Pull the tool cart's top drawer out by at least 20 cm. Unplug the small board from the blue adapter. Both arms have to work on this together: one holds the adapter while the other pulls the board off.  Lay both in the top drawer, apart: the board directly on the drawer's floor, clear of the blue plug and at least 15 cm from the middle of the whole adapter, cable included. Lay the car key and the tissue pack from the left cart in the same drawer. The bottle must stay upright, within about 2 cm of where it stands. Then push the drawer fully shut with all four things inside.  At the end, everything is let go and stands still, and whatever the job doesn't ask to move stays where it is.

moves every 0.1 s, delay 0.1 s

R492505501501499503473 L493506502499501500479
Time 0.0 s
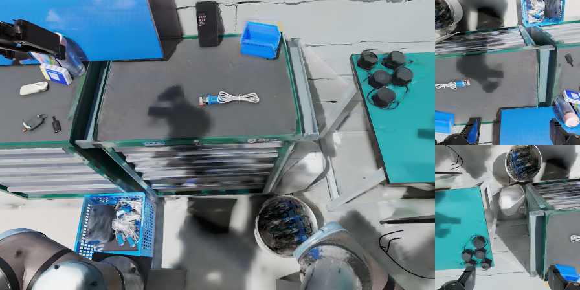C563 R600584320505589546401501510088 L419579337506587549401501511088

R485510502502498506473 L487512505498503501479
R469521505503496513473 L473524510496505502479
R457531507504494518490 L462534515494508503490
R442544512506490525484 L447547520492511504489
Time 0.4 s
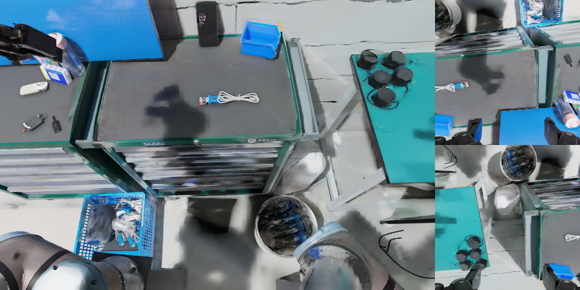C563 R595587321498588547401494508063 L415582339507588547401501513066

R431554517507486530500 L435558524490513505500
R423563521508483533500 L426566527489515505500
R419568524509481536500 L420571528488516505500
R416572525509479537500 L417573529488516505500
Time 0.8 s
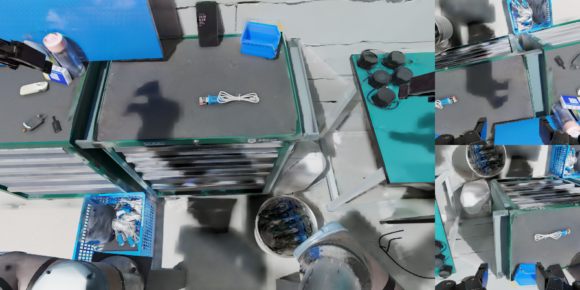C563 R579601325471581550405469495061 L400596345508592539403498525067

R415573525510479538500 L415575529487517506500
R413572523511479538500 L415574530487517506500
R412571521511480538500 L414574530487517506500
R409568517512482538500 L414575530487517506500
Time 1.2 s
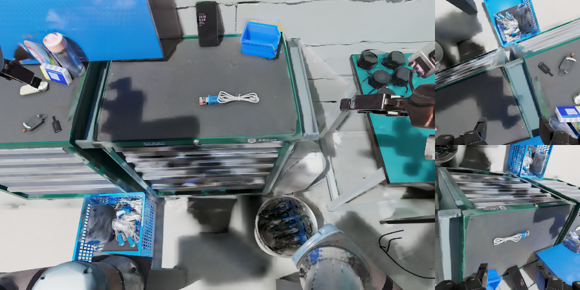C563 R561617331442566549419445478061 L383612351507596528407496537067

R407566513512483538500 L414575530487517506500
R404562508512486538500 L414575530488517506500
R402559503511488538500 L414575530488517506500
R400555497511492537500 L414576530488517506500
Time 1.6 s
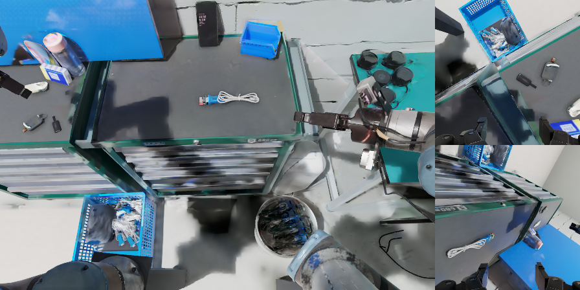C563 R538633335418538543445426461061 L362630359506598517413496550067

R399553493510495536500 L415576530487517506500
R399552488509499534500 L424578526488515505500
R399552485508502532500 L433579523490513504500
R401554483507505529500 L449578517492510503500
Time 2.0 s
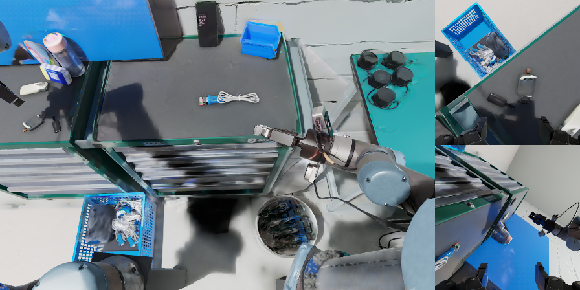C563 R514646335409507540472417451061 L342648366502600506421498562067

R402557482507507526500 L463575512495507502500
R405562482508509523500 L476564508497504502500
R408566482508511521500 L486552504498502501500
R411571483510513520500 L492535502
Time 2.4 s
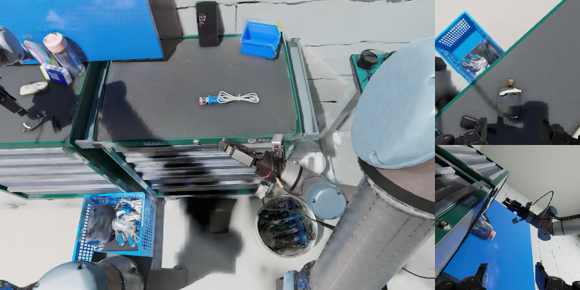C563 R487661331413480545491417445061 L332667370500600501426500567067

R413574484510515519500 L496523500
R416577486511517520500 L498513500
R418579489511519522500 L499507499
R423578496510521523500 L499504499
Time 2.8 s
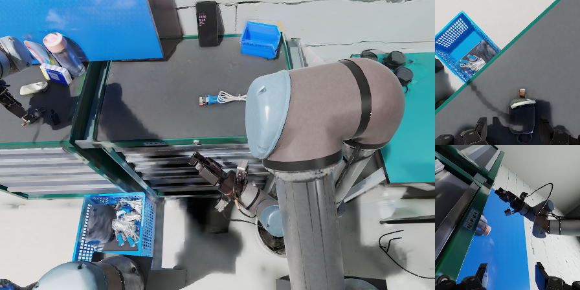C563 R466678329424462552497421439061 L331672370500600500426500567067

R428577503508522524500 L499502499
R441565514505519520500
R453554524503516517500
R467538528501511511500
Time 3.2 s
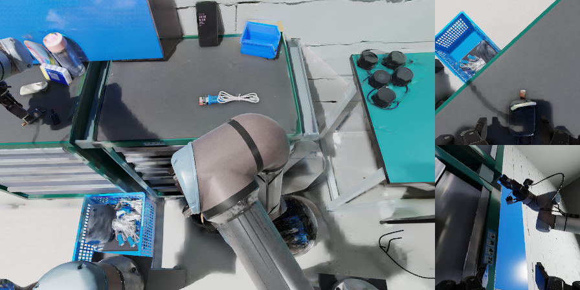C563 R451693331440447560500425434061 L331673370500600500426500567067

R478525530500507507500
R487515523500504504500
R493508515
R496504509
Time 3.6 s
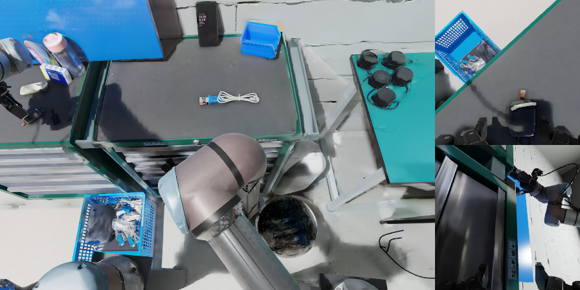C563 R444700338449442564501426433061 L331673370500600500426500567067

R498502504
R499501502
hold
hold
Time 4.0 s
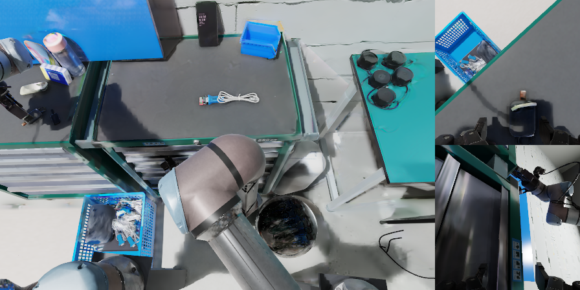C563 R444701339450442564501426433061 L331673370500600500426500567067

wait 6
R500496506 L498505504
R500492512 L495510509
R500488516 L493518512500499500500
R500484520 L492526513
R500482517 L494528510
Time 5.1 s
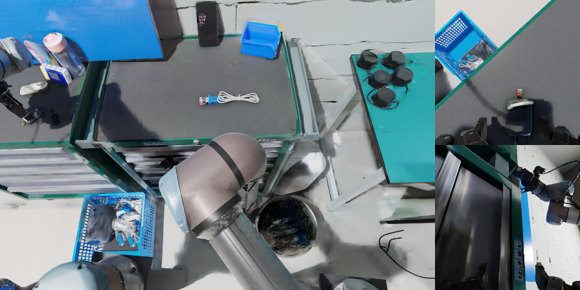C563 R444699341449442564501425433061 L330675372500600500426500567067

R500481513 L495528506
R500481509 L497525503
R500482505 L498522501
R500486503 L499517500500499500488
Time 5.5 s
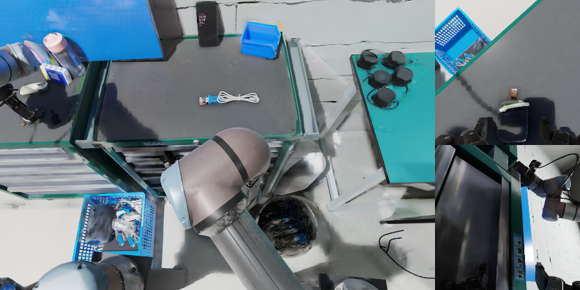C563 R444696344449442564501425433061 L329680374500600500426500567067

R500490502 L500512499499499500488
R500493502 L500508499499499500488
R500496501 L500506498
R500497501 L500504499
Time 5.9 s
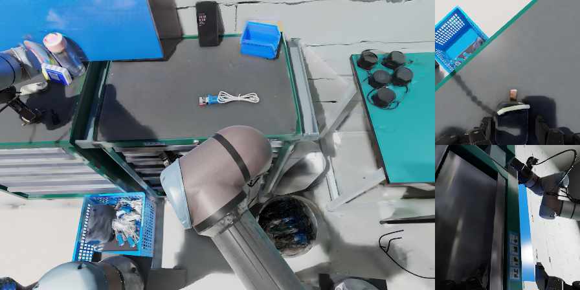C563 R444693344449442564501425433061 L329683374500600500425500566055

L501504499
L501503499
L501502499
hold
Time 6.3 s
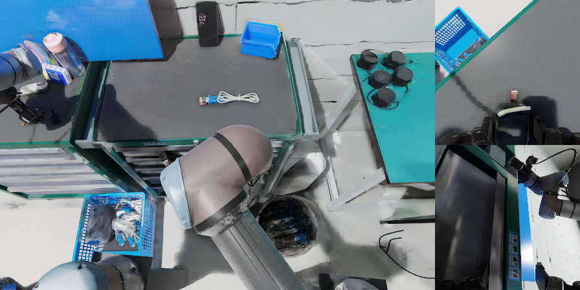C563 R444693344449442564501425434061 L329683374500600500425500566055

hold
hold
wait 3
L499499501501500500460
L499499501501500500460
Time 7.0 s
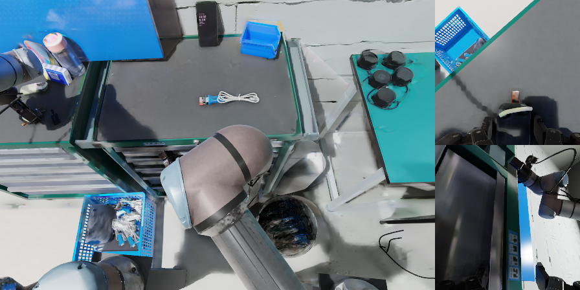C563 R444693344449442564501425433062 L329684373500600500425500566055

L500499500501500500460
L500499500
L499499500500500500460
L499499500500500500460
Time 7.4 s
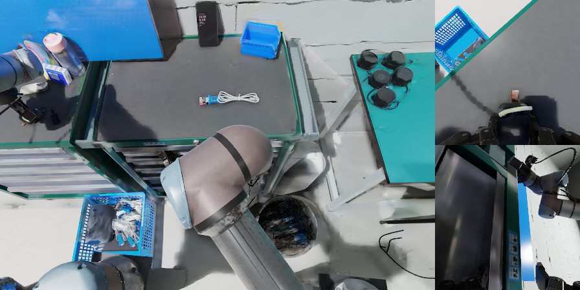C563 R444693344449442564501426433062 L329684374500600500425500566041

L499499500500500500460
L499499500500500500460
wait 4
R500500496
R500500492
R500500488 L501492500
R500500485 L501483500
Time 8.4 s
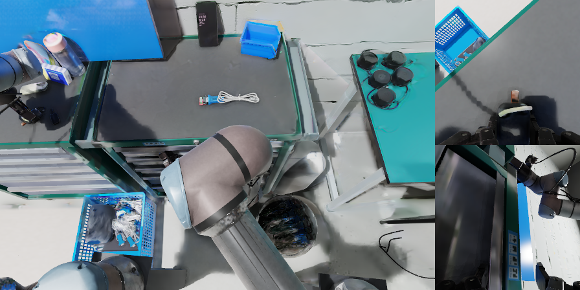C563 R444693344450442564501426433062 L329683374500600500425500566041

R500500479 L501469500
R500500474 L500458500
R501500461 L500457500
R501500450 L500460500
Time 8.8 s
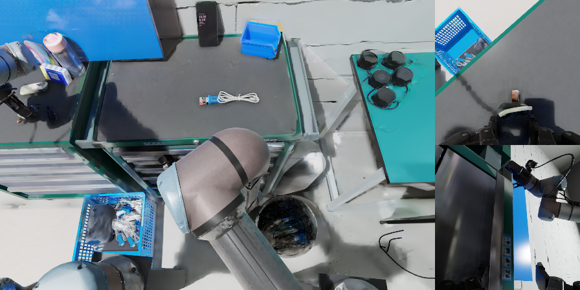C563 R444693338450442564501426433062 L329676374500600500425500566041

R501500440 L500471500
R501501434 L500482500
R501501431 L500490500
R501501429 L500495500
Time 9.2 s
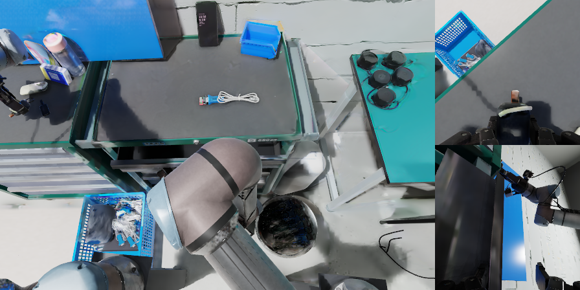C563 R444693326450442564501426433062 L329669374500600500425500566041

R501501428 L500498500
R501501427
R500501427
R500501427
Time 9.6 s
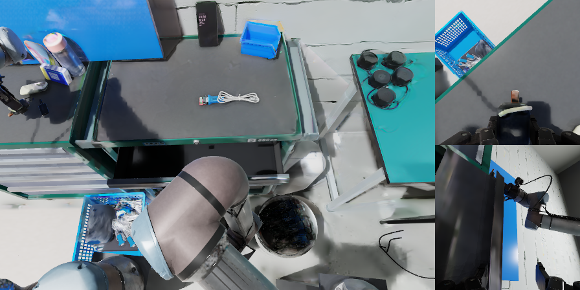C563 R444693307450442564501426433062 L329669374500600500425500566041

R500501428
R500501430
R500501440
R500501451
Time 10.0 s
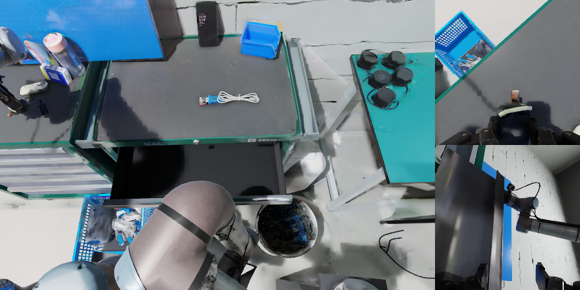C563 R444693293450442564501426433062 L329669374500600500425500566041

R500501466
R500501479
R499501488
R499501493
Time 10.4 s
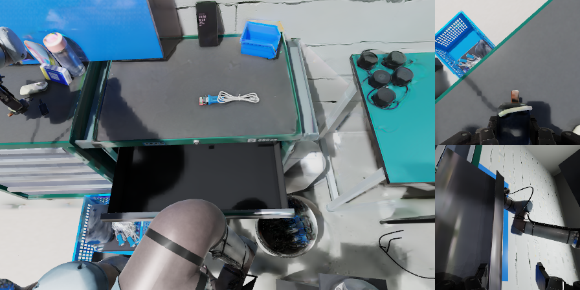C563 R444693284450442564501426433062 L329669374500600500425500566041

R499501496
R499501497
R499501497
R499501497
R499508497
R499514498
R499518491
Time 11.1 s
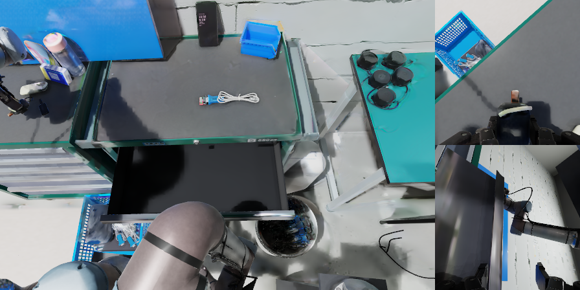C563 R444693283450441564501426433061 L329669374500600500425500566041

R499522485
R500520474
R501518465
R502501467501499498508
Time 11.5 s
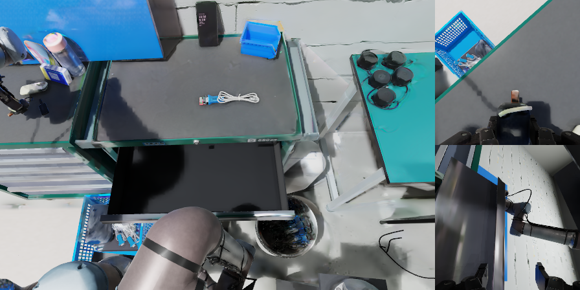C563 R444697279450441564502426433061 L329669374500600500425500566041

R504485471502499497508
R508459482504499497508
R511438492506498496508
R515419498507498496500 L509500496500497500490
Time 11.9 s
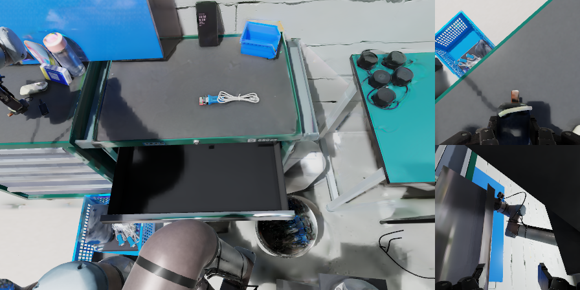C563 R445693273449440562502427431068 L329669374500600500425500566041

R519407503508497496500 L517501492500494500490
R524400504509497495500 L533501484500488500490
R528396504510496495500 L547501478500483500490
R531395504511496494500 L565502468500476500490
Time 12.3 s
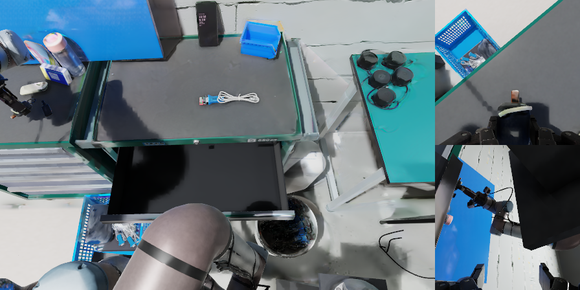C563 R450668273446437556501433426069 L334669371500600500421500561041

R534395504512496493500 L579503461500471500490
R529400515514495491500 L590504455500467500490
R524405526515494490500 L597504452500465500490
R508426550515493488500 L600505450500463500490
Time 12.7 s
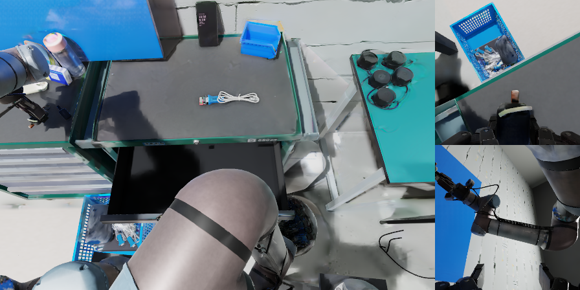C563 R457641276441434546501442418069 L353670361500600500408500540041

R494446569514493487500 L602505449501462500490
R482467586511492486500 L602505448501462500490
R475481597509492486500 L603505447501462500490
R473488604508491485500 L602506447500462500490
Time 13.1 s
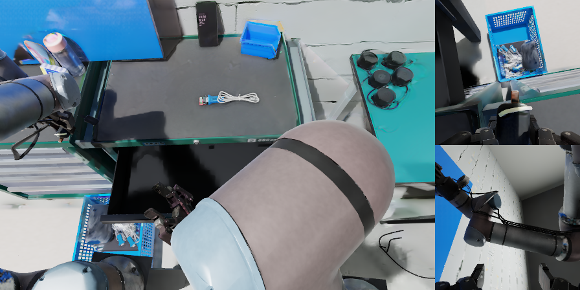C563 R455628292432435534501453412069 L378671349500600500400500509041

R474492608507491485500 L602506447500462500490
R479490610507489482500 L601506448500463500490
R483488611508487479500 L599506449500463500490
R493487601509484472500 L596506450500464500490
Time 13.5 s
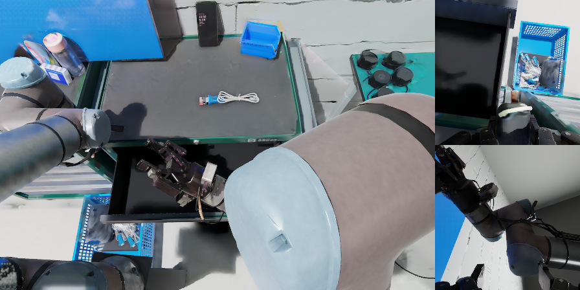C563 R449625318422442523503459409069 L402673337500600500403500478041

R503486591510482467500 L594506451500465500490
R516492568510481462500 L591505453500466500490
R527498549510481459500 L589505454500466500490
R537509530510482457500 L586514455500468500490
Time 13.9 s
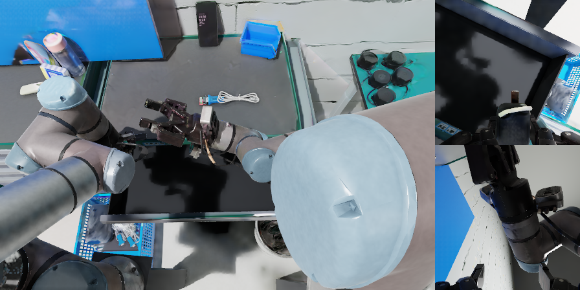C563 R449622339407464505507467406069 L425674325500600500413500450041

R545518518510483455500 L584524456500469500490
R552529516510486454500 L569544464500474500490
R558538517510488454500 L554561471500480500490
R563545531510491454500 L535573480500487500490
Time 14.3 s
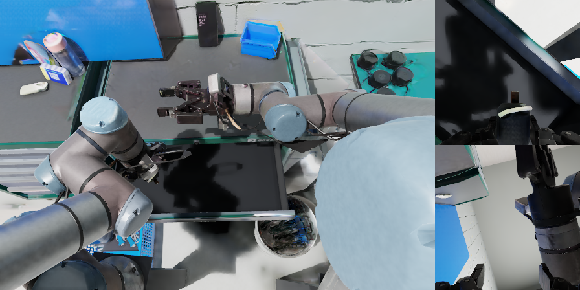C563 R459626343401501490510474404069 L444682316500600500428500431041

R567550545511494454500 L520580488500492500490
R565551562511497457500 L510578493500496500490
R562550575511499461500 L505574496
R554550586510501465500 L502563497
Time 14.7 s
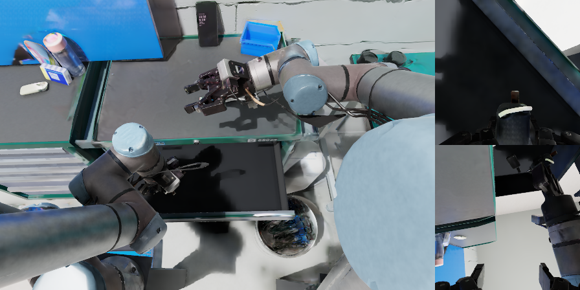C563 R474637355409538487506481402069 L449701313500600500433500426041

R547548593510502468500 L501552498
R539551596511502469500 L500540498
R532554596511501469500 L500530499
R525556570511499469500 L500523499
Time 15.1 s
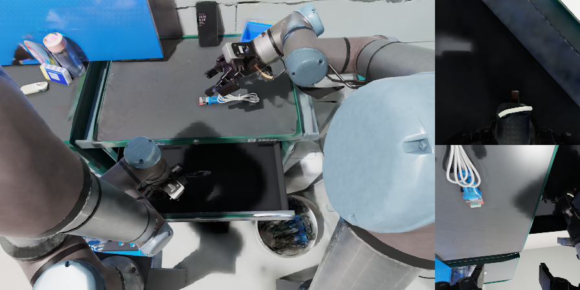C563 R485649378422562493501490400069 L449713313500600500433500426041

R518556543511496468500 L500518500
R513557517508495474500 L501513500500500500519
R510557499506495479500 L501508500500500500519
R506551493503497486500 L501505500500500500519
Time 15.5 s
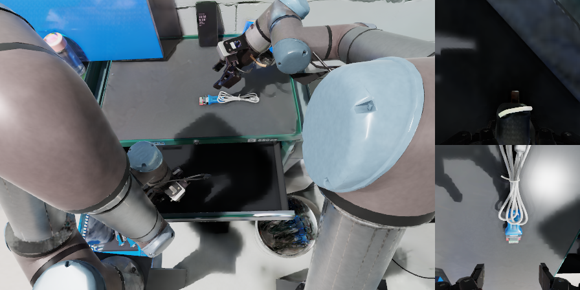C563 R489661388440580498503499400069 L449717312500600500433500426041

R504545491501498492500 L501502501501500500519
R502533492499499496500 L502501501501500500518
R501523493
R500514494
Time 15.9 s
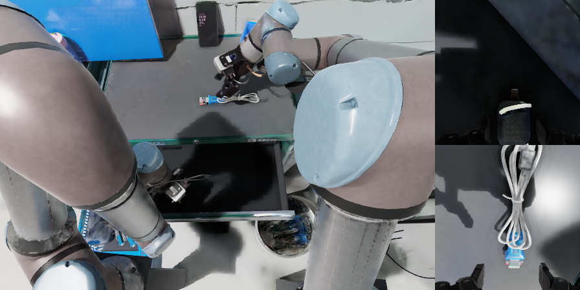C563 R490670387445584499504501400069 L449717313500600500433500426060

R500509495
R500507495
R500506495
R500505496
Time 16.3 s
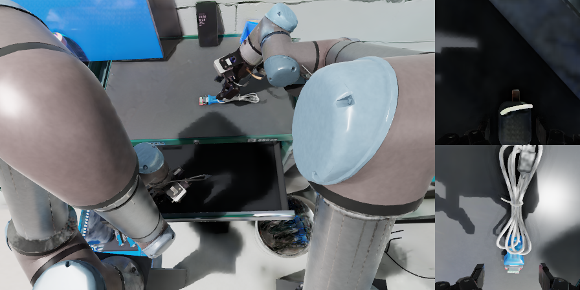C563 R490672387445584498504501400069 L449717313500600501433500426060

R500503496
R500502498
hold
hold
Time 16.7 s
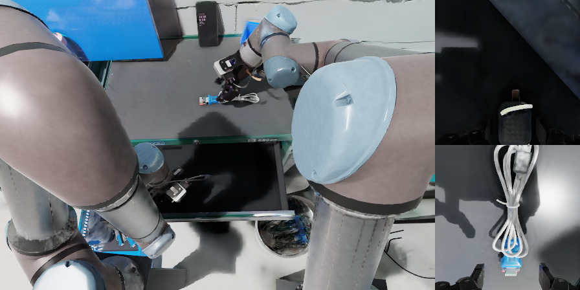C563 R490673386445584497504499400069 L449717313500600501433500426060

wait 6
L500493500
L500487500
L500473500
L499462500
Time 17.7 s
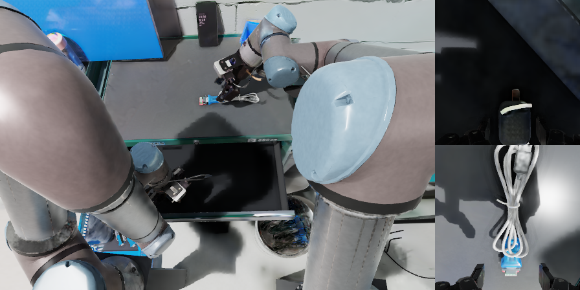C563 R490673386445584497504499400069 L449715313500600500433500426060

L499446500
L499434499
L499419499
L500409500
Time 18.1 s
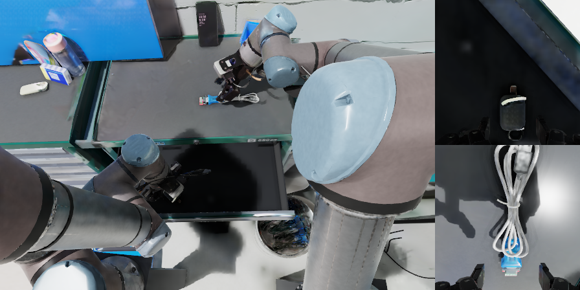C563 R490673386445584497504499400069 L449702313500600500433500426060

L492403508500500502485
L485399516501499505485
L468415536502498510485
L453431553504497515490
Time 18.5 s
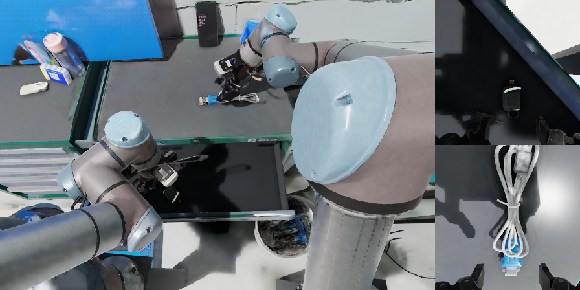C563 R490673386445584497504499400069 L447679316497600501433499426050

L441454568505496519494
L433472578506496522500
L429484583506495524500
L427492587506495525500
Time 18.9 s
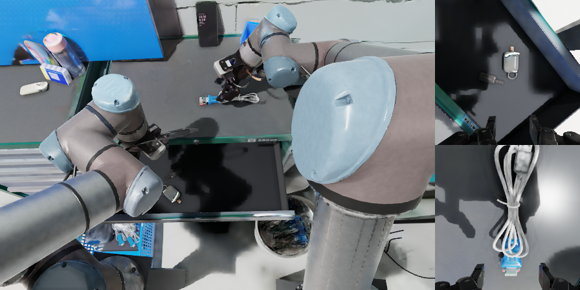C563 R490673386445584497504499400069 L436669330484599504436493424045

L426495588506495525500
L426497589506495525500
L426498589506495525500
L426498590506495525500
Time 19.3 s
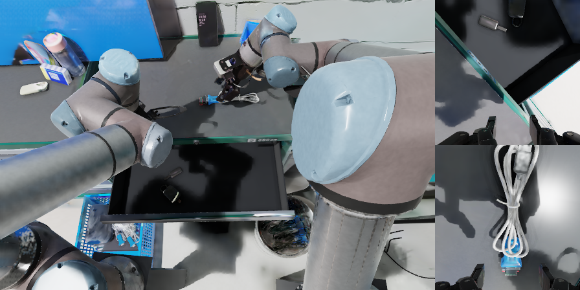C563 R490673386445584497504499400069 L416667353461592509443483420044

L426498589507495526500
L426498589507496526500
L426498589507496526500
L426498589506496525500
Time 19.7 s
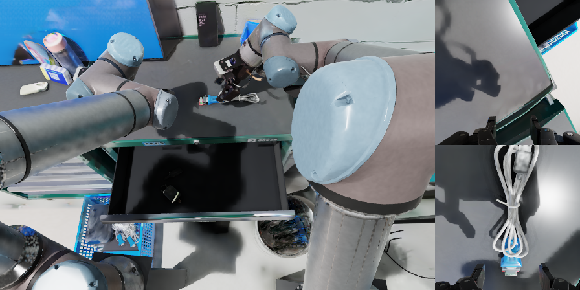C563 R490673386445584497504499400069 L398667375442581512450476417044

L426498589506495525500
L427498589506495525500
L430500583506495523500
L433502577506496522500
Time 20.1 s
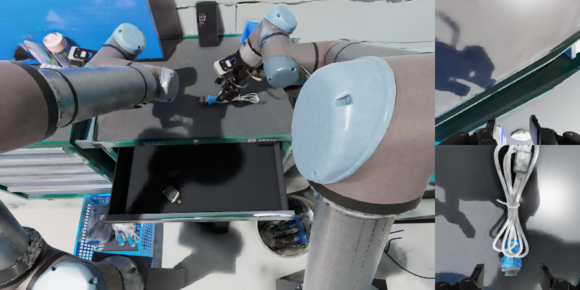C563 R490673386445584497504499400069 L381666396426566513459471413044

L438508561505497517500
L442513547503498513500
L452516532502498508500
L460517520501499505500
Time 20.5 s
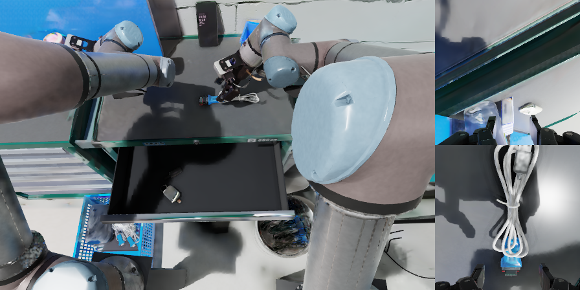C563 R490673386445584497504499400069 L366668411418555513465469411044

L473513512
L483509507
L491506504
L496504502
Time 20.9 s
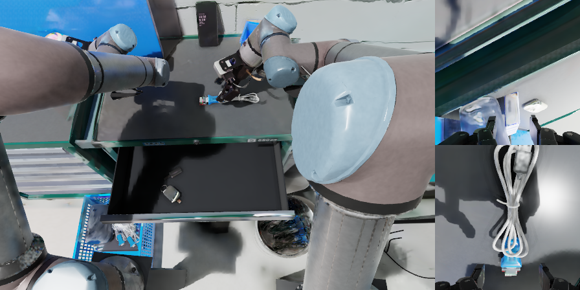C563 R490673386445584497504499400069 L360670413416553513466469411044

L498502501
hold
hold
hold
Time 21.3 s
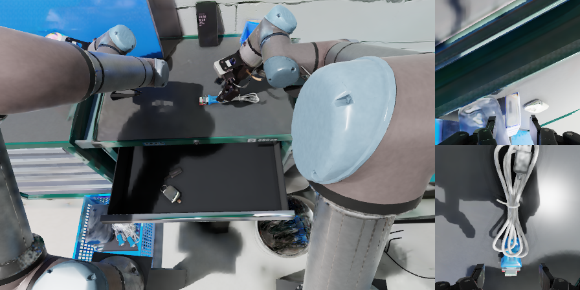C563 R490673386445584497504499400069 L359671414416553513466469411044

hold
hold
L499499497502499497510
L498498493504499493510
L495495486508498487510
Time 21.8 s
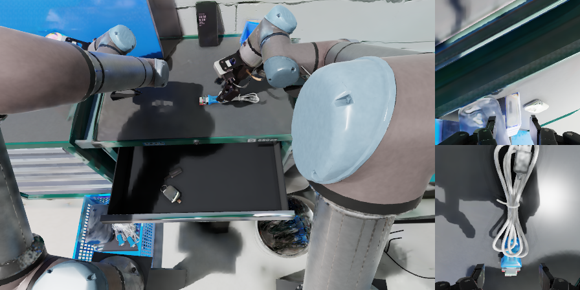C563 R490673386445584497504499400069 L359671414416553513466469411044

L491492479511498481510
L488490474515498475500
L485489470517497471500
L480489475517499467500
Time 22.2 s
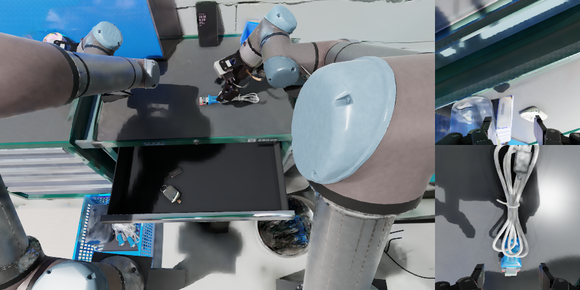C563 R490673386445584497504499400069 L357670408426565517464484408055

L477489481515500464500
L473489489513502462500
L470489495511504461500
L468489499510505460500
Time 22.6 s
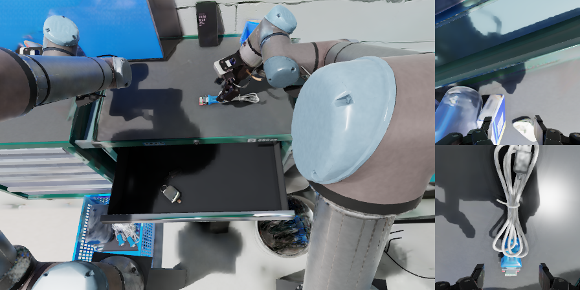C563 R490673386445584497504499400069 L351668404449582526463506407055

L467487502510506460500
L468489507509507460500
L469491511508507461500
L474499522505507464500
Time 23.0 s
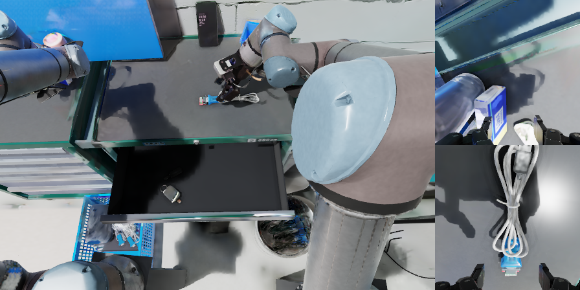C563 R490673386445584497504499400069 L343666405480592534464526410055

L478504531503508468500
L484506532502507474500
L489507530501506480500
L493505521501504487500
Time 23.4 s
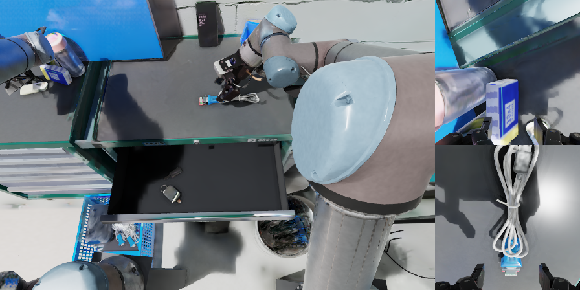C563 R490673386445584497504499400069 L338667411504593536467536413055

L496504513500502492500
L498502507500501496500
L499502503
hold
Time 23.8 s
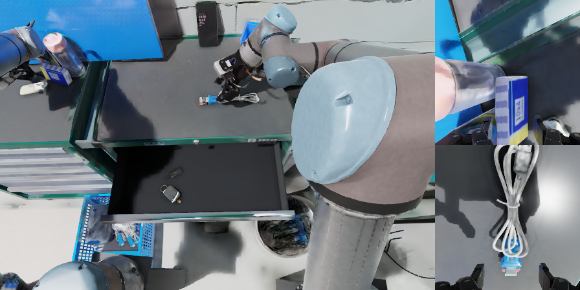C563 R490673386445584497504499400069 L337668415513592537468539414055

hold
hold
hold
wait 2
L493499502501504499460
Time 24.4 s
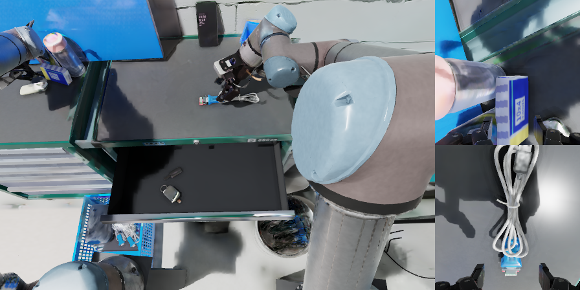C563 R490673386445584497504499400069 L337668415513592537468539414055

L487498503502508499460
L474497506504515498460
L463497508505521497490
L455503513505521497460
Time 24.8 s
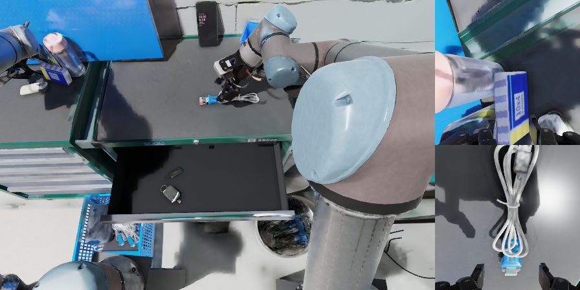C563 R490673386445584497504499400069 L333668416518591537461541417030

L450508516505519497470
L457517518504513498485
L465525518503508499486
L480529516501504500493
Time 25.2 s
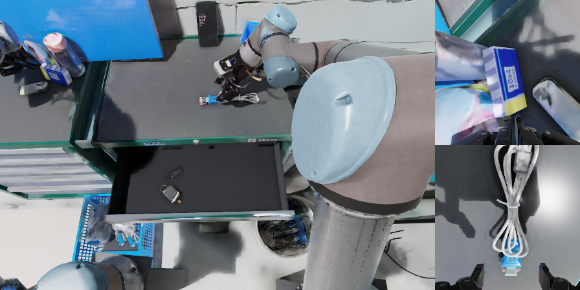C563 R490673386445584497504499400069 L322670420525589537451545426002

L493531514
L505524508
L512516504
L519509501
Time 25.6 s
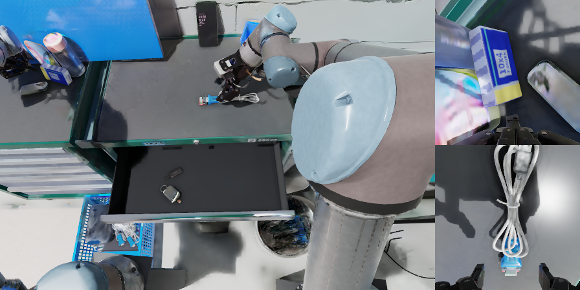C563 R490673386445584497504499400069 L320676423525589537449545426000

L522506497
L524502495
L525498494
L526498493
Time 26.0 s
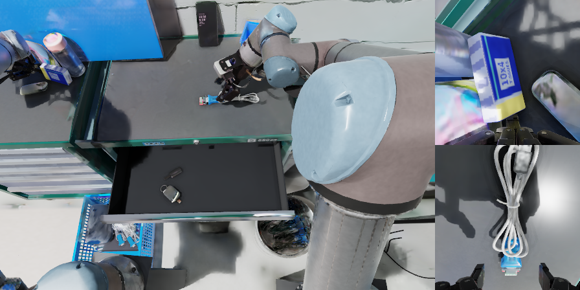C563 R490673386445584497504499400069 L325679422526589537450545426000

L527498493
L526497493
L525497493
L519497495
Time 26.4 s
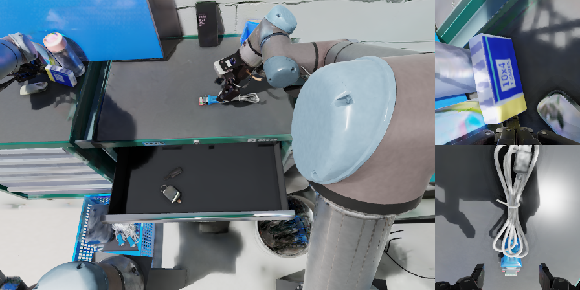C563 R490673386445584497504499400069 L331679420526589537450545426000

L513498497
L508498499
L504498500
L503498501
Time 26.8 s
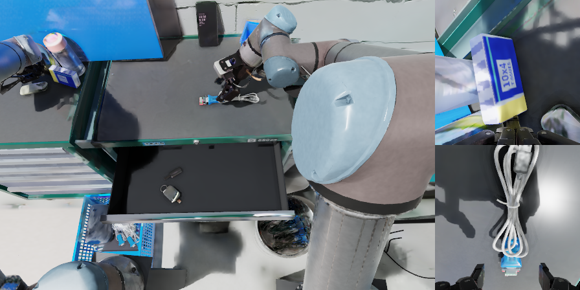C563 R490673386445584497504499400069 L334679419526589537450545426000

L502497501
L502498501
L501498500
hold
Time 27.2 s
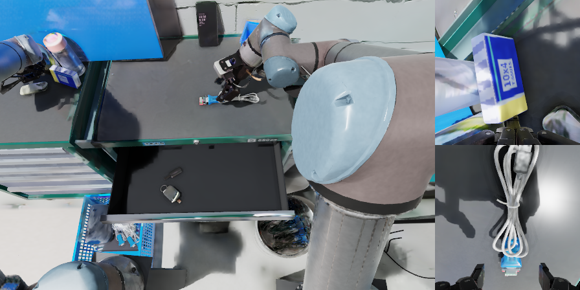C563 R490673386445584497504499400069 L335678419525589537449545426000

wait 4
L498494497
L496487493
L496476486500499501540
L496467479500499502540
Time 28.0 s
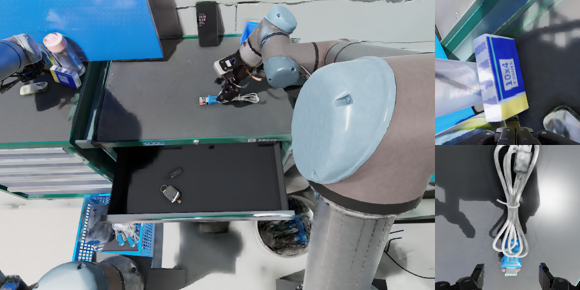C563 R490673386445584497504499400069 L335677419525589537449545427000

L511468473500495507540
L526472468499491513540
L545478464498487520532
L560483461497483525518
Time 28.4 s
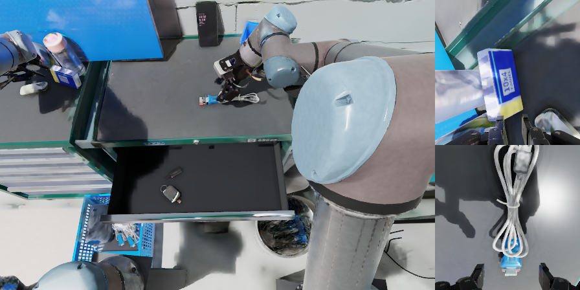C563 R490673386445584497504499400069 L338669412517591538450541424039

L562488467492483529500
L560492474488484531500
L549496488482488530500
L539499500476491529500
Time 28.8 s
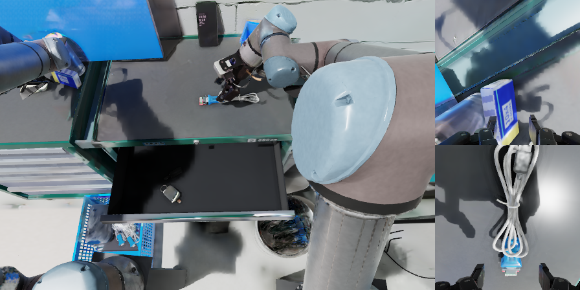C563 R490673386445584497504499400069 L353666405490595531453523415043

L530502509473493527500
L525502516471494525500
L521505517472495522500
L518504516474496520500
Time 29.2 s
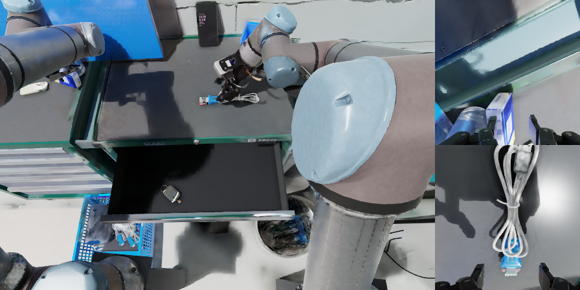C563 R490673386445584497504499400069 L360667407468594508457493410043

L514503513479497516500
L511503510484498512500
L507502507490499508500
L504502504494499505500
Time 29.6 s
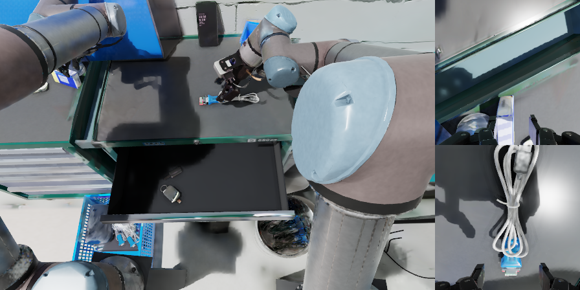C563 R490673386445584497504499400069 L363667410456589491461472412043

L502502502497499502500
L501502501
L501502501
L501502501
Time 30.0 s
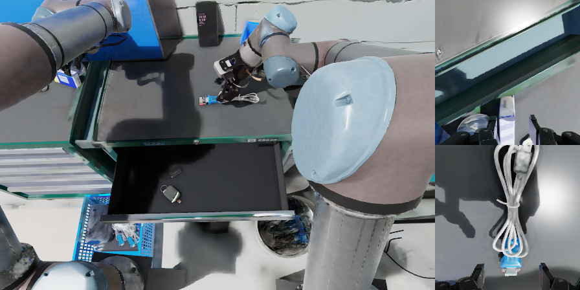C563 R490673386445584497504499400069 L363667410454588489463470412043

L501502501
hold
hold
hold
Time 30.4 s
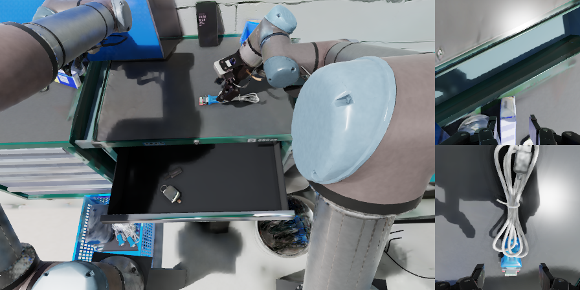C563 R490673386445584497504499400069 L364668410455588489463469412043

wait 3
L496506499
L493512499
L490519498
L487524497
L486526496
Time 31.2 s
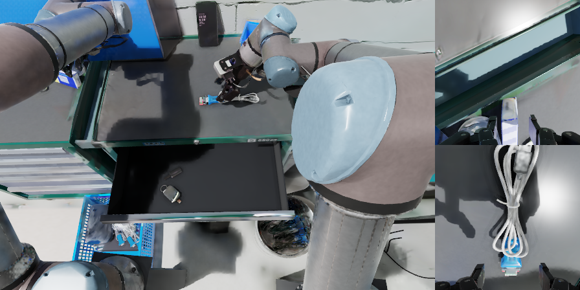C563 R490673386445584497504499400069 L363670411455588489463470412043

L485526496
L486524496
L488521496
L491515497499500501495
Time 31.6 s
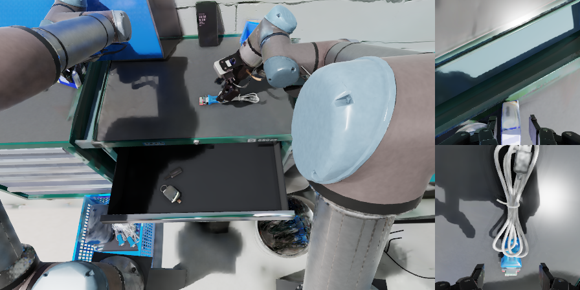C563 R490673386445584497504499400069 L359677410455588489462470412043

L493510497499500501495
L496506498499500501495
L497504498
L498502499
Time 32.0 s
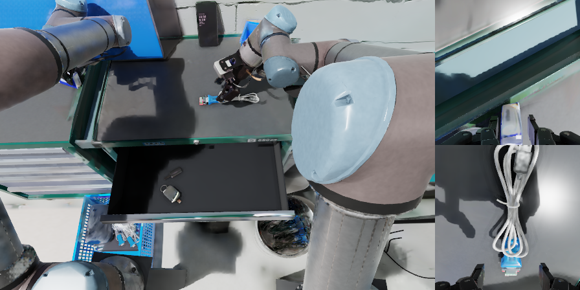C563 R490673386445584497504499400069 L358679410454588488463469413038

L498501499
L498501499
hold
hold
hold
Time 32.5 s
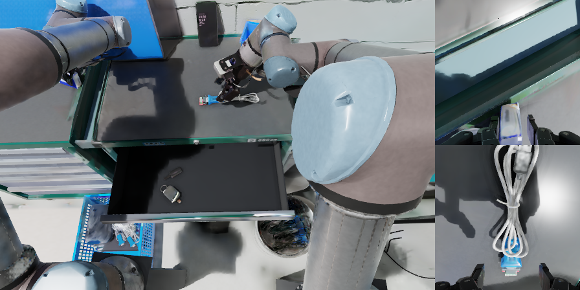C563 R490673386445584497504499400069 L358679409454588488463469413038

hold
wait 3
L501500500500500499463
L501500500500500499463
L501500500500500500463
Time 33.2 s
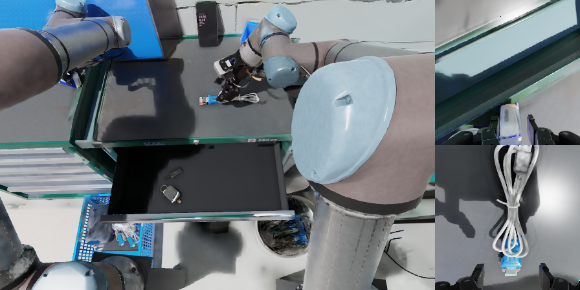C563 R490673386445584497504499400069 L358679409454588488463469413038

hold
L500499500501500500473
L500499500501500500485
L500499500501500500485
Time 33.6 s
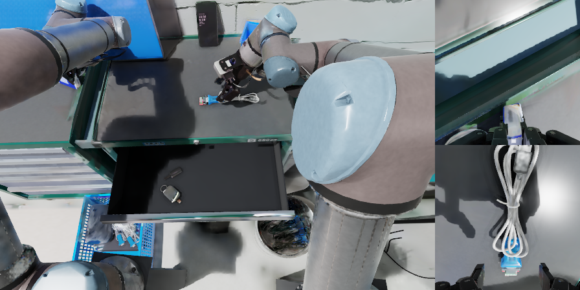C563 R490673386445584497504499400069 L358680409454588488463469413016

L500499501500500500485
hold
hold
hold
hold
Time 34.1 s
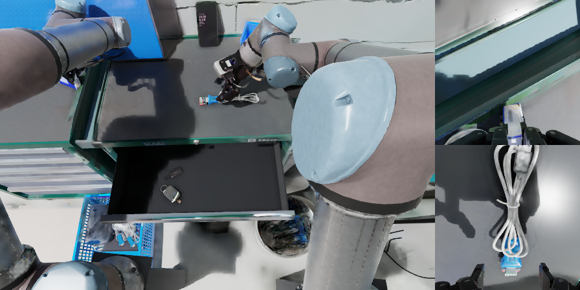C563 R490673386445584497504499400069 L358679409454588488463469413016

hold
hold
hold
hold
hold
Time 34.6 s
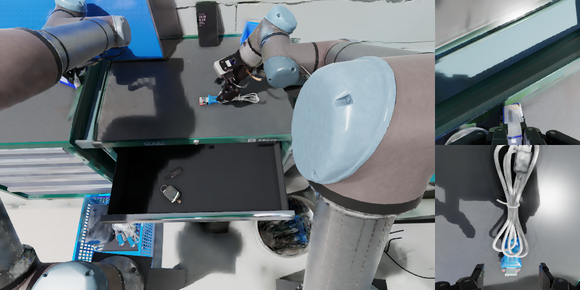C563 R490673386445584497504499400069 L358679409454588488463469413016

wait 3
L503493495
L505486490
L511476482
L516466475
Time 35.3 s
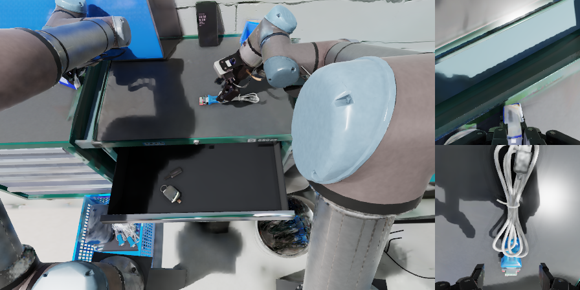C563 R490673386445584497504499400069 L358678408454588488463469413016

L525467464501498500490
L532470455500497500490
L544479442500494500490
L553486432500492500490
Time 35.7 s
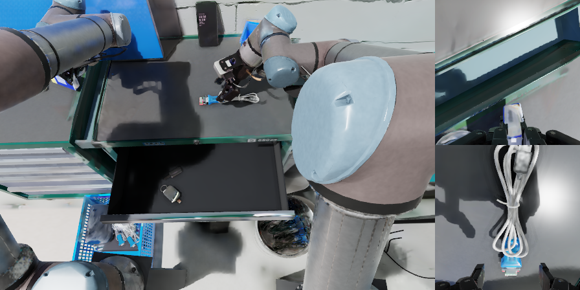C563 R490673386445584497504499400069 L365671399454588487464469412016

L560492424500490500490
L565495419500489500490
L567497416500489500490
L569498414500488500490
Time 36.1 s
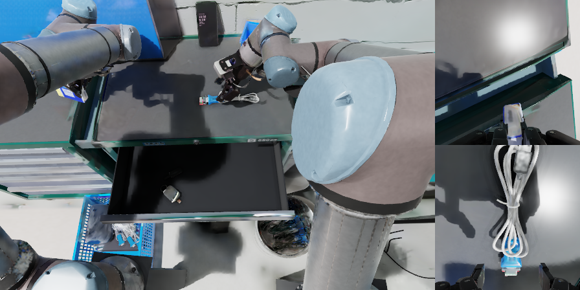C563 R490673386445584497504499400069 L379669381456588483472469409016

L569498413500488500490
L569498413500488500490
L569498413500488500490
L569498413500488500490
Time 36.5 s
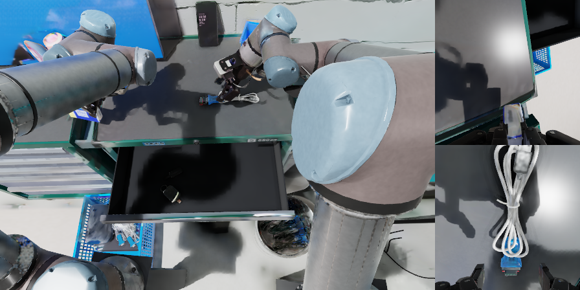C563 R490673386445584497504499400069 L396669360458588479481469407016

L569499413500488500490
L569499412500488500490
L568502413500488500490
L568506413500488500490
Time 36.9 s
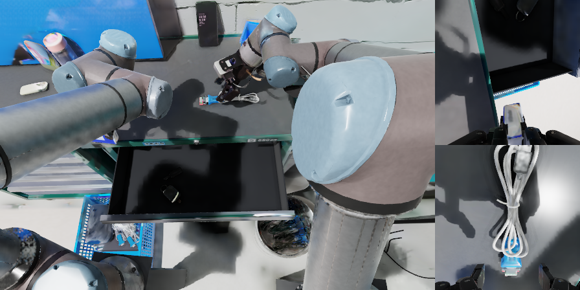C563 R490673386445584497504499400069 L413668339460588475491469405016

L560523423500490500490
L553539432500491501490
L537559450500494501490
L525573466500496500490
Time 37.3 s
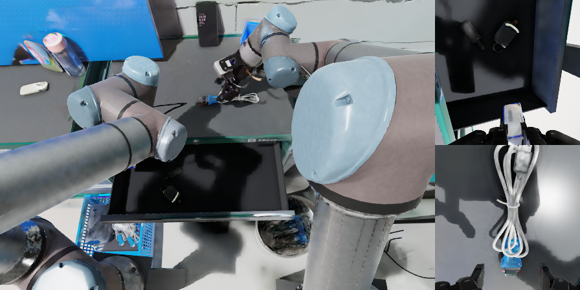C563 R490673386445584497504499400069 L428675322462588472499469405016

L514582480
L507587489
L503581494
L501574496
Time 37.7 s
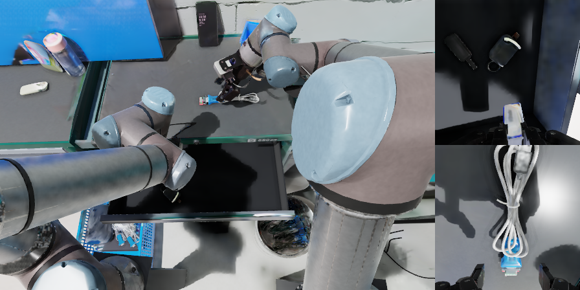C563 R490673386445584497504499400069 L431692317463588471500469405016

L500559497
L500547498
L500535499
L500527499
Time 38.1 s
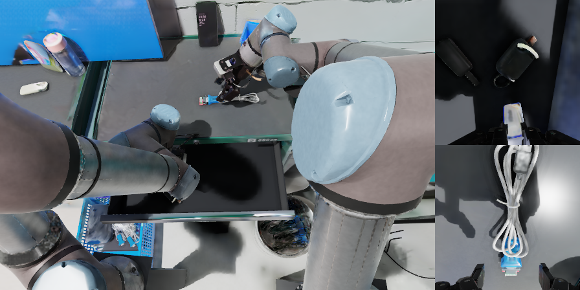C563 R490673386445584497504499400069 L431709317463588471501469405016

L500518499500500500535
L500511499500500500535
L500506499500500500535
L500503500500500500535
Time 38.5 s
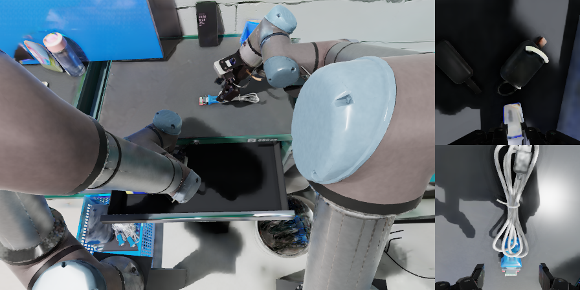C563 R490673386445584497504499400069 L431713316463588471501469405022

L500501500500500500528
L501500500500500500515
hold
hold
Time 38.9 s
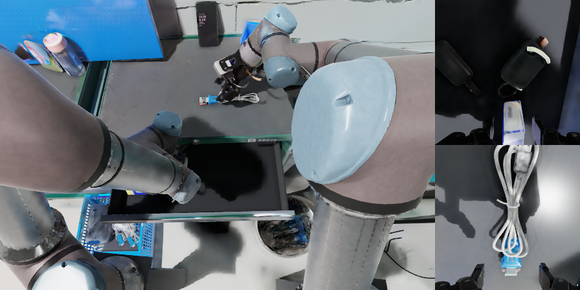C563 R490673386445584497504499400069 L431713316463588471501469405051

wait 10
L502493502
L505486505
L509474508
L513464510501500499500
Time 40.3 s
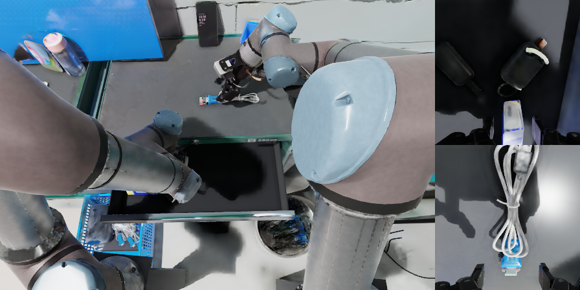C563 R490673386445584497504499400069 L432711317463588471501469405051

L512451510504501497500
L511441508507501495500
L508427506511502491500
L505415505514503489500
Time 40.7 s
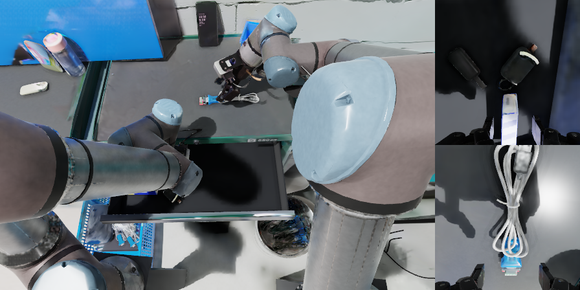C563 R490673386445584497504499400069 L435701319465590474499472404051

L509411514516502484506
L514410525517502480506
L524425544515499476506
L533439561513497474506
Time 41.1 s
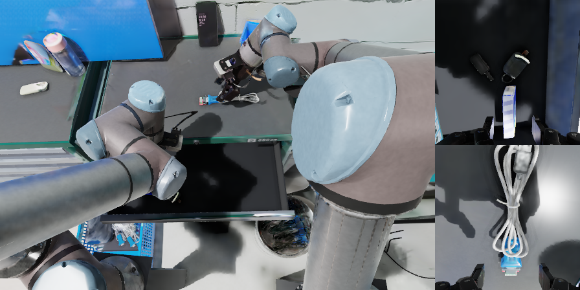C563 R490673386445584497504499400069 L437680323476596486495484401053

L540457575510495473500
L546470585507494472500
L548480591506493472500
L549485594505493472500
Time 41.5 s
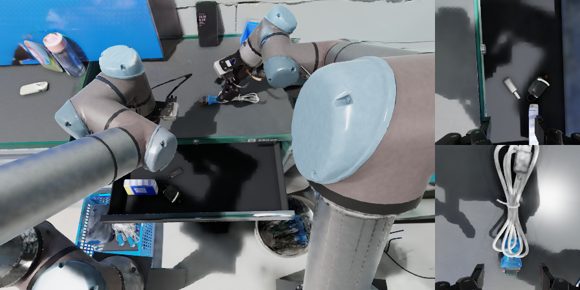C563 R490673386445584497504499400069 L449668342502600495497495400057

L550488596504493472500
L550489596504493472500
L548491592503493473500
L546493588503494474500
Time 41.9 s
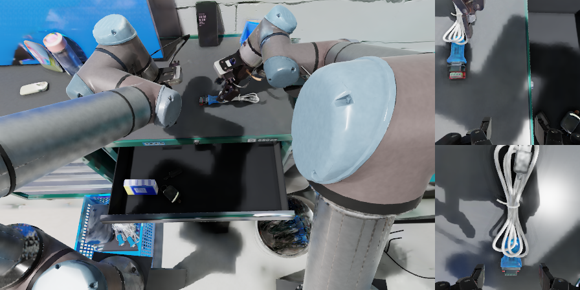C563 R490673386445584497504499400069 L461664365525597499502498400057

L538505573503495478500
L530516560502496482500
L520523540502497488500
L512527525501498492500
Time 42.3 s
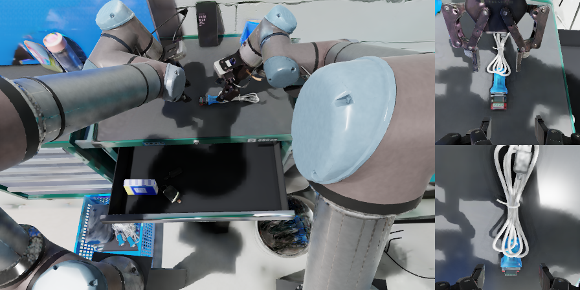C563 R490673386445584497504499400069 L470666382542591502506500400057

L506521514500499496500
L502515507
L501509504
L500505502
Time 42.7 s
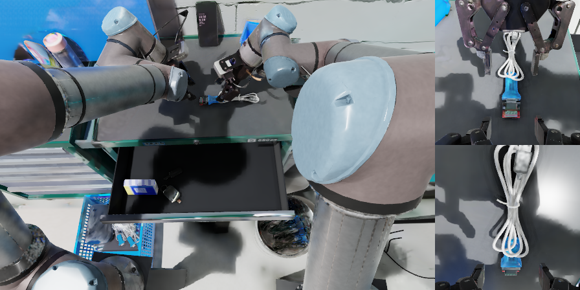C563 R490673386445584497504499400069 L472670385545589503506500400057

L500503501
L499502500
hold
hold
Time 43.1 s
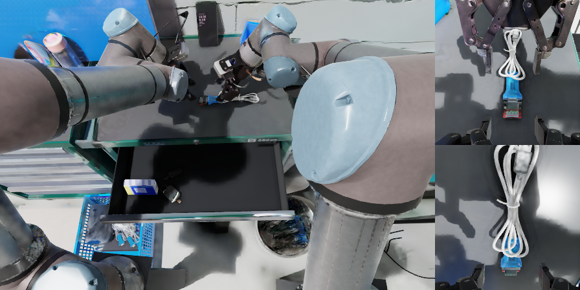C563 R490673386445584497504499400069 L472671385545589503507500400057

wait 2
R495504499 L503505499500501500500
R491509498501501499500 L506511499500502500500
R486515498 L510517499500503500500
R483520497 L513522499500504500500
R483522497 L514523499
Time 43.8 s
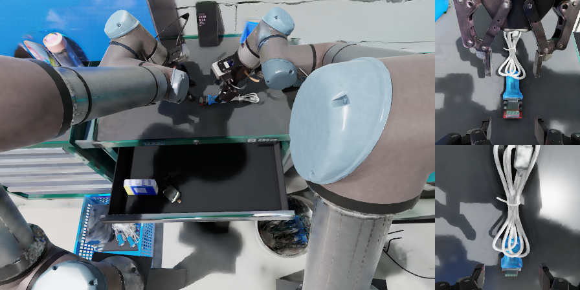C563 R488675386446584498504500400069 L473674385545589502505500400057

R484522498 L513523499
R486520498 L512520500
R488517498 L510518500
R492512499500500500482 L507513499500500500487
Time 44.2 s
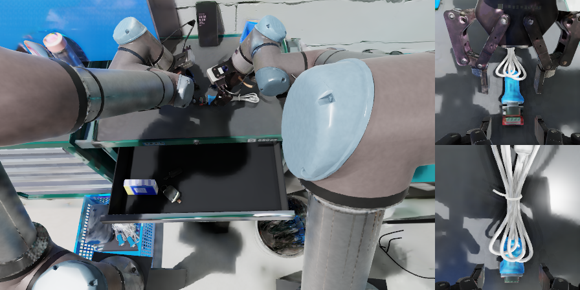C563 R485680386446584499503500400069 L476679385545589501503500400057

R495508499500500500482 L505508499500500500487
R497505499500500500482 L503505499500500500487
R498503499 L502502499
R499502499500500500493 L502501500
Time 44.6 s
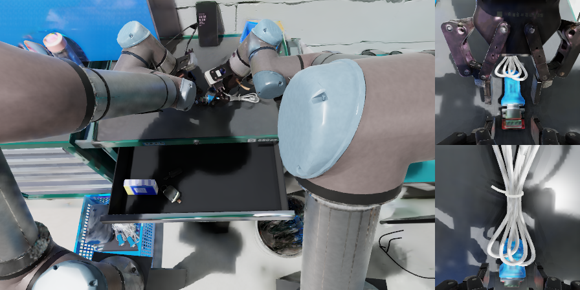C563 R484681386446584499503501400051 L477681385545589501503500400044

R499502499 L502501500
hold
hold
hold
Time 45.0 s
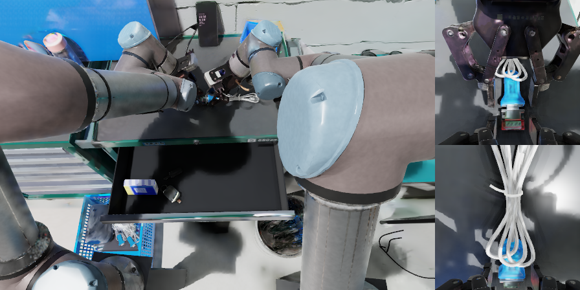C563 R483682385446584499503501400051 L477681385545589501503500400044

hold
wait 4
R500499500500500500460 L499500500500500500460
R500499500500500500460 L499500499500500500460
R500499500500500500460 L499500499500500500460
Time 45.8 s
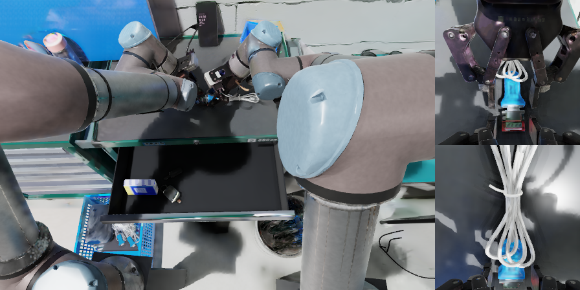C563 R483682385446584499503501400051 L477681385545589501503500400044

hold
R500499500500500500461 L499500499500500500467
R500499500500500500468 L499500500500500500480
R500499500500500500468 L499500500500500500481
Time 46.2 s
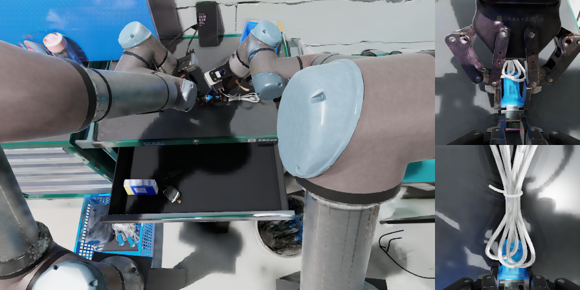C563 R483682385446584499503501400033 L477681385545589501503500400020

R500499500500500500468 L499500500500500500481
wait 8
L498500500
R500500501 L497500500
L495500500
L493500500
L491500500
L489500499
L488500499
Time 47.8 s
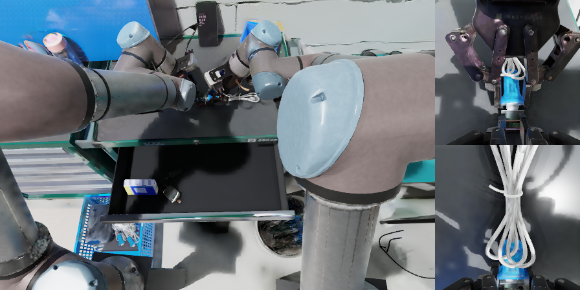C563 R484682386446584499503501400033 L476681385546589501503500400020

L487500499
L487500499
L486500499
R500496501 L486496499
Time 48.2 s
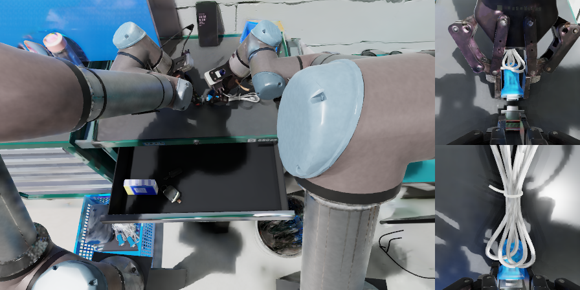C563 R483682386446584499503501400033 L473681385545589501503500400020

R500492500 L486491499
R500483500 L487483499
R500475500 L489475499
R500470500 L491471499
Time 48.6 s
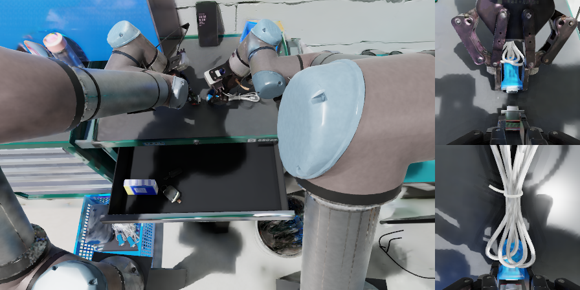C563 R483680386446584499503500400033 L470679385545589501503499400020

R500468500 L493468500
R500475500 L495475500
R500483500 L497483500
R500489500 L498490500
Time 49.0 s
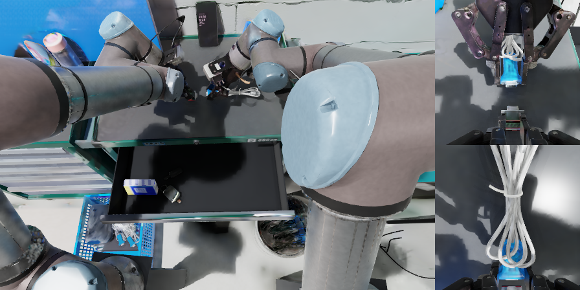C563 R483673386446584499503500400033 L468672385545589501503499400020

R500494500 L499494501
R500496500 L499496501
R500497500 L500497501
L500498500
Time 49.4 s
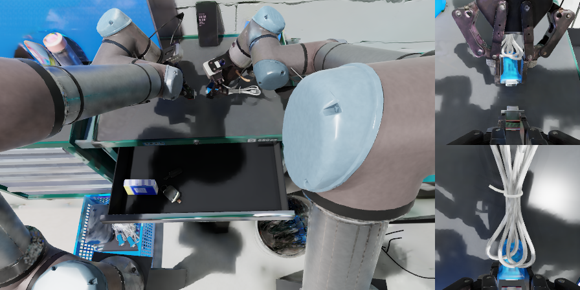C563 R483672386446584499503500400033 L468671385545589501503500400020

hold
hold
hold
hold
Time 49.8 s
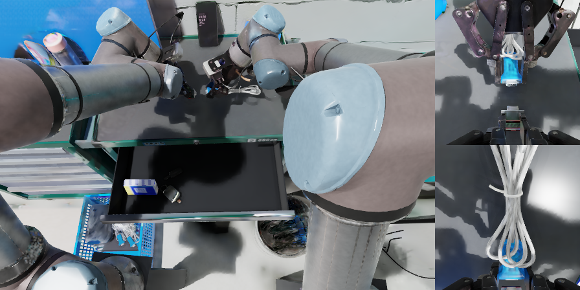C563 R483671386446584499503501400033 L468671385545589501503500400020

hold
R501501492 L500501492
R502501484 L499501484
R504501469 L499501468
R506501456 L499501454
R508501440 L498501435
R510501427500501500490 L498501420
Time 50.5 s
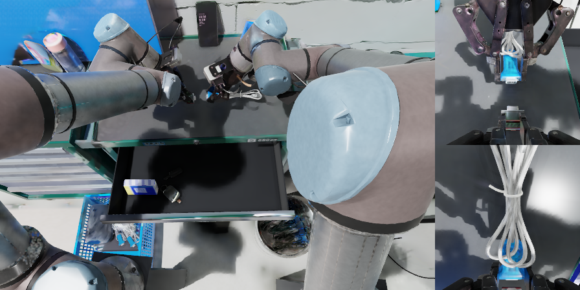C563 R484672378446584499503501400033 L468671376546589501503500400020

R511501415 L497501408
R513501407 L496502400500501500490
R513501402 L496503396
R514502399500501500490 L496504394500502500490
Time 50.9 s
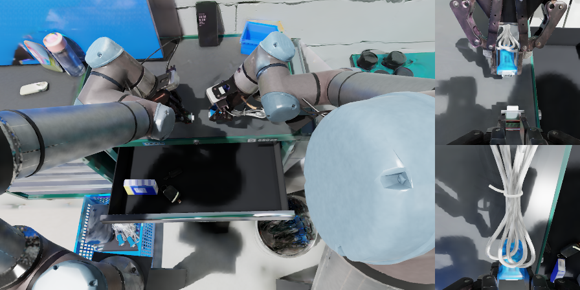C563 R487671357446584499503501400033 L467671354546589501503500400020

R514511402 L496516398
R513520406500502500490 L496527403
R511536419 L496546423
R510548431 L497560441
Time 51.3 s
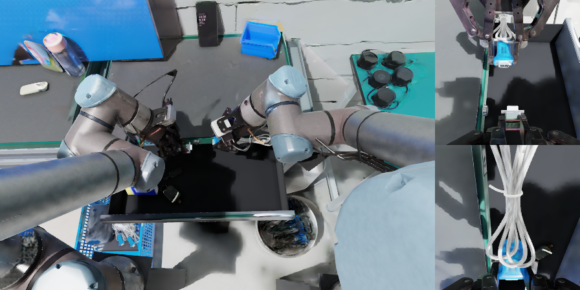C563 R490674334446584500502501400033 L466675330546589500502500400020

R507562450 L497570462
R505572465 L498575477
R503577478 L498575487
R502579487 L499574492
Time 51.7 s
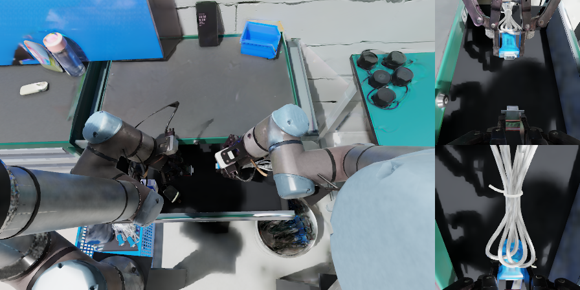C563 R491689323446584500501501400033 L466692322546589500501500400020

R502573492 L499566495
R501567495 L499558497
R501554496 L499546498
R501544497 L500536499
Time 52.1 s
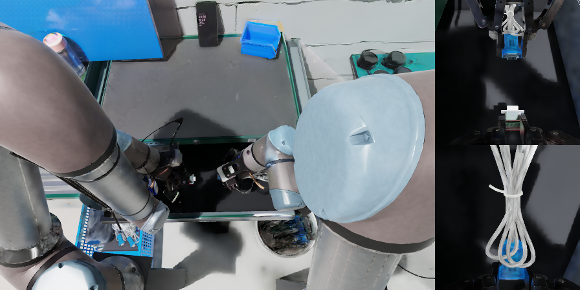C563 R492706321446584500501501400033 L465708321546589500501500400020

R501533499 L500528499
R501527499 L500522500
R501518500500500500530 L500516500500501500531
R501512500500500500530 L500510500500501500531
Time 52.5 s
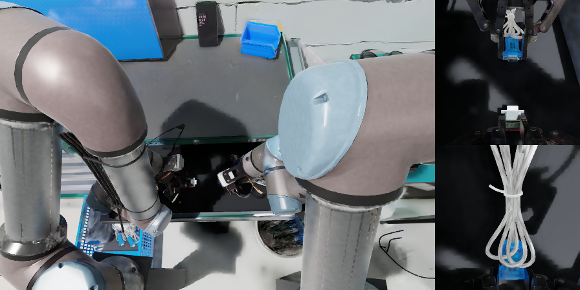C563 R492714321446584500501501400033 L465714321546589500501500400020

R501507500500500500530 L500506500500501500531
R500504500500500500530 L500503500500500500531
R500502500500500500527 L500502500500500500525
R500501499500500500511 L500501500500500500511
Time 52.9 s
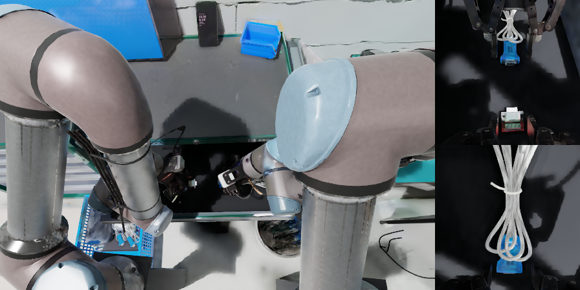C563 R492715321446584500501501400057 L465715321546589500501500400045

hold
hold
hold
hold
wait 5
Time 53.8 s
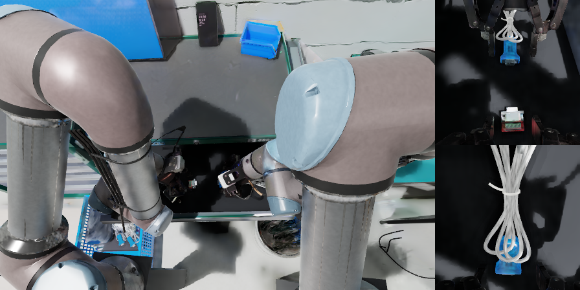C563 R492715321446584500501501400063 L465715321546589500501499400050

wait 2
R500492501 L500493500
R500484501 L500485500
R500467501 L500471500
R500453500 L500459500
R500437500499500500460 L500444500
R500426499499500500460 L500432499
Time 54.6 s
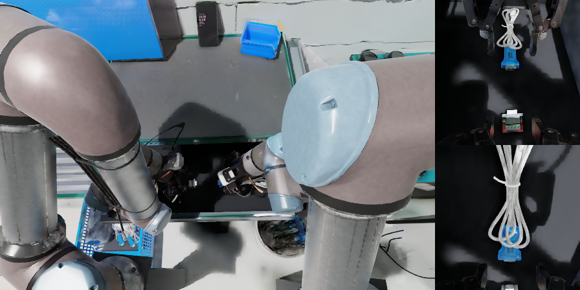C563 R492707321446584500501501400063 L466708321546589500501500400050

R498419491499506499460 L499421499
R495417483499513499490 L498413498
R492436470498523498460 L488409499500500501538
R489457460497531497463 L478407500501500501538
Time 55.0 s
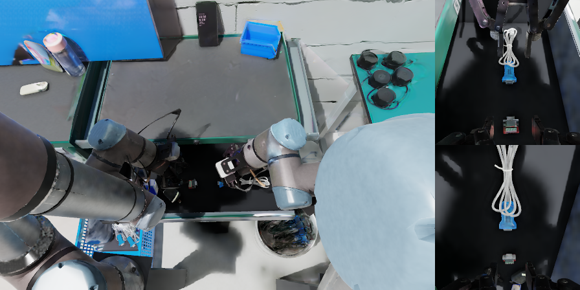C563 R491688319447584503494500400024 L465689321546589500501499400050

R486476453497536496477 L456416501501500501538
R485489450497539496478 L438425502500500501538
R485495449497541495486 L421439502500500501527
R485497449497541496500 L409450503500500502514
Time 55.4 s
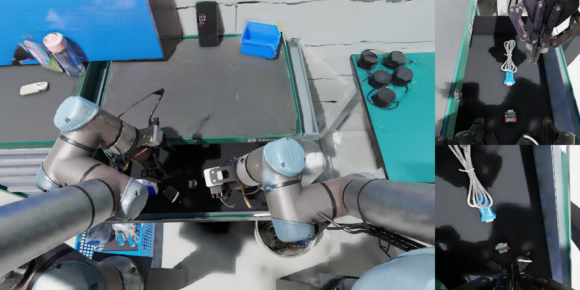C563 R488682309452587514469498405002 L457671322545589500501500400081

R485498449497542496500 L405459503
R485499449497542496500 L404465503
R486499449497541496500 L413471503
R486499449498541496500 L422475503500500501500
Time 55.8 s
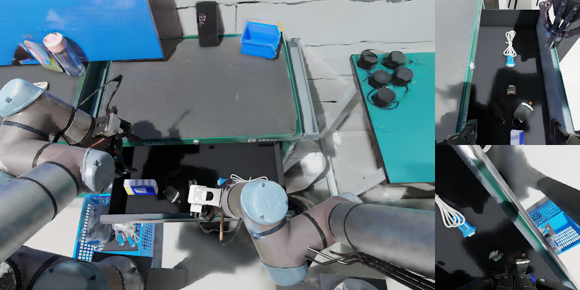C563 R484682295465589527435497424000 L432660323543590500501500400088

R486499449498541496500 L438480502
R485498450498541496500 L452485502
R486508454498539496500 L468491501
R487517459498536496500 L481494501
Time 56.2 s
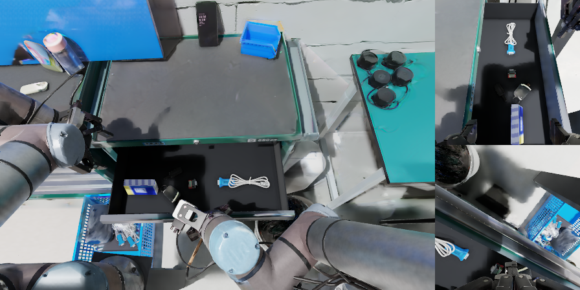C563 R481682284477591534415498447000 L418655324543590500501500400088

R490533473499527497500 L490497500
R493545485499519498500 L495499500
R496545495500511499500 L497500500
R497541501500506499500
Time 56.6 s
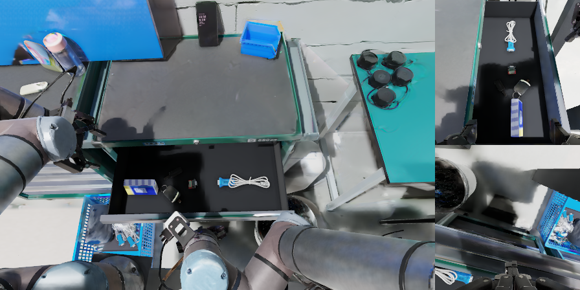C563 R478690277489592537404500471000 L415654324543590500501500400088

R499529502
R499519502
R500511502
R500506501
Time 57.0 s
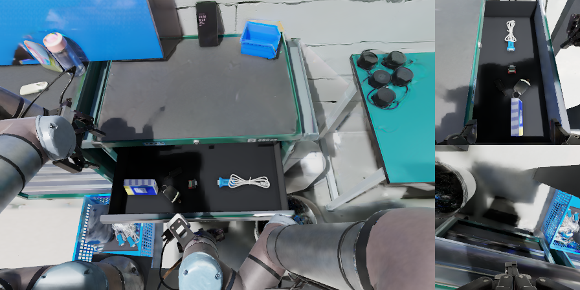C563 R478696277490592537404501473000 L414654324543590500501500400088

R500503501
hold
hold
hold
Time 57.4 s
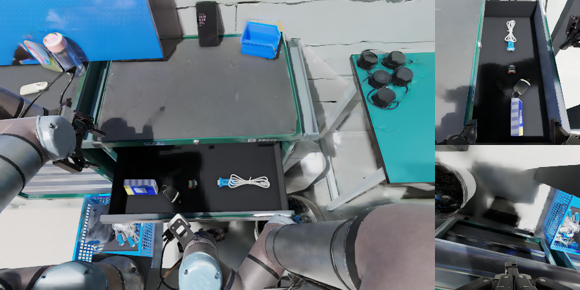C563 R478698277491592537404501473000 L414654324543590500501500400088

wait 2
R500499506
R500499512
R499499518
R499500522
R499500528
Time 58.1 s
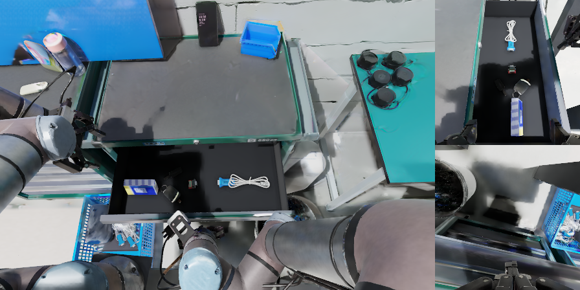C563 R478697281491592538404501473000 L414654324543590500501500400088

R500500533
R500500544
R500500554
R500500561
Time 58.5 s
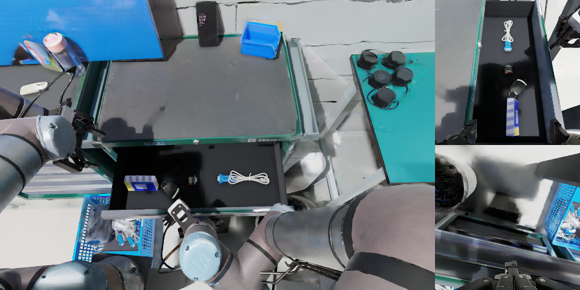C563 R478697288491592537404501473000 L414654324543590500501500400088

R500500566
R500500568
R500500570
R500500570
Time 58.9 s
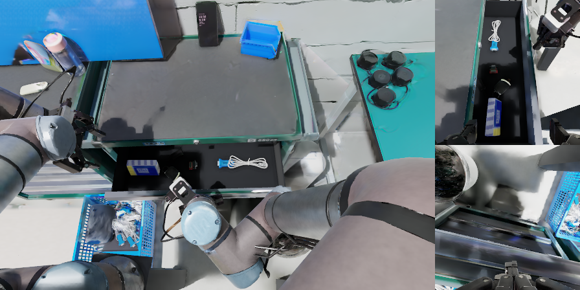C563 R478698305491592537404501473000 L415654324543590500501500400088

R500500571
R500500571
R500500571
R500500569
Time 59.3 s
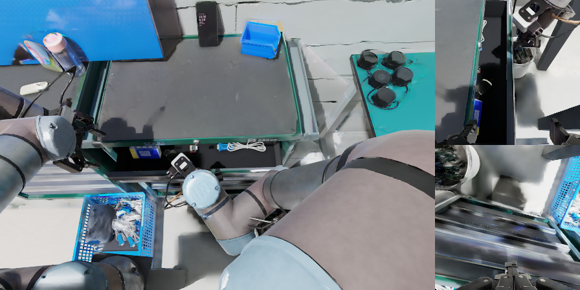C563 R477698322491592537404501473000 L415654324543590500501500400088

R500500566
R500500556
R500500546
R500500531
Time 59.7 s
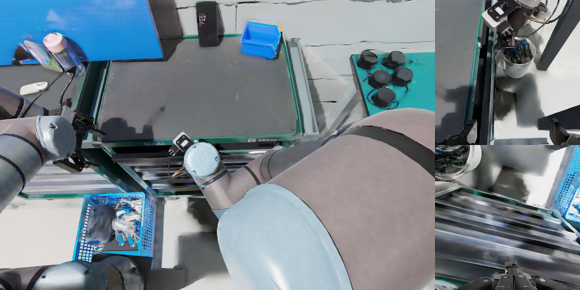C563 R477698336491592537404501473000 L415654324543590500501500400088

R500500519
R500500510
R500500505
R500500502
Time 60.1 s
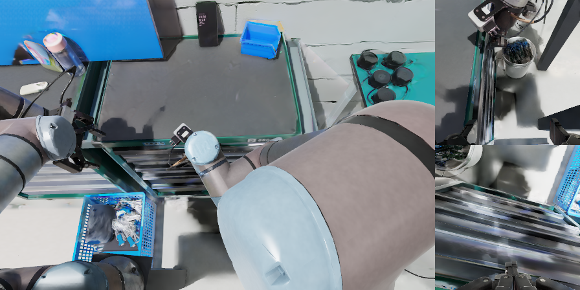C563 R477698341491592537404501473000 L415654324543590500501500400088

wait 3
R500500501
R500500502
R500500503
R500500504
R500500503
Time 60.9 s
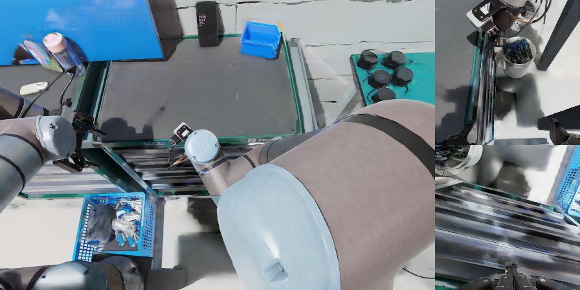C563 R477698342491592537404501473000 L415654324543590500501500400088

R500500504
R500500504
R500500504
R500500504
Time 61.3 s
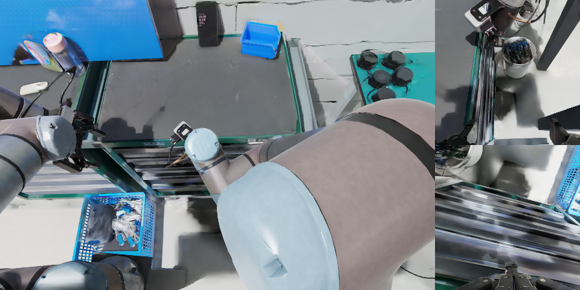C563 R477698343491592537404501473000 L415654324543590500501500400088

R500500503
R500500503
R500500504
R500500504
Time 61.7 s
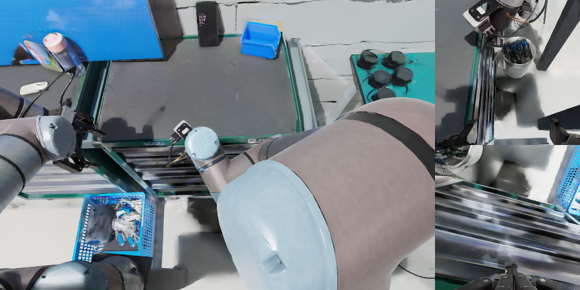C563 R477698344491592537404501473000 L415654324543590500501500400088

R500500504
R500500504
R501499505
R500500500
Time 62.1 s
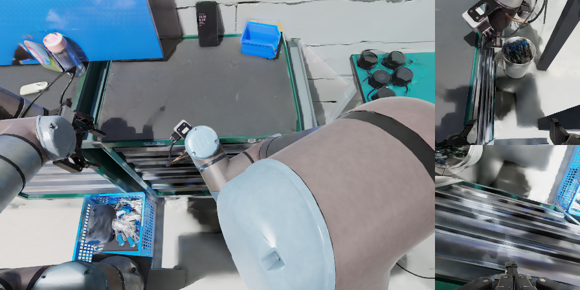C563 R477698344491592537404501473000 L415654324543590500501500400088

hold
R500499499
R500499498
R500499497
R500499497
R500499497
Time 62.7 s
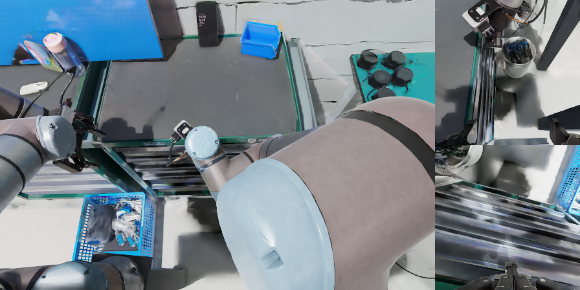C563 R477698344491592537404501474000 L415654324543590500501500400088

R499499498
R499499499
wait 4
R500495492
R500491485
R503480474499500500540
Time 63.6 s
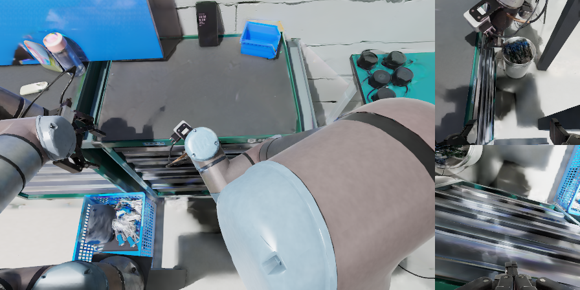C563 R477697343491592537404501473000 L415654324543590500501500400088

R505470465499500500540
R515452464499500500540
R523436465500500500540
R531425470500500500540
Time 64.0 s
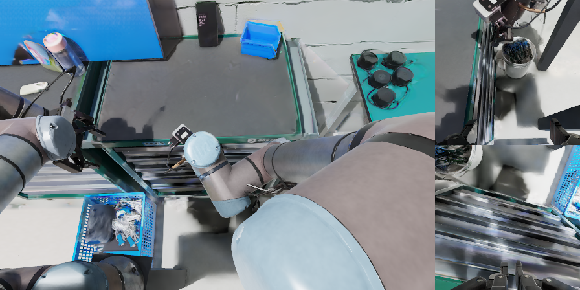C563 R478690336490592537404501473019 L415654324543590500501500400088

R536417474500500500540
R536422478500500500540
R534428481500500500540
R527443485500500500539
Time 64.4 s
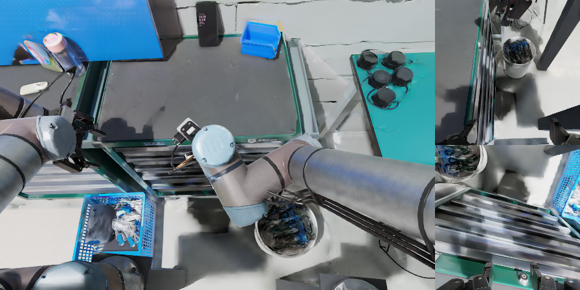C563 R487669329490592537404501473061 L415654324543590500501500400088

R521456489500500500527
R514471493500500500513
R509483496500500500508
R505491498
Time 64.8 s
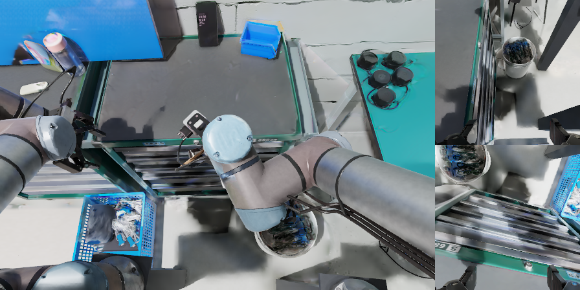C563 R491659326490592537404501473088 L415654324543590500501500400088

R503496499
R502499500
hold
hold
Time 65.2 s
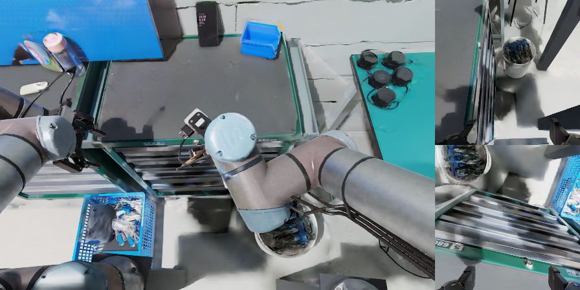C563 R492658326490592537404501473088 L415654324543590500501500400088

hold
hold
hold
hold
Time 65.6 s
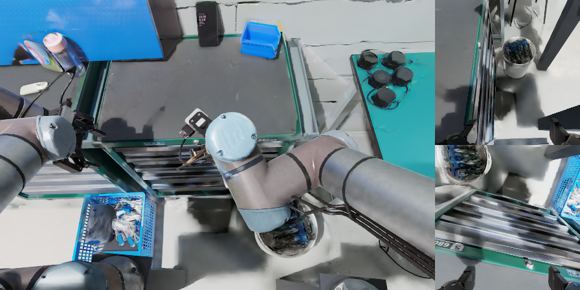C563 R492658326490592537404501473088 L415654324543590500501500400088

hold
hold
hold
hold
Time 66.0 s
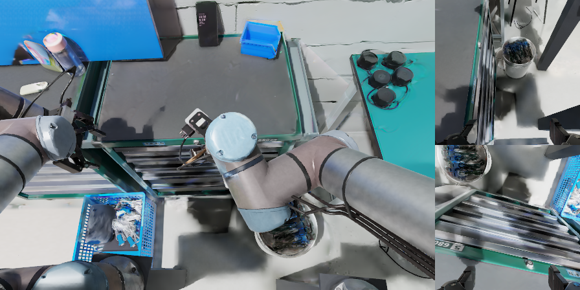C563 R492658326490592537404501473088 L415654324543590500501500400088

hold
hold
hold
hold
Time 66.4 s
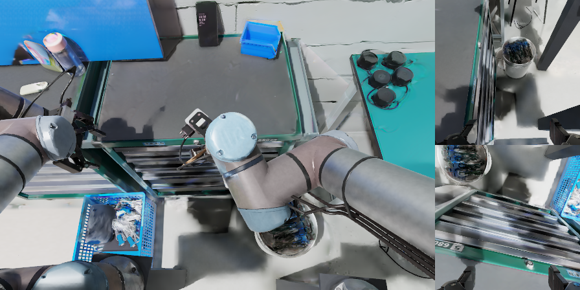C563 R492658326490592537404501473088 L415654324543590500501500400088

done
